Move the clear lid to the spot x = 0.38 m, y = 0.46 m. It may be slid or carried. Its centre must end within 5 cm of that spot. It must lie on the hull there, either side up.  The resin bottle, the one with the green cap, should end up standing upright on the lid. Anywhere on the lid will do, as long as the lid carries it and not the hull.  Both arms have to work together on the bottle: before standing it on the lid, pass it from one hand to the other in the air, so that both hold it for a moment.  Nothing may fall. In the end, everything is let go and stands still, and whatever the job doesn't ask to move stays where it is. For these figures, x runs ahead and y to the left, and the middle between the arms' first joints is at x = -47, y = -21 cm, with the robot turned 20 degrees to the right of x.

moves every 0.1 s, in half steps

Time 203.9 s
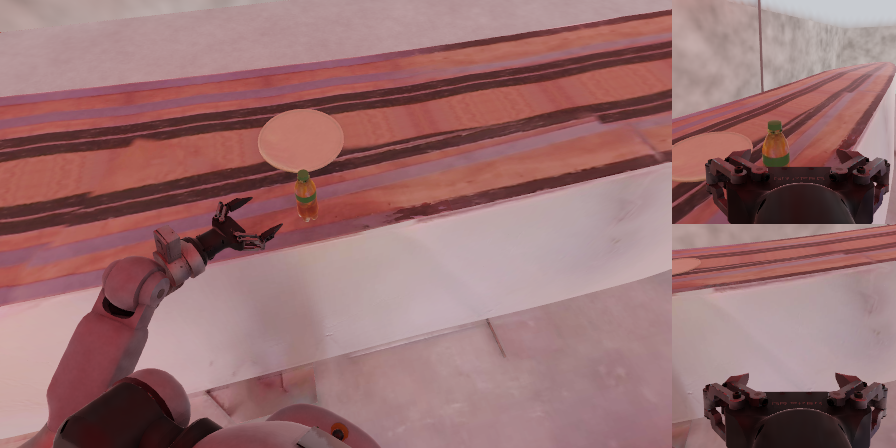C559 R652670230493557582600503506102e579641127 L464665360566524571573499432102e380676228

R485500514500498500500 L495508515500502502494
R471500527502496500500 L493514531500504504494
R452500543504494502500 L487524548499506506482e447460556
R445502548504494502500e491478489 L484528556499506508486e438446565
R441500550504492502500e493472487 L478536561497506510490
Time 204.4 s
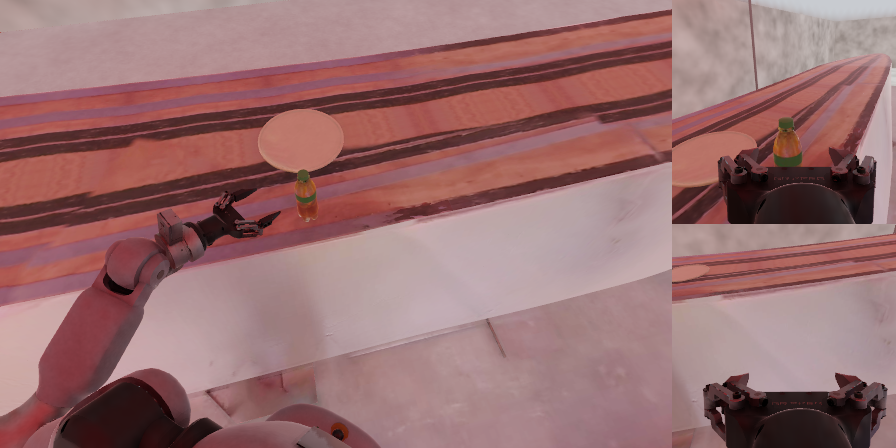C559 R645670238491555583600503509102e578641126 L462668368568526568570502429086e373671237

R438506547500492502500 L482536558497506508484
R439504551502492502500 L482532560499506508486
R439502551504492502500 L482532558499506508490e466452564
R441500550504492502500e502492498 L484532560499506508484e467446566
R441500552504492502500e504486500 L484538560497504510486
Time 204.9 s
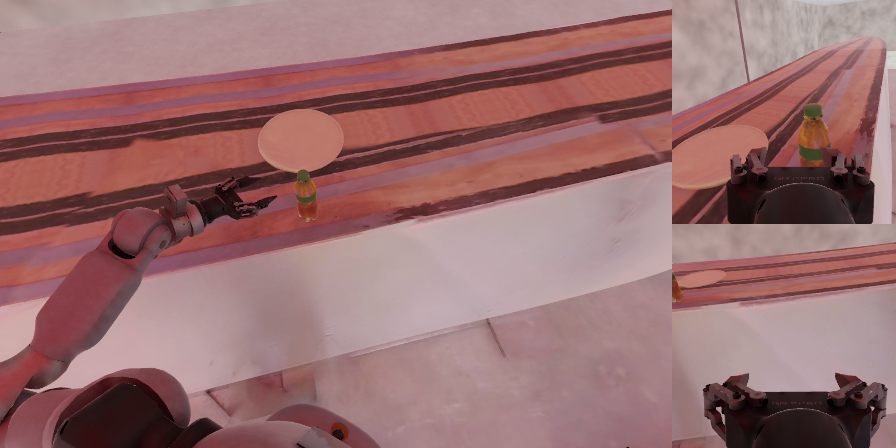C559 R630670251485552584599504515102e578639126 L459676384570532563565507424063e365661255

R439504551502492502500 L486536558497506508490
R439502551502492502500 L494534557499506508484
R439500551504492502500 L496538559499506508486
R439500553504492502500 L498538557499506508490
R439500551504492502500e519484506 L502538556499506508490
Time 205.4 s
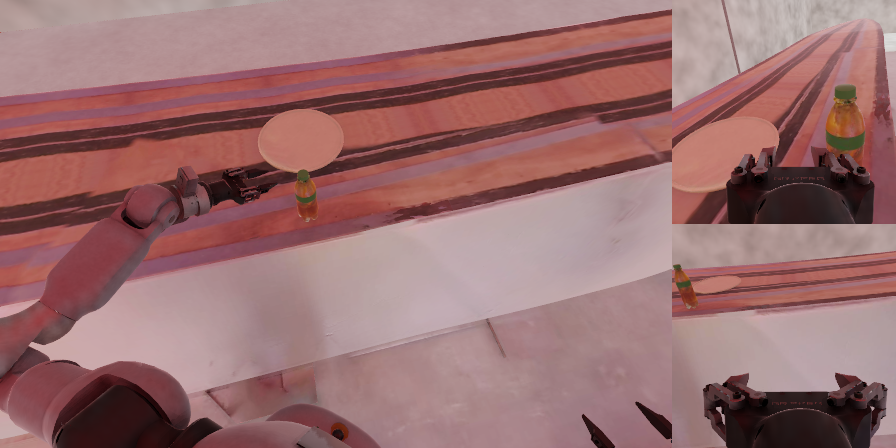C559 R617671264480550585598505520102e580639127 L459684398572538558559511420043e364653272

R437500553504490500500e525478507 L510540553497506508492
R439504549502490500500 L510540553497506508495
R437502549502492502500 L513540551499506510500
R439500551504492502500 L519542548499506510500
R437500551504492502500 L523540546499506508500
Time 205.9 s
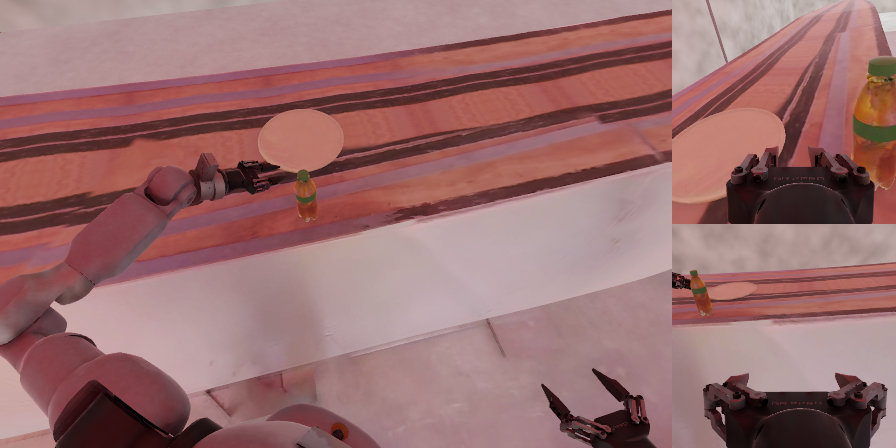C559 R603671277475547585596505526102e586636130 L464694410572544553553514416037e369649289

R439500551502492502500e538480522 L525538548499506508500
R439500549502490502500e543476526 L527542543499504508500
R444504542502492502500 L524534540499504506500
R461502528502494502500 L517526526
R466500524 L510520523498502502500
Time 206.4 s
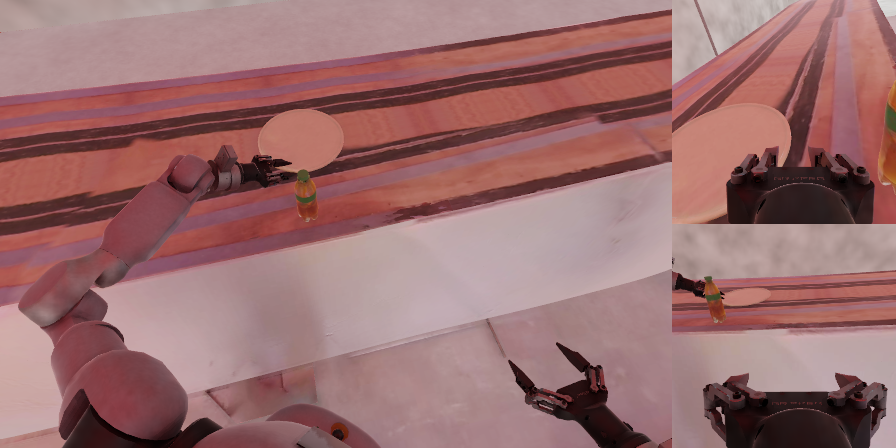C559 R591672287470545584595505531102e594632135 L470701419572548550548517414037e379657298

R472500525502496500500 L512520519498502504500
R470498521 L512518519498502504500
R478498516 L510514515
R481498514502496502500 L507514511498502502500
R487500509 L505510506
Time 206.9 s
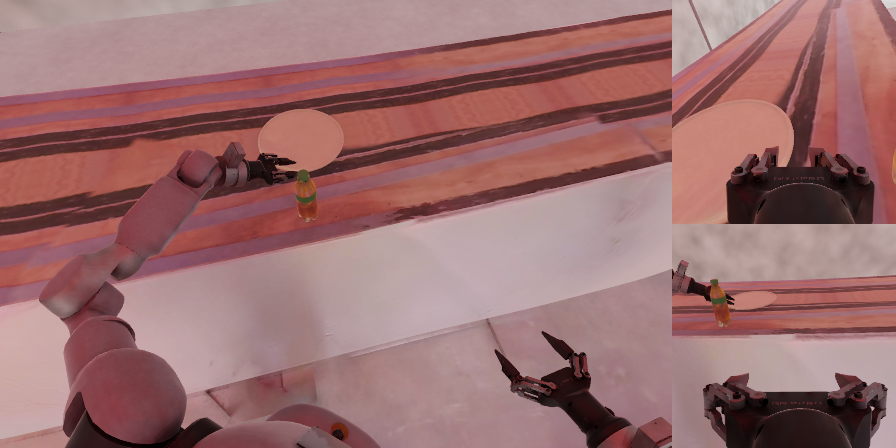C559 R586671291468543584594505534102e598631138 L472705423572550548546517413037e384659302

R493502507 L505506506
R493500507 L505508506
R489500509 L509508505500502502500
R487498509 L507510507
R487498509 L507506507
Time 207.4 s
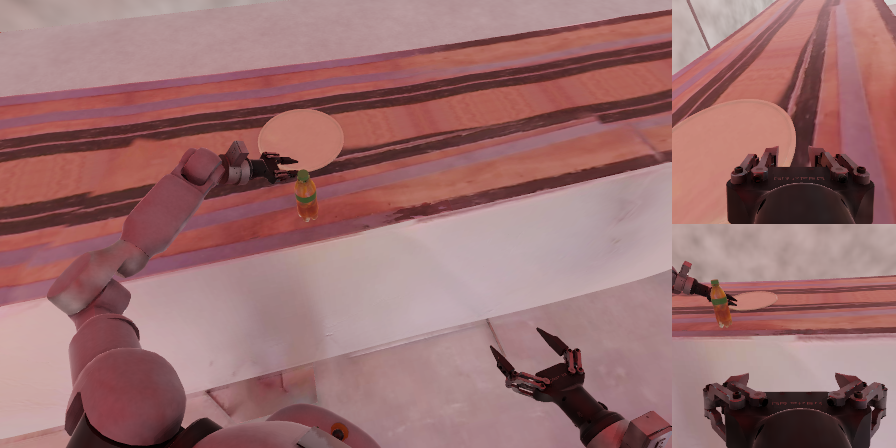C559 R584672293468543584594505534102e600630140 L474706424571551548546518413037e386660304

R492498505 L502506504
R494500503 L502504500
hold
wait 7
R485500514502496500500 L519508512
R471500527 L541516524
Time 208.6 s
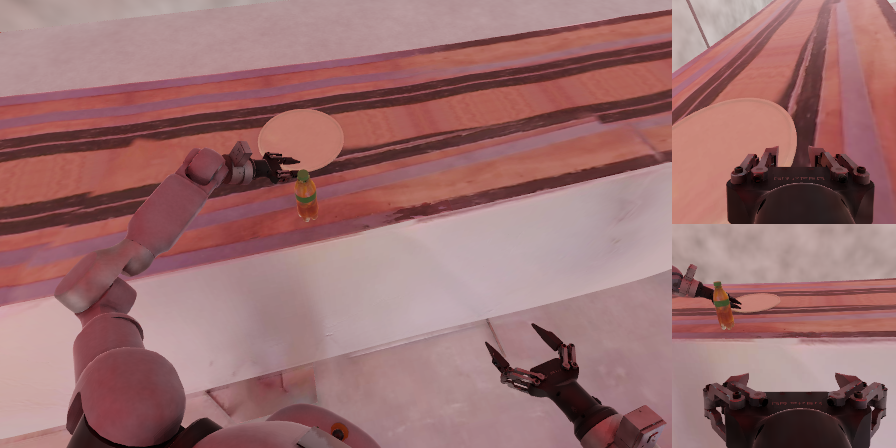C559 R582671295467542584594505535102e603628143 L476708426571551548545518413037e389661306

R456502539502494502500 L545516525
R444502544502492502500 L533512525
R442504546502492500500 L529510523
R440504546502492500500 L532512521
R440504546502492502500 L530514521
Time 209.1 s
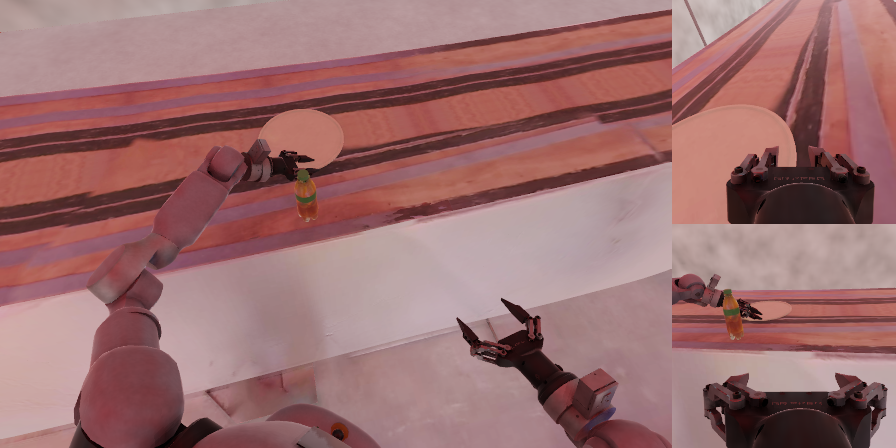C559 R569671308462539584592505540102e615620158 L486712431572551547545518413037e399664311

R442506544502492502500 L529514523
R444508544502492500500 L520512518
R448510546502492500500 L513514511
R454508541502494500500 L507514509
R471508527 L507508507
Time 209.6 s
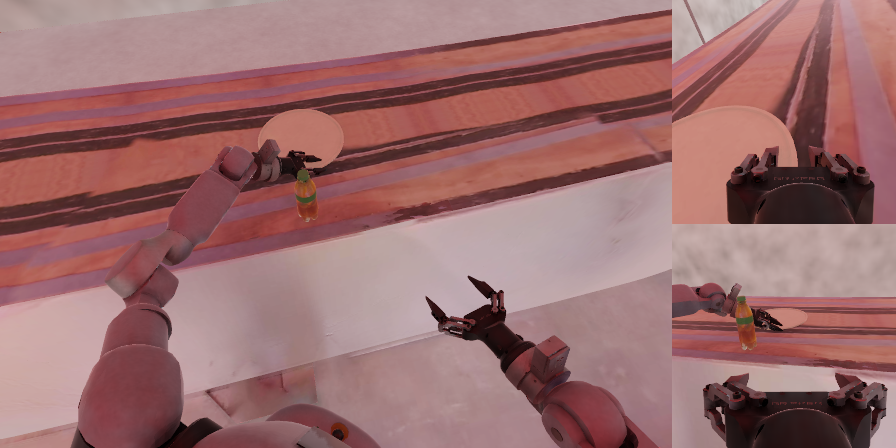C559 R556672318457537582589504545102e623610179 L491715434572551548545518413037e405666314

R476504523500496500500 L503506506
R478502522 L502508502
R482502524502496500500 L502510502
R484502518 L500512502
R490504515 L498514500
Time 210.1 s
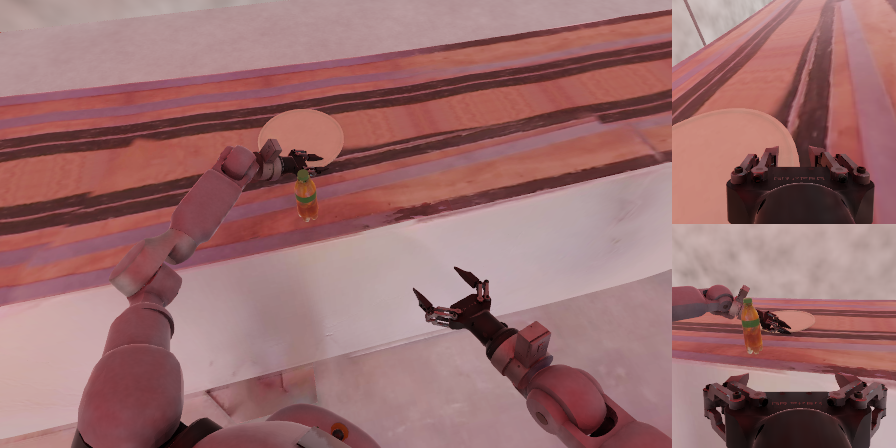C559 R550672323454536581588504547102e625608189 L492715436572550548545518413037e407666315

R495500509 L498514498
R497502508 L498514498498500502464
R497502510 L496516496498500502463
R493500511502498500500 L494514497498500502474
R493500511 L494512497498500502490
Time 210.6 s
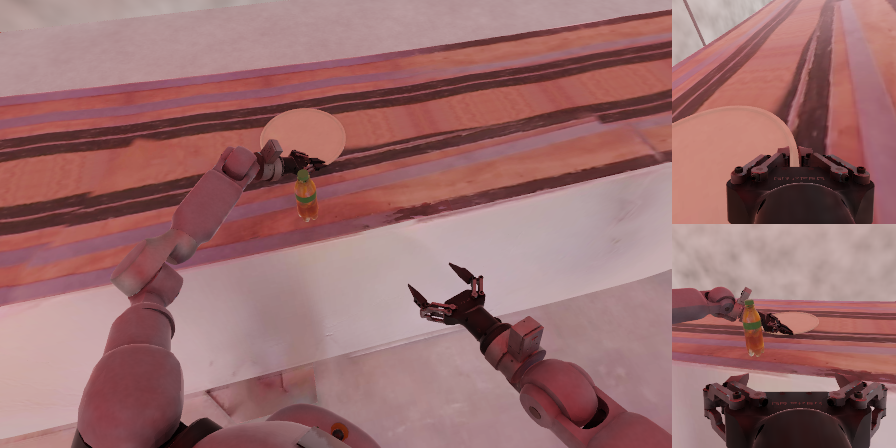C559 R548672325454535581588504548102e625607192 L492716436572550548545518413011e407666315

R495502511 L496514496498500502490
R499502506 L496514496498500502490
R502500504 L496514496
R504500504 L496514496
R504500502 L496514496
R504500502 L496512496
R504500502 L496512496
R504500502 L496514496
R504500502 L496514496
R504502502 L496512496
R504502502 L496512496
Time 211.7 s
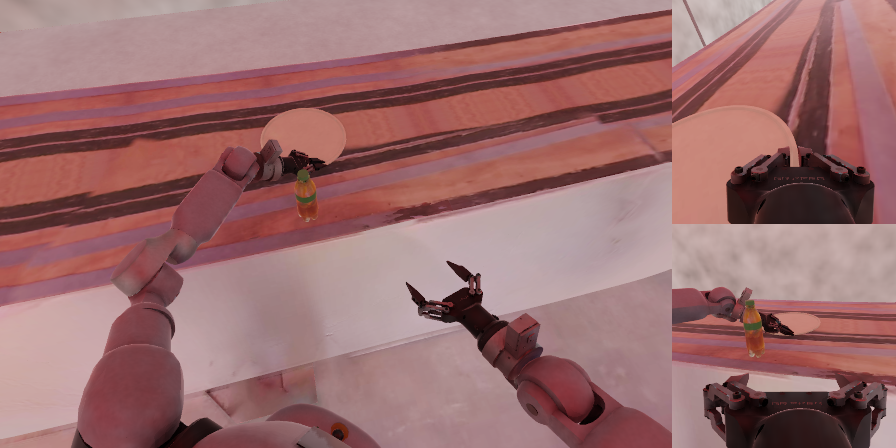C559 R547672326453535581587504548102e625607195 L492716436572550548545518413011e407666315

L496514496
L496514496
L496512496
R491500507 L496498498
R484500516500498500500 L496482500
R465500528502494502500 L478478502498496502490
R458500539504494502500 L460476506500494500491
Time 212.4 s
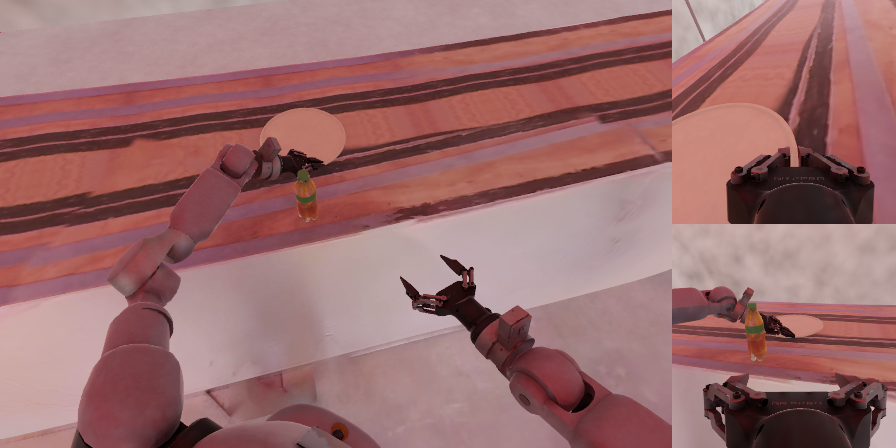C559 R545672329452534581587504550102e625607199 L491715435571552547546517413010e406665315

R458504537 L441480510502490498491
R463502532502496500500 L429482511502488498491
R467500528 L429486509502488500491
R469502529502496500500 L429486511502488500491
R465502530502494502500 L429488511502488500491
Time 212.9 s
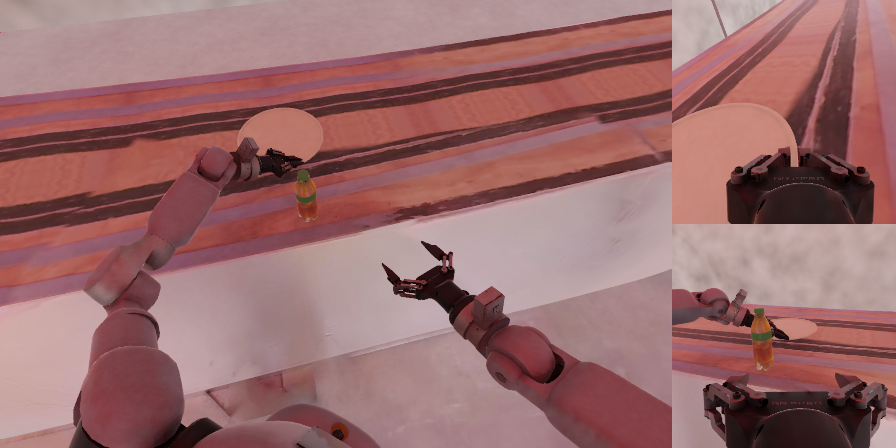C559 R535672338449532580585503553102e624606215 L472714437566552555554518418010e396664309

R469502529 L429488511502486500491
R469500529502496500500 L429486511502486498491
R467500530 L429486511502488498491
R467502530502496502500 L429488513502488500491
R465500528 L427488512502488500491
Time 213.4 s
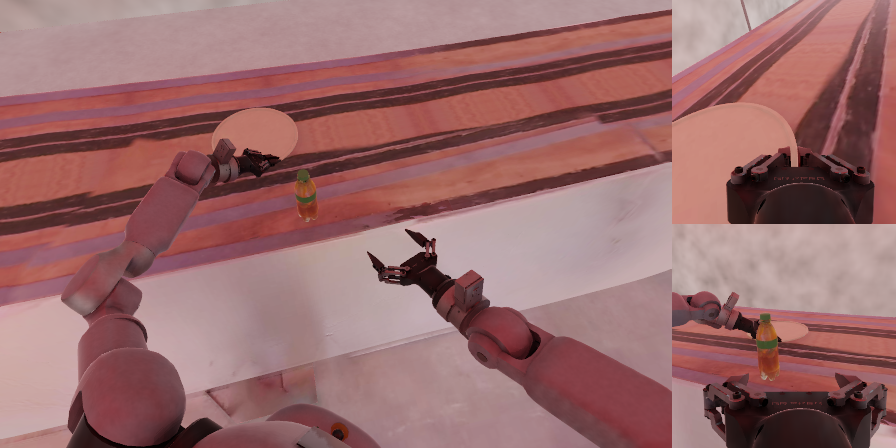C559 R527672345446530579583503556102e622607226 L454714439559552561563517424010e389663305

R467502530502496500500 L427488512502488500491
R467500528 L427486514502488500491
R469502529502496502500 L427486514502488498491
R467502530 L423488512502486498491
R469502529502496500500 L425490512502486500491
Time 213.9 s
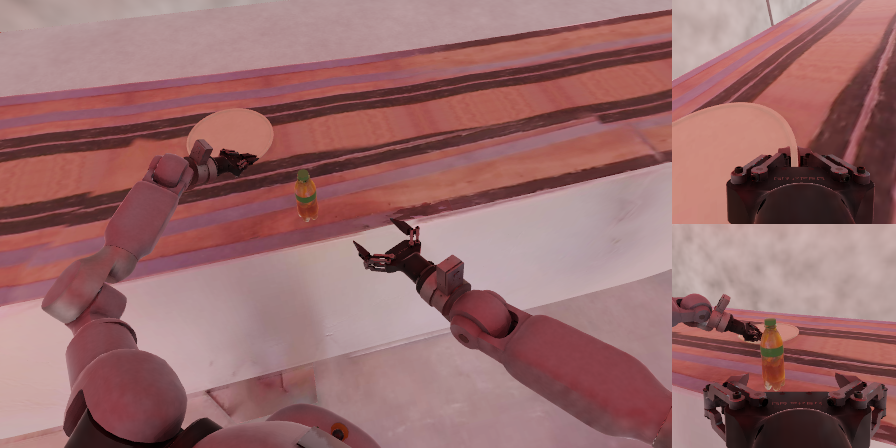C559 R519673352444529577581502558102e618609236 L436714440553552567571517431010e384661301

R467500528502496500500 L427490512502488500491
R467500530502496502500 L425488512502488500491
R465500528502496502500 L423488512502486500492
R467502528502496500500 L425488514502486500492
R467500530502496500500 L425488514502488500492
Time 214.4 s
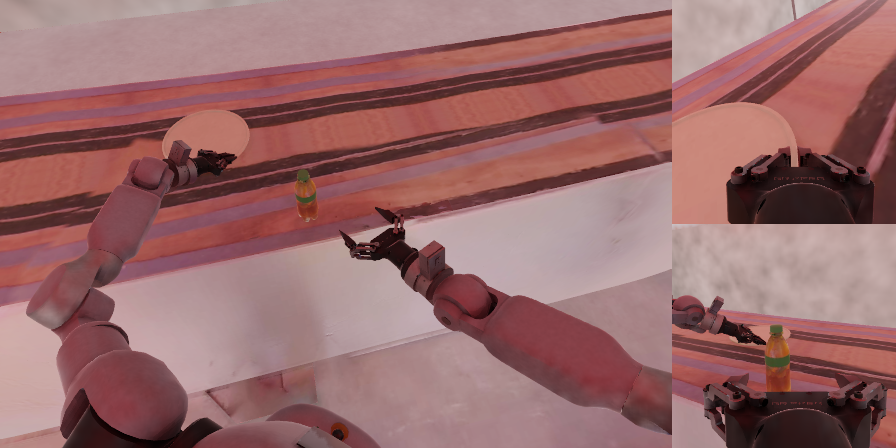C559 R511673359441527576579501561102e614611245 L418714442545552572577517439010e380659298

R467500530502496502500 L423486514504488500492
R467500530502496502500 L423488512502486500492
R467502528502496502500e472496539 L423490510502486500492
R467500528e472492539 L425488512502488498492
R467504528502496498500 L423488512502486498492
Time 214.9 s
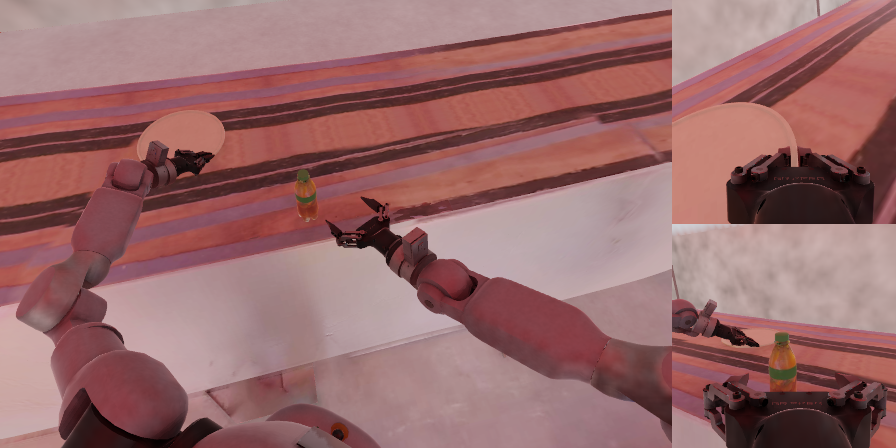C559 R503673366438525575577501563102e608612254 L400714444537552577583517448009e378657297

R469502529502496500500 L425488512502486500492
R470500525502496502500 L431488511502488500492
R480500518 L453488509502492500492
R483500514 L463490510502494500492
R483500514500498500500e482490518 L467490509502494500492
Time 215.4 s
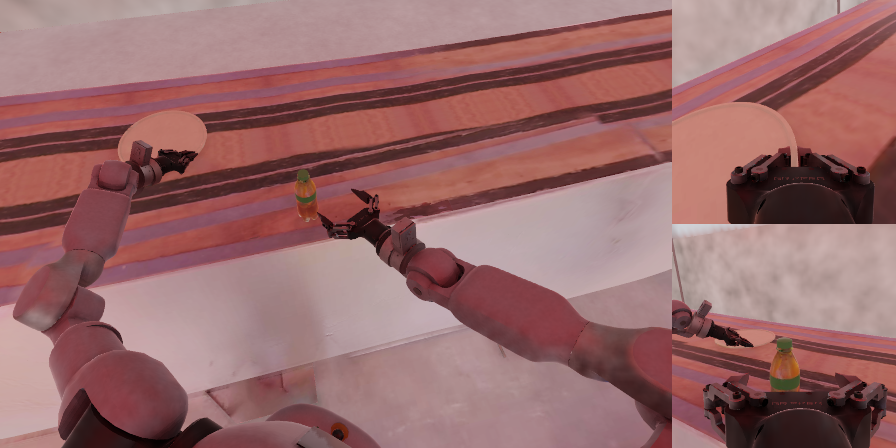C559 R498673371437524574576501565102e604613259 L387714445531552580587518454009e378656297

R483500512e482490518 L469494507
R487500509 L475494507502496500492
R491502507 L479492506
R492502505500498500500 L486492505
R494502505 L490492505502498500492
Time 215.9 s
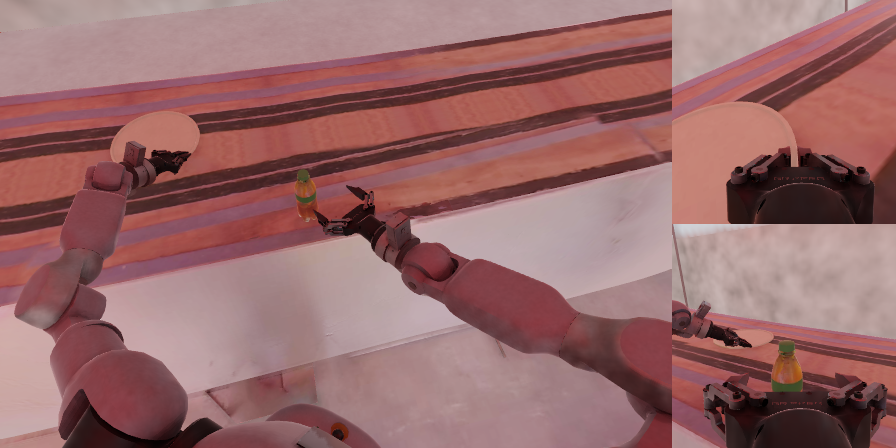C559 R496673373436524573575500566102e601612262 L382715446529552580588518457009e378656298

R492500505 L490494505
R490500503 L486496505502496500492
R490500503 L486496505
R492502503 L490496505
R494502503 L494494505
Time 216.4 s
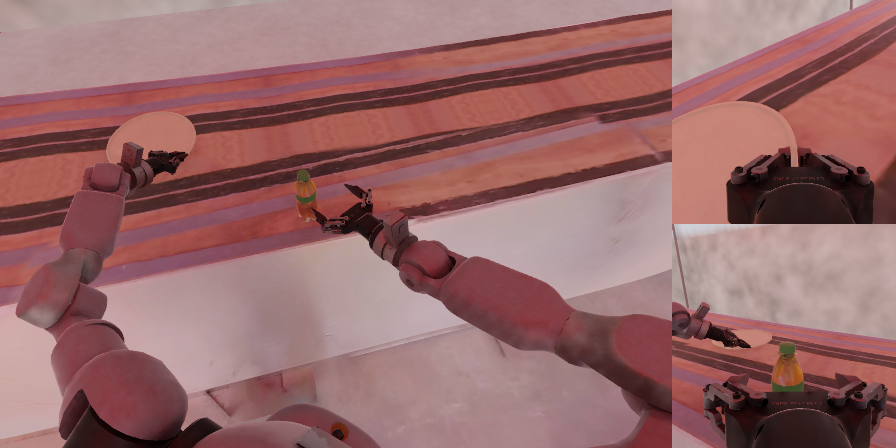C559 R495673374436524573575500566102e600612263 L379716446527552581589518458009e379656298

R496502500 L500494504
L502492504
L502492504
L502494504
L500494504
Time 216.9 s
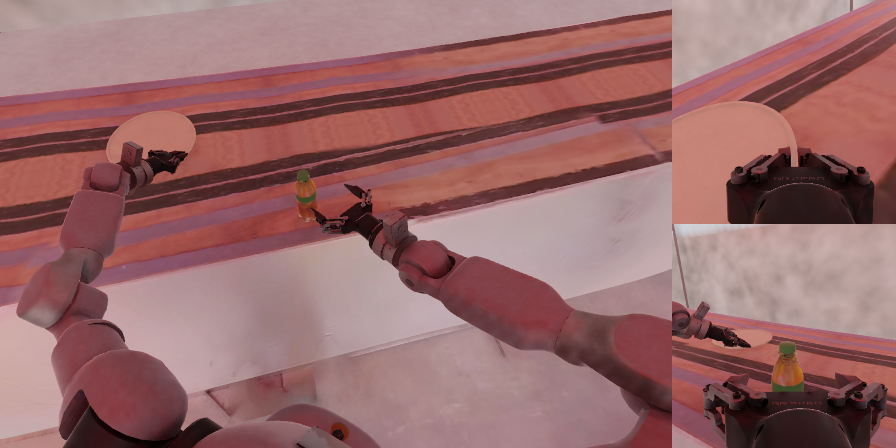C559 R494673375436524573575500566102e600612263 L379715446527552581589518458009e379656299

L500496502
hold
hold
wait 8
R485504514502498500488 L500500500500498500520
R473508529502498500488 L500500500500498500520
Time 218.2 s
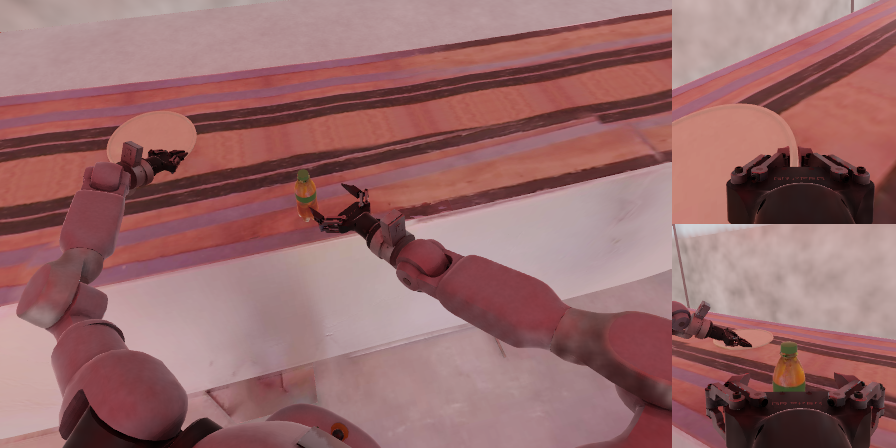C559 R493673375435524573575500566100e599613264 L379715447527551581589518459011e379656298

R462510540500500500478 L506482495500500498517
R461510546500500500484 L507466491500502496505
R464508544502500500477 L522456476502504498505
R472506541500500500484 L538460460502504498500
R477504535500500500490 L550468455500504498500
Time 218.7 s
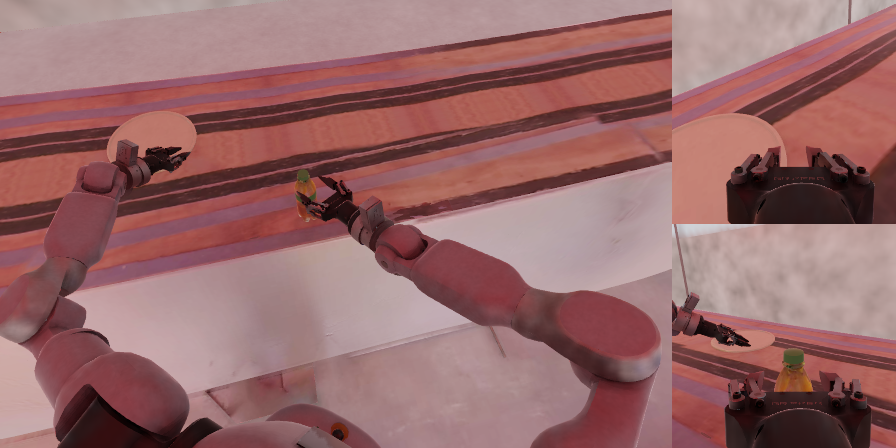C559 R483676384435524572574500567068e590617272 L382708442529550582590516459031e372653291

R481500530502500500489 L552466454502506496514
R484502524500500500491 L553468450502506496513
R486502522500500500494 L549476451502504498510
R492500517500500500495 L553476450502504496516
R495500515 L553478446499504494514
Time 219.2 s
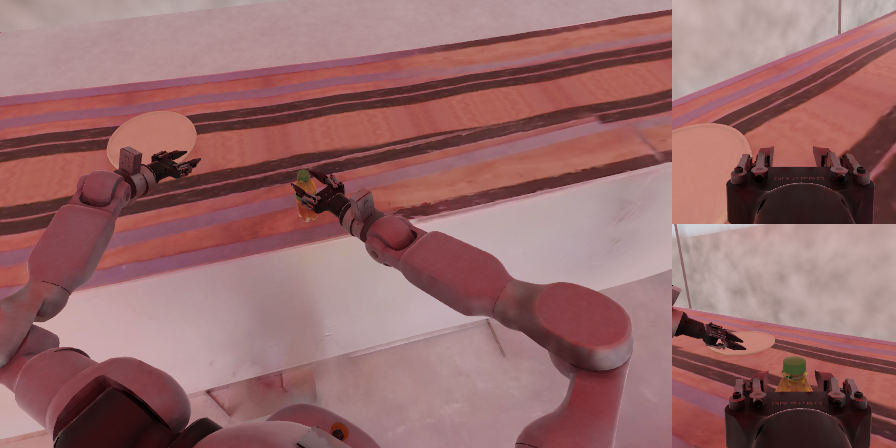C559 R479676390434524572574500567057e584619276 L393700430533548582589514456049e366653278

R497500512 L549476451502504496510
R499500508502502500460 L549474451502504496516
R500500502500500500460 L551478446502504496513
R500500500500500500460 L549476451502504496510
R500500500500500500467 L549478451502504496516
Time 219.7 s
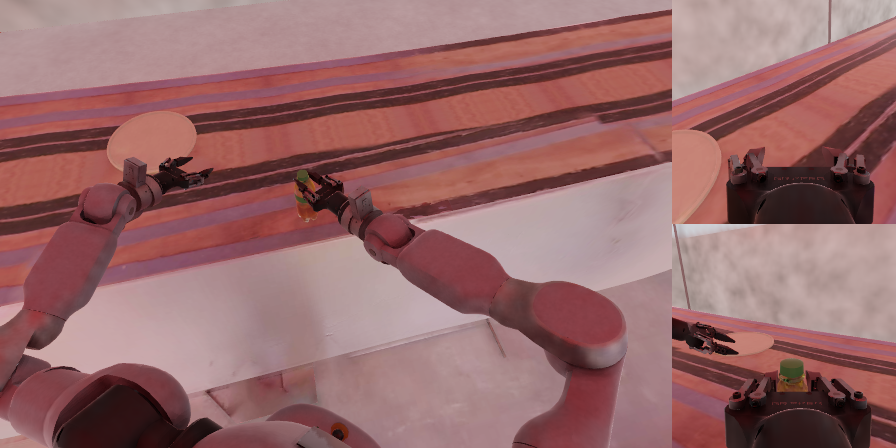C559 R478676391435523572574500567033e583619276 L405694418537545581588510454071e364657266

R502500502500500500467 L549474449502504496514
R502500502500500500467 L547478449502504498510e492496461
R502490502 L547476451502504498515e490490463
R500482502 L551478448502504496513
R500476500 L549478451500502496510
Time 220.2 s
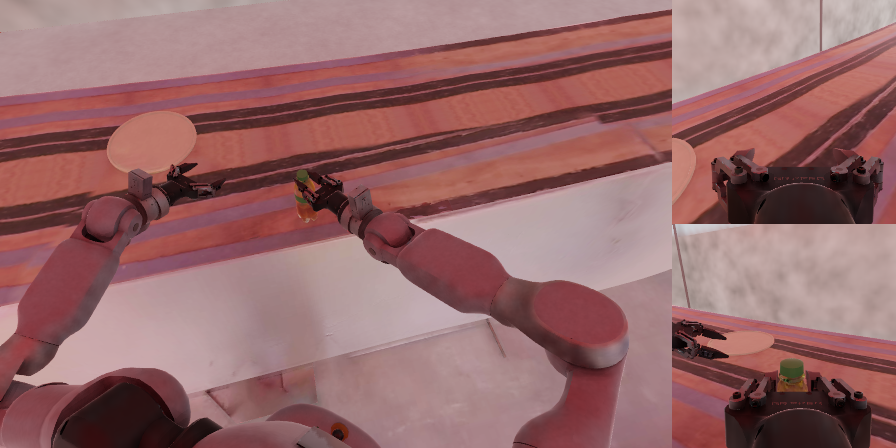C559 R478676391435524572574501567033e583619276 L416688406541542581587508452094e363658256

R496458502502498500490 L551478452500504496508
R492448505 L555472452502504496505e491486471
R491442507504498502490e506488497 L550478455502502496500e487478471
R479450506502496502490e498496500 L554478454502504498500
R469458507 L556476454502504496500
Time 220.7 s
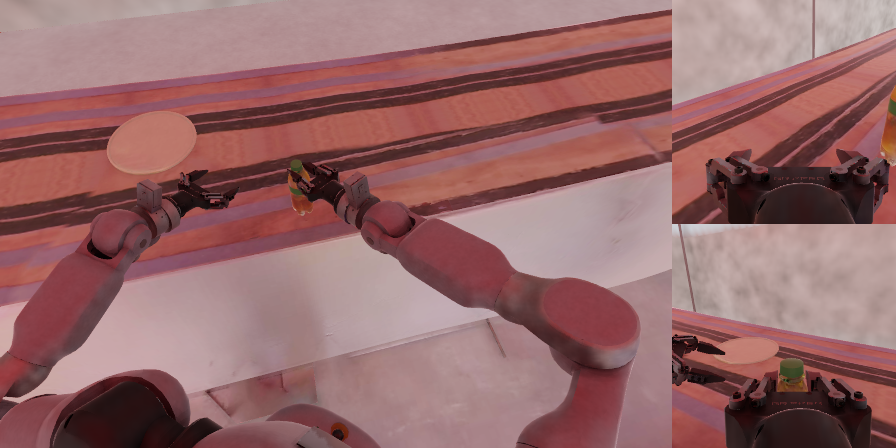C559 R475667391433525570573500569033e583616276 L428682395544540581587506450101e363657249

R465462510 L554478456502504496500
R473462509504498502490 L556478458502504496500e489476487
R485464508 L558476460500504496500e485466492
R491466509 L558478462500504498500
R491468507 L558476462502504496500
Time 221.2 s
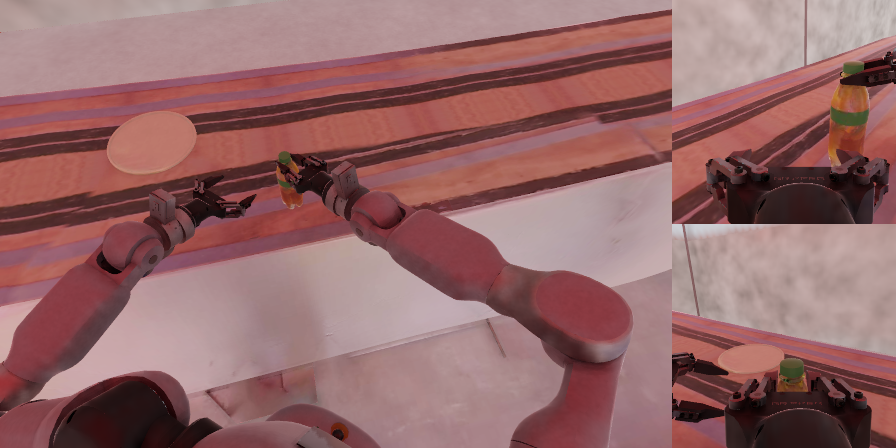C559 R468660392432524570572500570033e580613278 L443675384547537580585503448101e361654246

R495474507502498500490 L558480462502504496500e492480499
R499478506e504508498 L553482466502504496500e486470505
R501482506e506512497 L538488476
R503486506 L528490483
R507492505 L526492483
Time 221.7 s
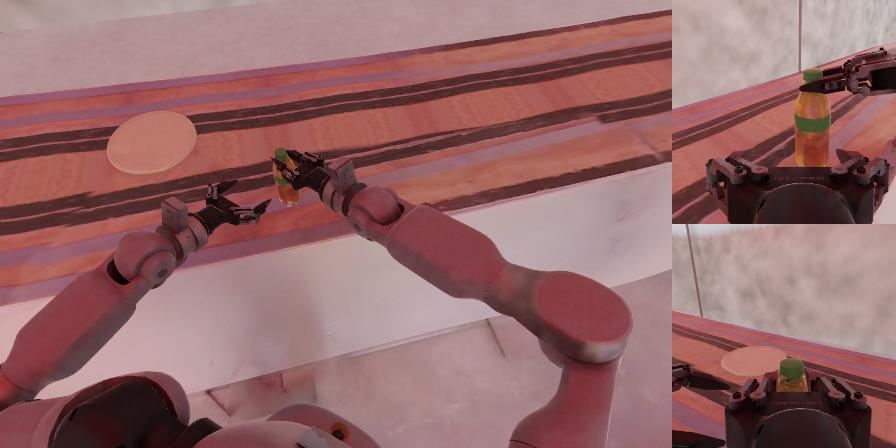C559 R467658392431524569571500571033e580614278 L453671378549535580585501447101e360650246

R507492505 L528492483500502498500e489474511
R507492505 L523494488e487466511
R507492505 L515498490
R507492505 L509498493
R504494504 L509498493
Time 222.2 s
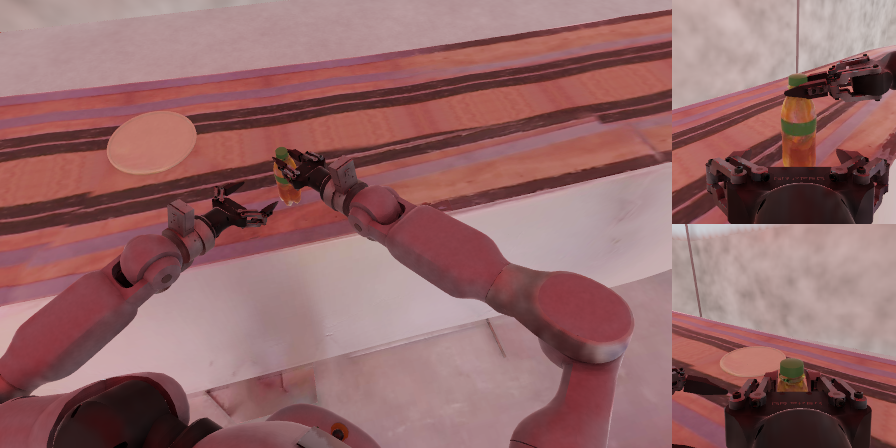C559 R467657392432524569571500570033e580614278 L457669376550534579584500446101e358647248

R502494504 L509500493500502500500e493480507
R502496502 L513500493e491476509
R500496502 L510498495
L510498495
L506500495
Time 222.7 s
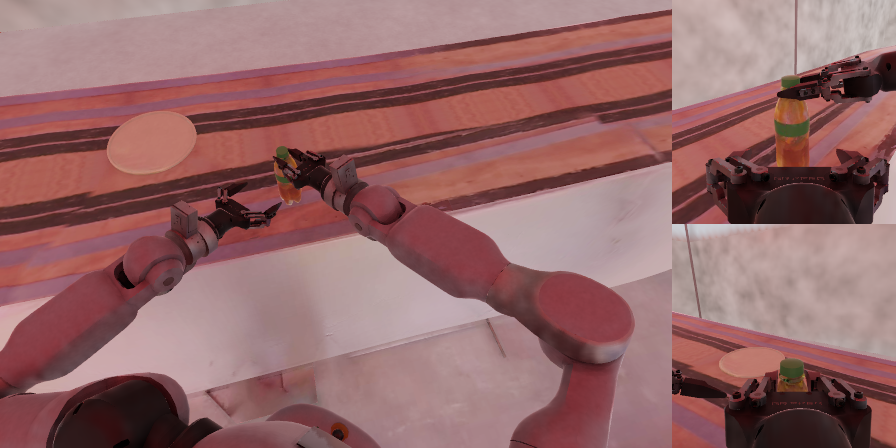C559 R468657393432524569571500570033e580614278 L460668374551534579584500446101e357644250

L504502498
hold
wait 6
L512510521
L526520541
L532526553
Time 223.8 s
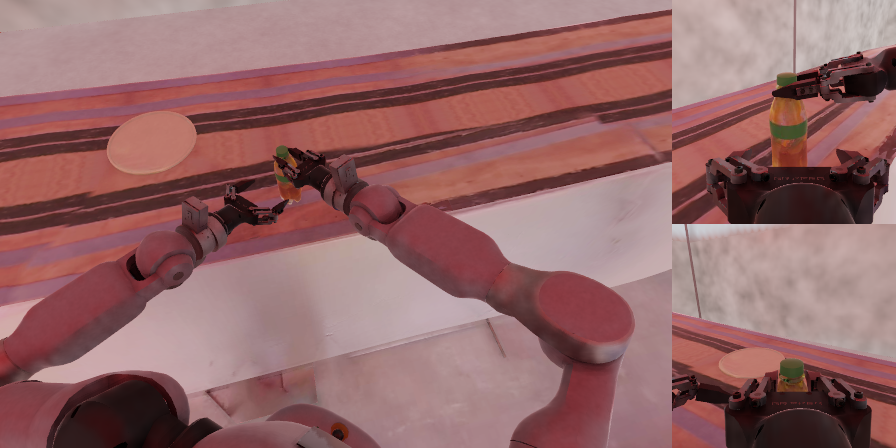C559 R468657393432523569571500570033e580614278 L464671379551534579584500445101e357642258

L527526551500500498500
L521522544
L516518537500500500490
L513514529500500502490
L510510523500500500492
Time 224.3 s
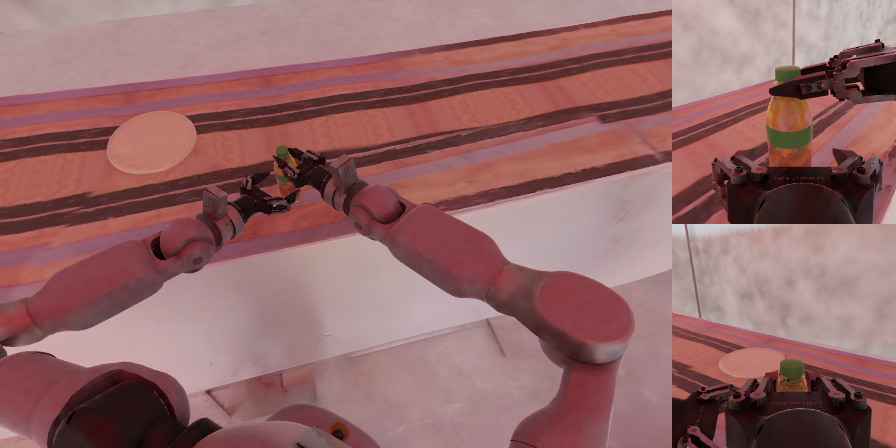C559 R468657393432523569571500570033e580614278 L470675388552534578583500445093e358636274

L508508517
L506506516
L505506514500500500495
L505504514500500500495
L505506514
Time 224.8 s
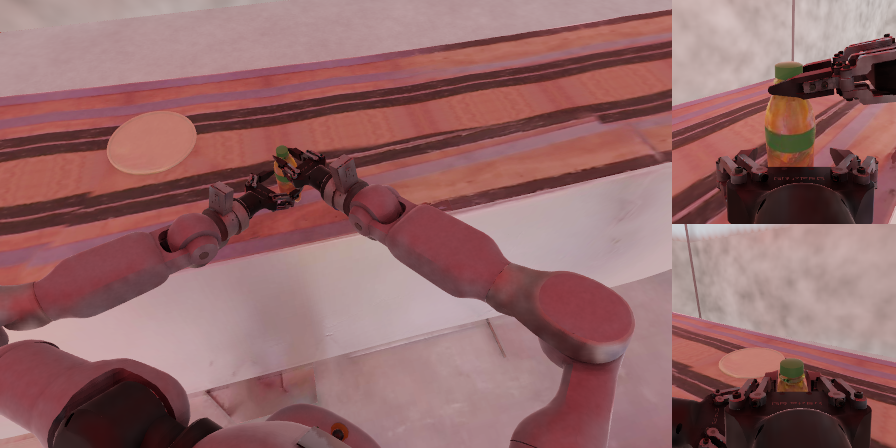C559 R468657393432523569571500570033e580614278 L472677391552534578583499445088e360632279

L505504514
L503502508500500500460
L498500504500500500460
L498500502500500500460
L500500500500500500460
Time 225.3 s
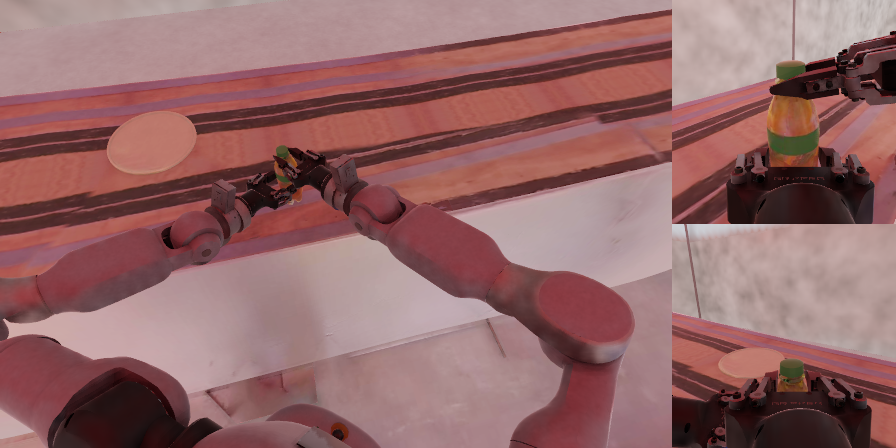C559 R468657393432523569571500570033e580614278 L472677393552534578583500445057e360630282

L502500500500500500460
L502498500500500500460
L500500500500500500460
L500500500
L500498500
L500498498
L500500498
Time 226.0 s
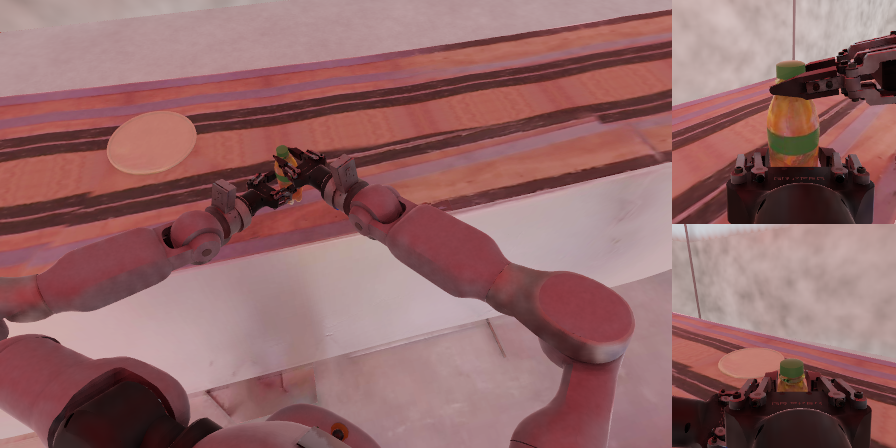C559 R468657393432523569571500570033e580614278 L472677393552534578583500445057e360630282

L502500500
hold
hold
R502500498500500500540
R502500498500500500540
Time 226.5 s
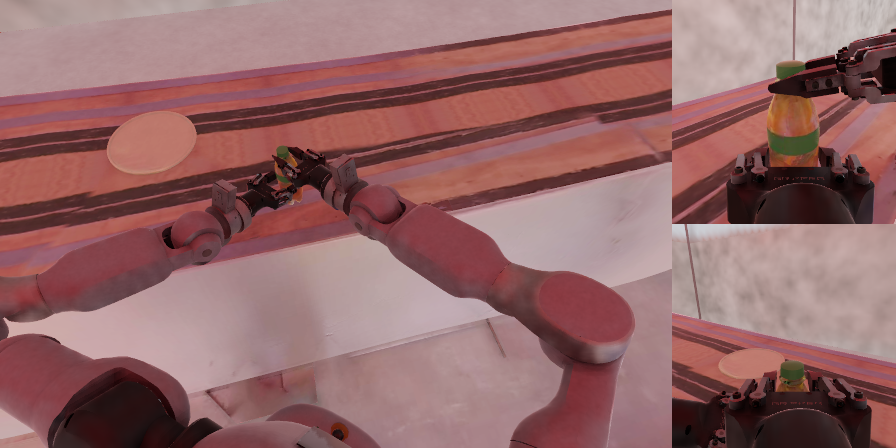C559 R467656393432523569571500570046e581614278 L472678393552535578583500445057e360630282

R509494491498500500540
R519492488498500500540 L500496500
R532474479500502500532 L487496507502498500490
R537462468498502498521 L472498517502494500490
R528472477498500498508 L475500515
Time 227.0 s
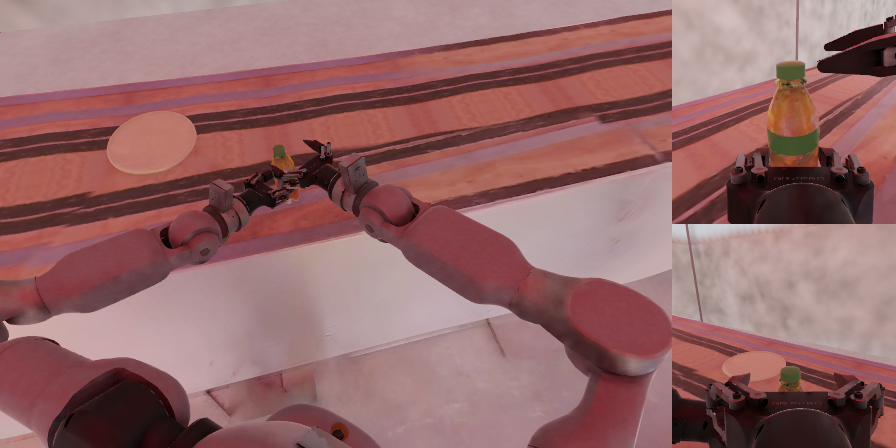C559 R472649388431523569571500570100e587610274 L469678394550534579584500446057e360631281

R526470479e532494477 L462500522500492500490
R533470470e539494470 L443500532500488500490
R539460470 L434500539502486500490
R532468475 L437500537502488502490
R526476479 L435502537500488502490
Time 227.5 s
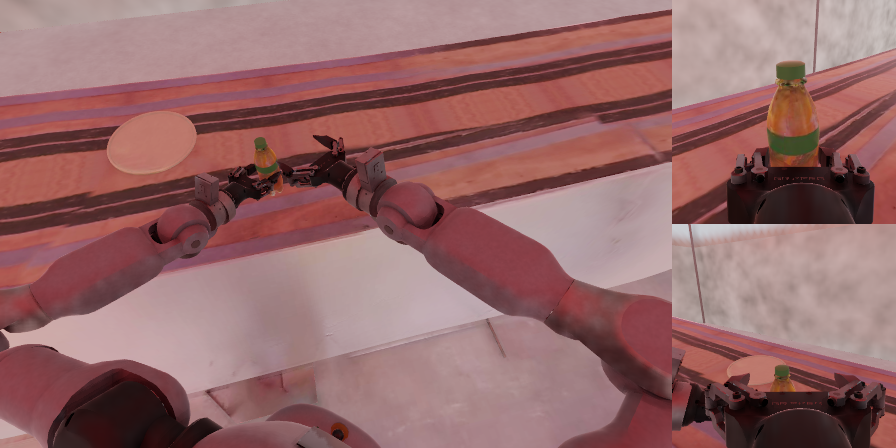C559 R478640381431523569570500571100e594606268 L456679402543535584589501454057e359634277

R524482481 L437500537500488500490
R517492490 L435500537500486500490
R510502499 L431502537500486500490
R506510501e504516500 L435502537502486500490
R508510503e506518499 L435502537500486500490
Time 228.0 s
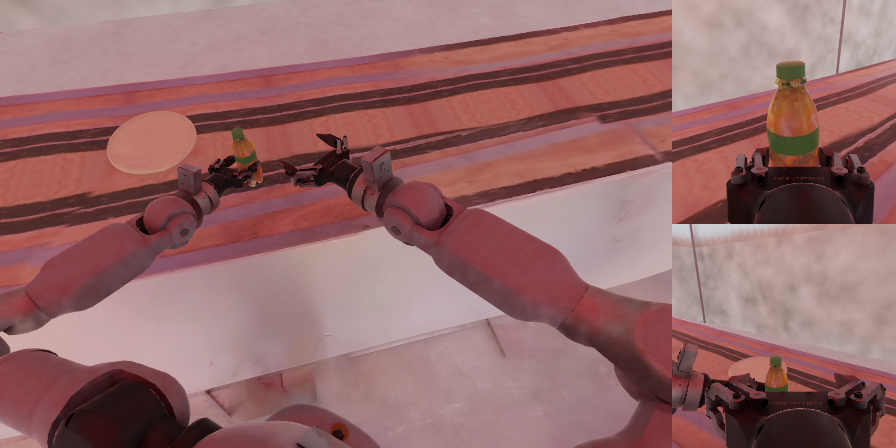C559 R480637379431523569570500571100e597605265 L441680410533535587593501464057e359636274

R508510503 L433500537500486500490
R508508503 L433498537502486500490
R508510503 L433500537502488500490
R508510503 L433500537500488500490
R508510503 L433498537500486500490
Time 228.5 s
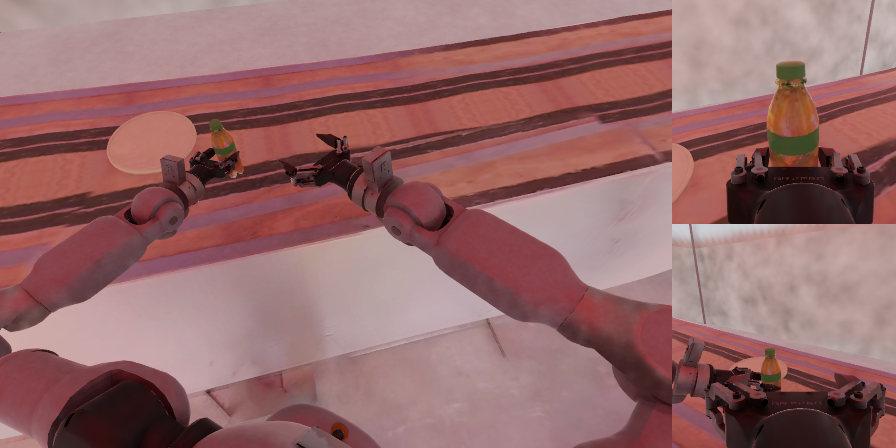C559 R480637379431523569570500571100e597606265 L425681419524536590597501474057e359637275

R508510503 L435496537502486502490e503508506
R508510503 L434498539502486502490e505506508
R506508503 L435502535500486500490
R504506502 L433504535500486500490
R504504502 L434498539502488502490
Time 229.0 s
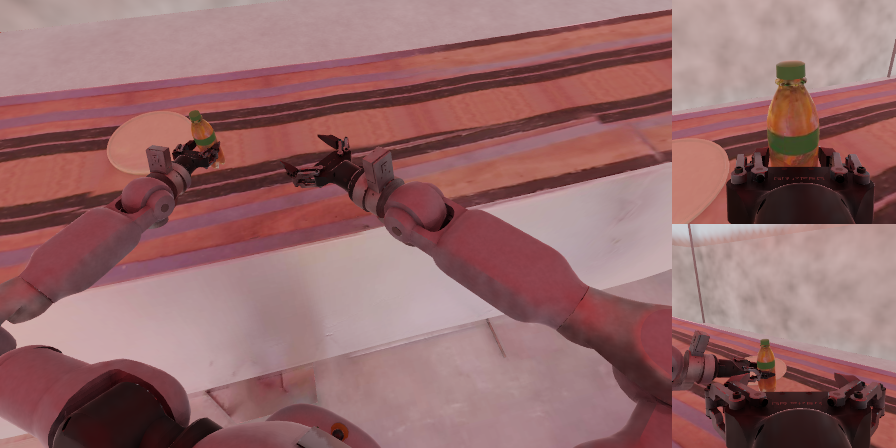C559 R481637379431523569571500571100e597606265 L410681427513535593599502485057e360636277

R502504502 L435500537502488502490
R502504502 L435500537500488500490
R502504502e502512500 L433500537500486500490
Re502512500 L435498537502486502490
L435500535500488502490
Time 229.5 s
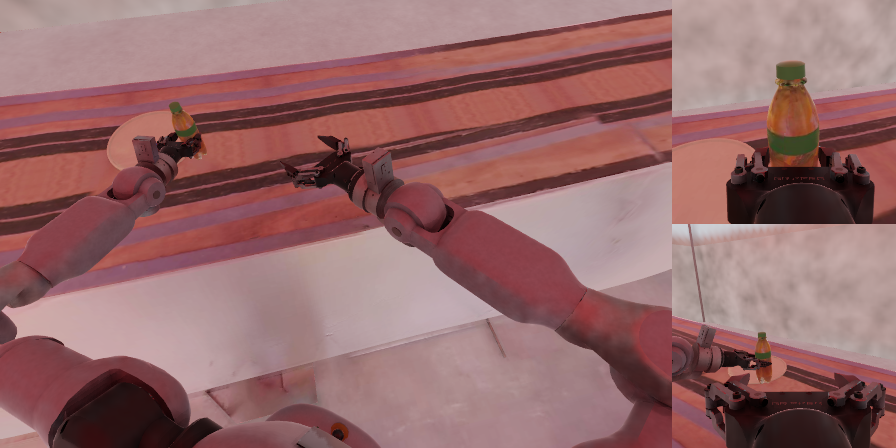C559 R480638379431523569571500571100e597608265 L395682436503535593600503496057e361632283

L431500537500488502490
L433498537502486500490
L435500535502486502490
L431500535500486502490
L431498535500488502490
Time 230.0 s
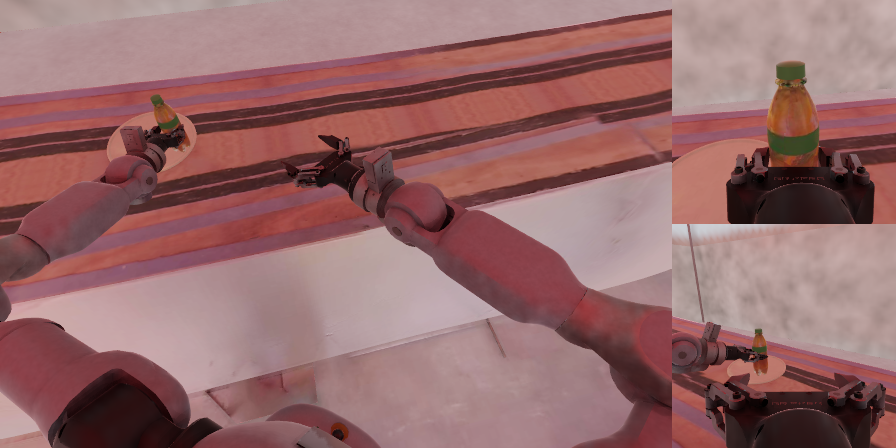C559 R481638379431523569571500571100e598608265 L380683445493536593600502507057e364621292

L431496535500488504490
L427502536500486504490
L431502533501488506490e546448560
L433512533500490504490
L435516535500490504490
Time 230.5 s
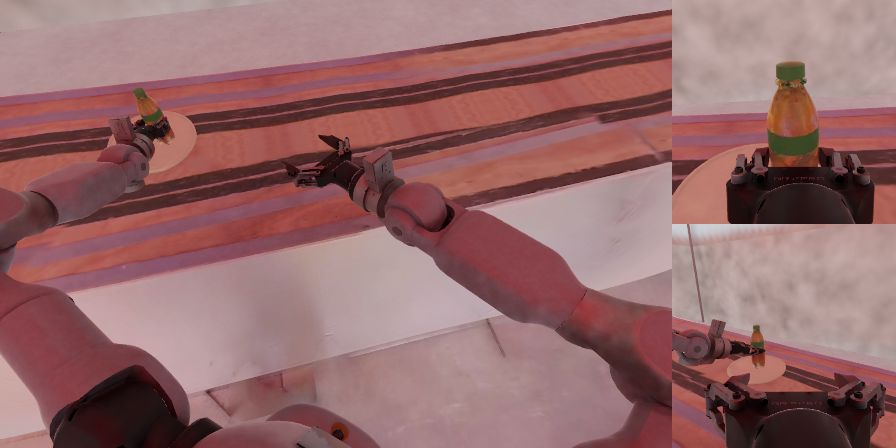C559 R481638379431523569571500571100e598608265 L365685453484536592599503516057e374607306

L437516533500490504490
L460504520502494502490
L475510513
L483524510
L483528510
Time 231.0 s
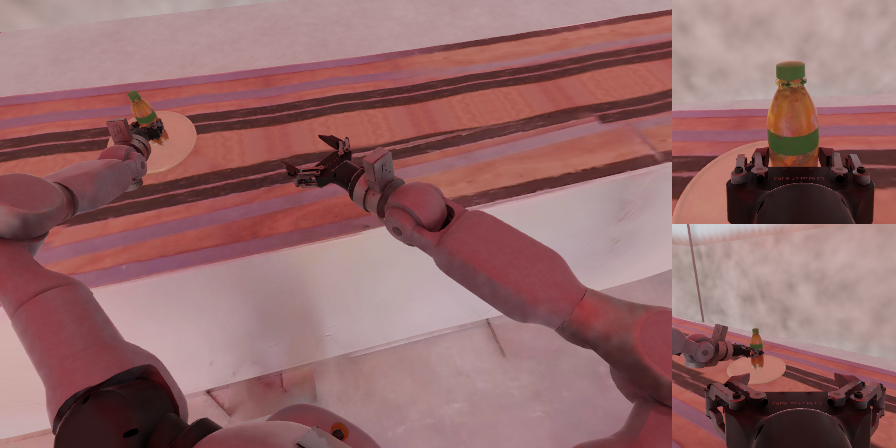C559 R481638379431523569571500571100e598608265 L358690456481536591598503520057e381609314

L483514508
L489510507
L490510505
L494510505
L492506505
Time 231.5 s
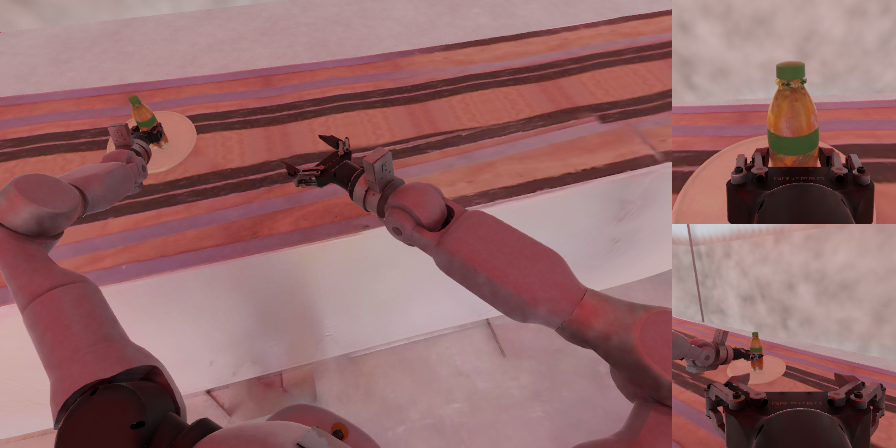C559 R481638379431523569571500571100e598608265 L355696457480536591598504520057e384612317

L494504505
L494504505
L494506503
L496504502
L496498502
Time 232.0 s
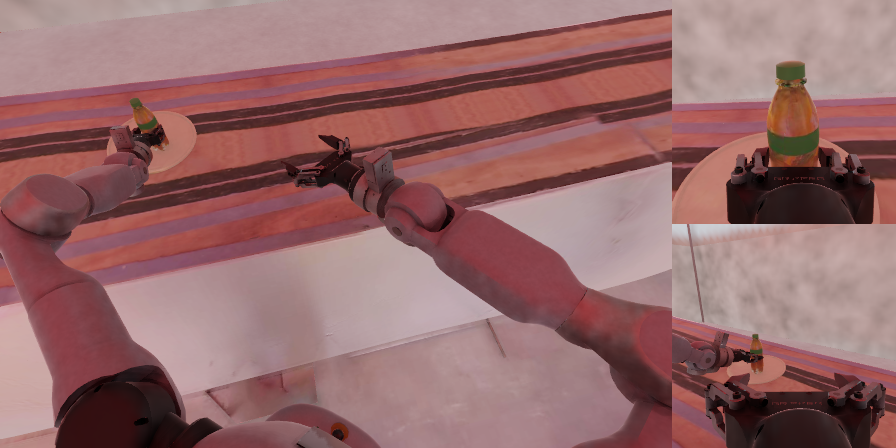C559 R481638379431523569571500571100e598608265 L355698458480535591598504520057e385614318

L496496502
L496496502
L498496502
L498496502
L498496502
L498496502
L498496502
L498496502
hold
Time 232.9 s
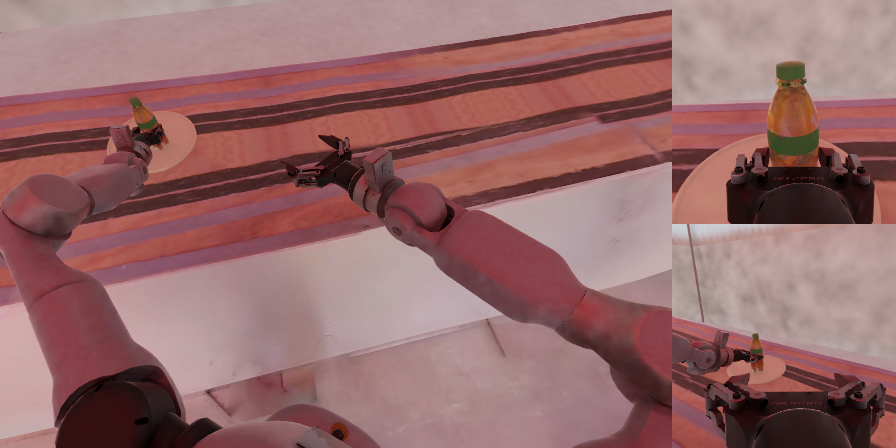C559 R481638379431523569571500571100e598608265 L355697458480535591598504520057e385614318

hold
hold
L500500498500500500540
L500498498500500500540
L501492490500500500540
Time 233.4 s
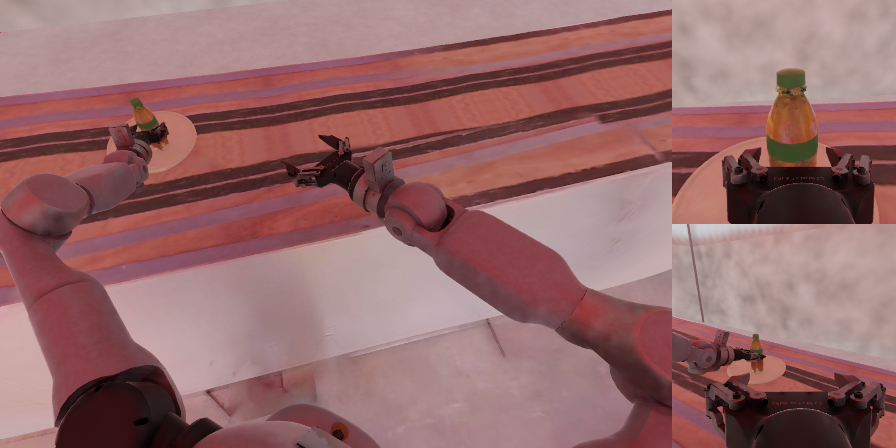C559 R481638379431523569571500571100e598608265 L355696459480534592598504520087e384613316

L502492478498500500522
L503474455498500500508
L512456438
L511456432
L527478451
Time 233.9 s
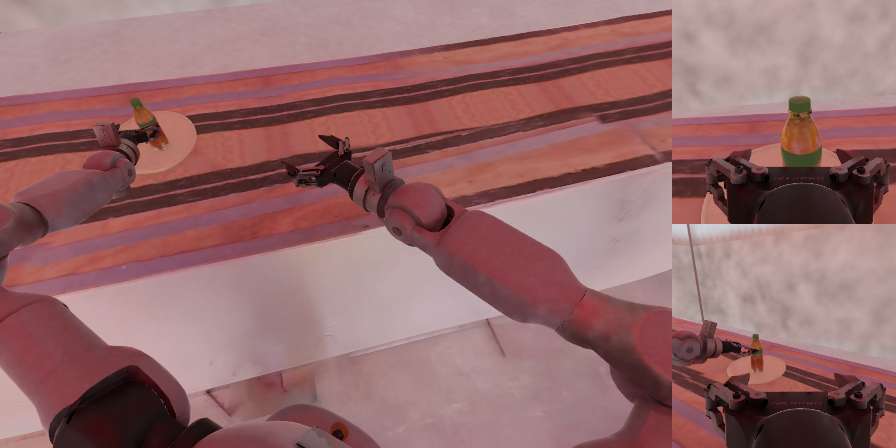C559 R481638379431523569571500571100e598608265 L354685448479534592598506520101e369612299

L544486459497502492500
L529476465500502496500
L508454457503498494500
L515442452
L517466468
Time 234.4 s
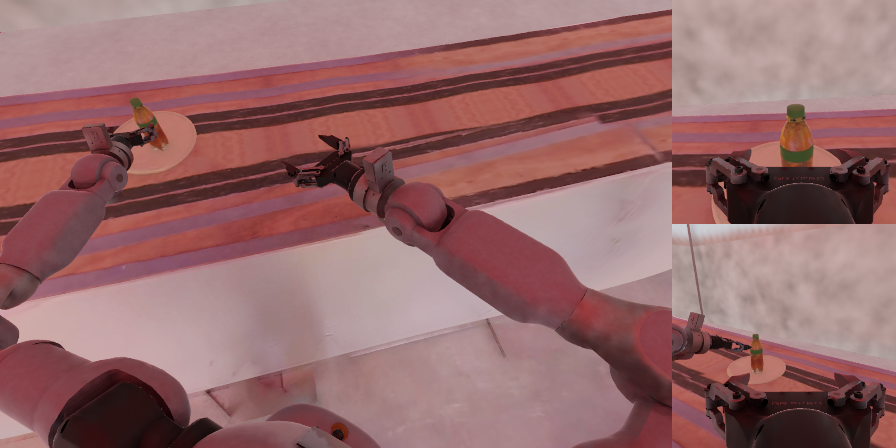C559 R481638379431523569571500571100e598608265 L357677438480535591598504520101e360635279

L515490490
L508506497
L504508496
L504506496
L504506496
L502506496
L502508496
L502508496
L502508496
L502508496
L502508496
L502506498
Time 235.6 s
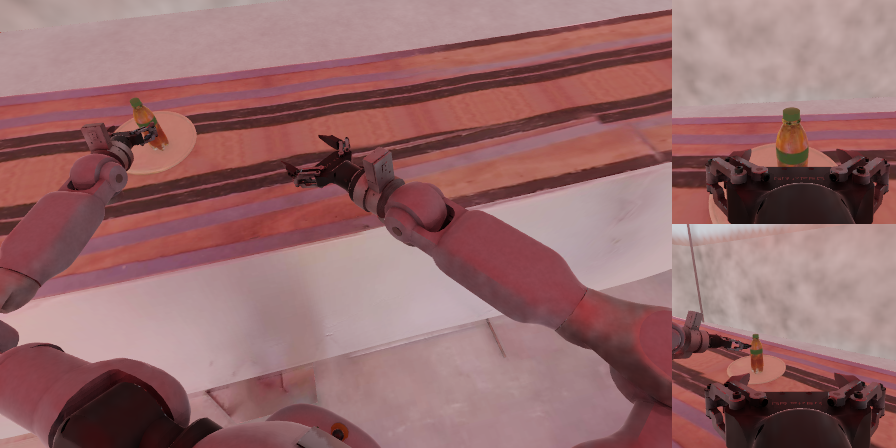C559 R481638379431523569571500571100e598608265 L359675437481535592598504519101e360637278

L500504498
hold
hold
hold
hold
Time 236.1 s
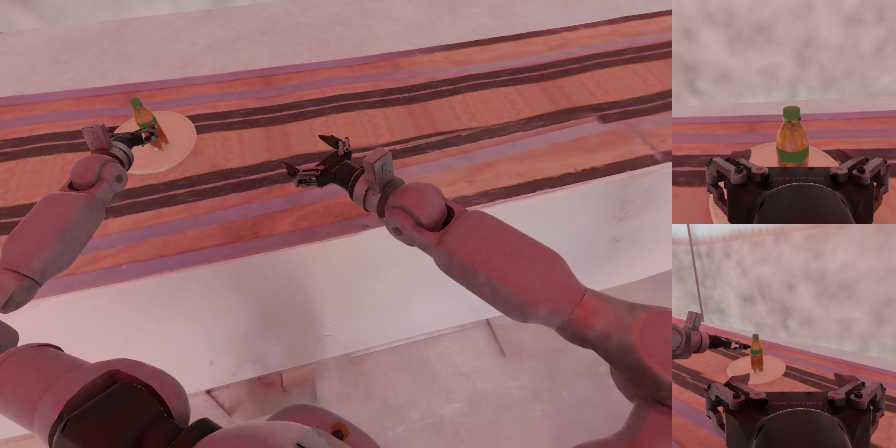C559 R481638379431523569571500571100e598608265 L359676437480535592598504519101e360637278

hold
hold
hold
hold
hold
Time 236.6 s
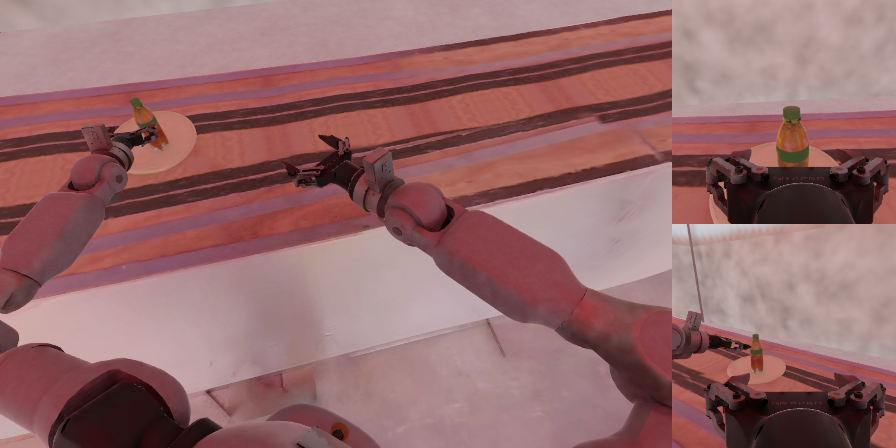C559 R481638379431523569571500571100e598608265 L359676437480535592598504519101e360637278

hold
hold
hold
hold
hold
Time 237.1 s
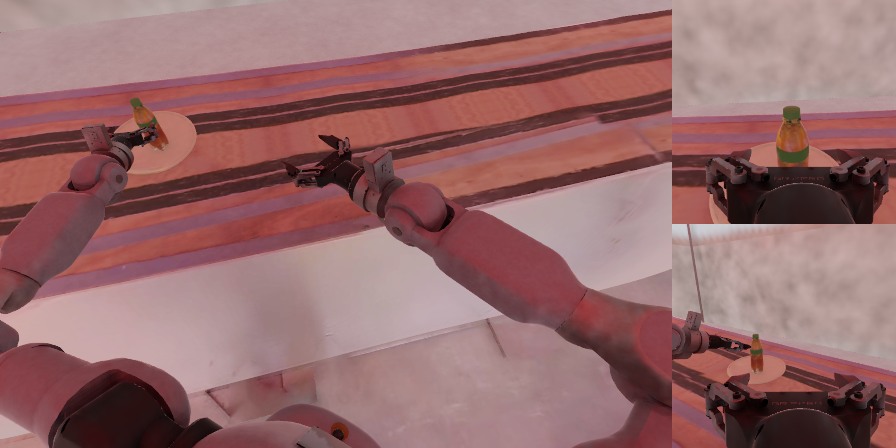C559 R481638379431523569571500571100e598608265 L359676437480535592598504519101e360637278

done
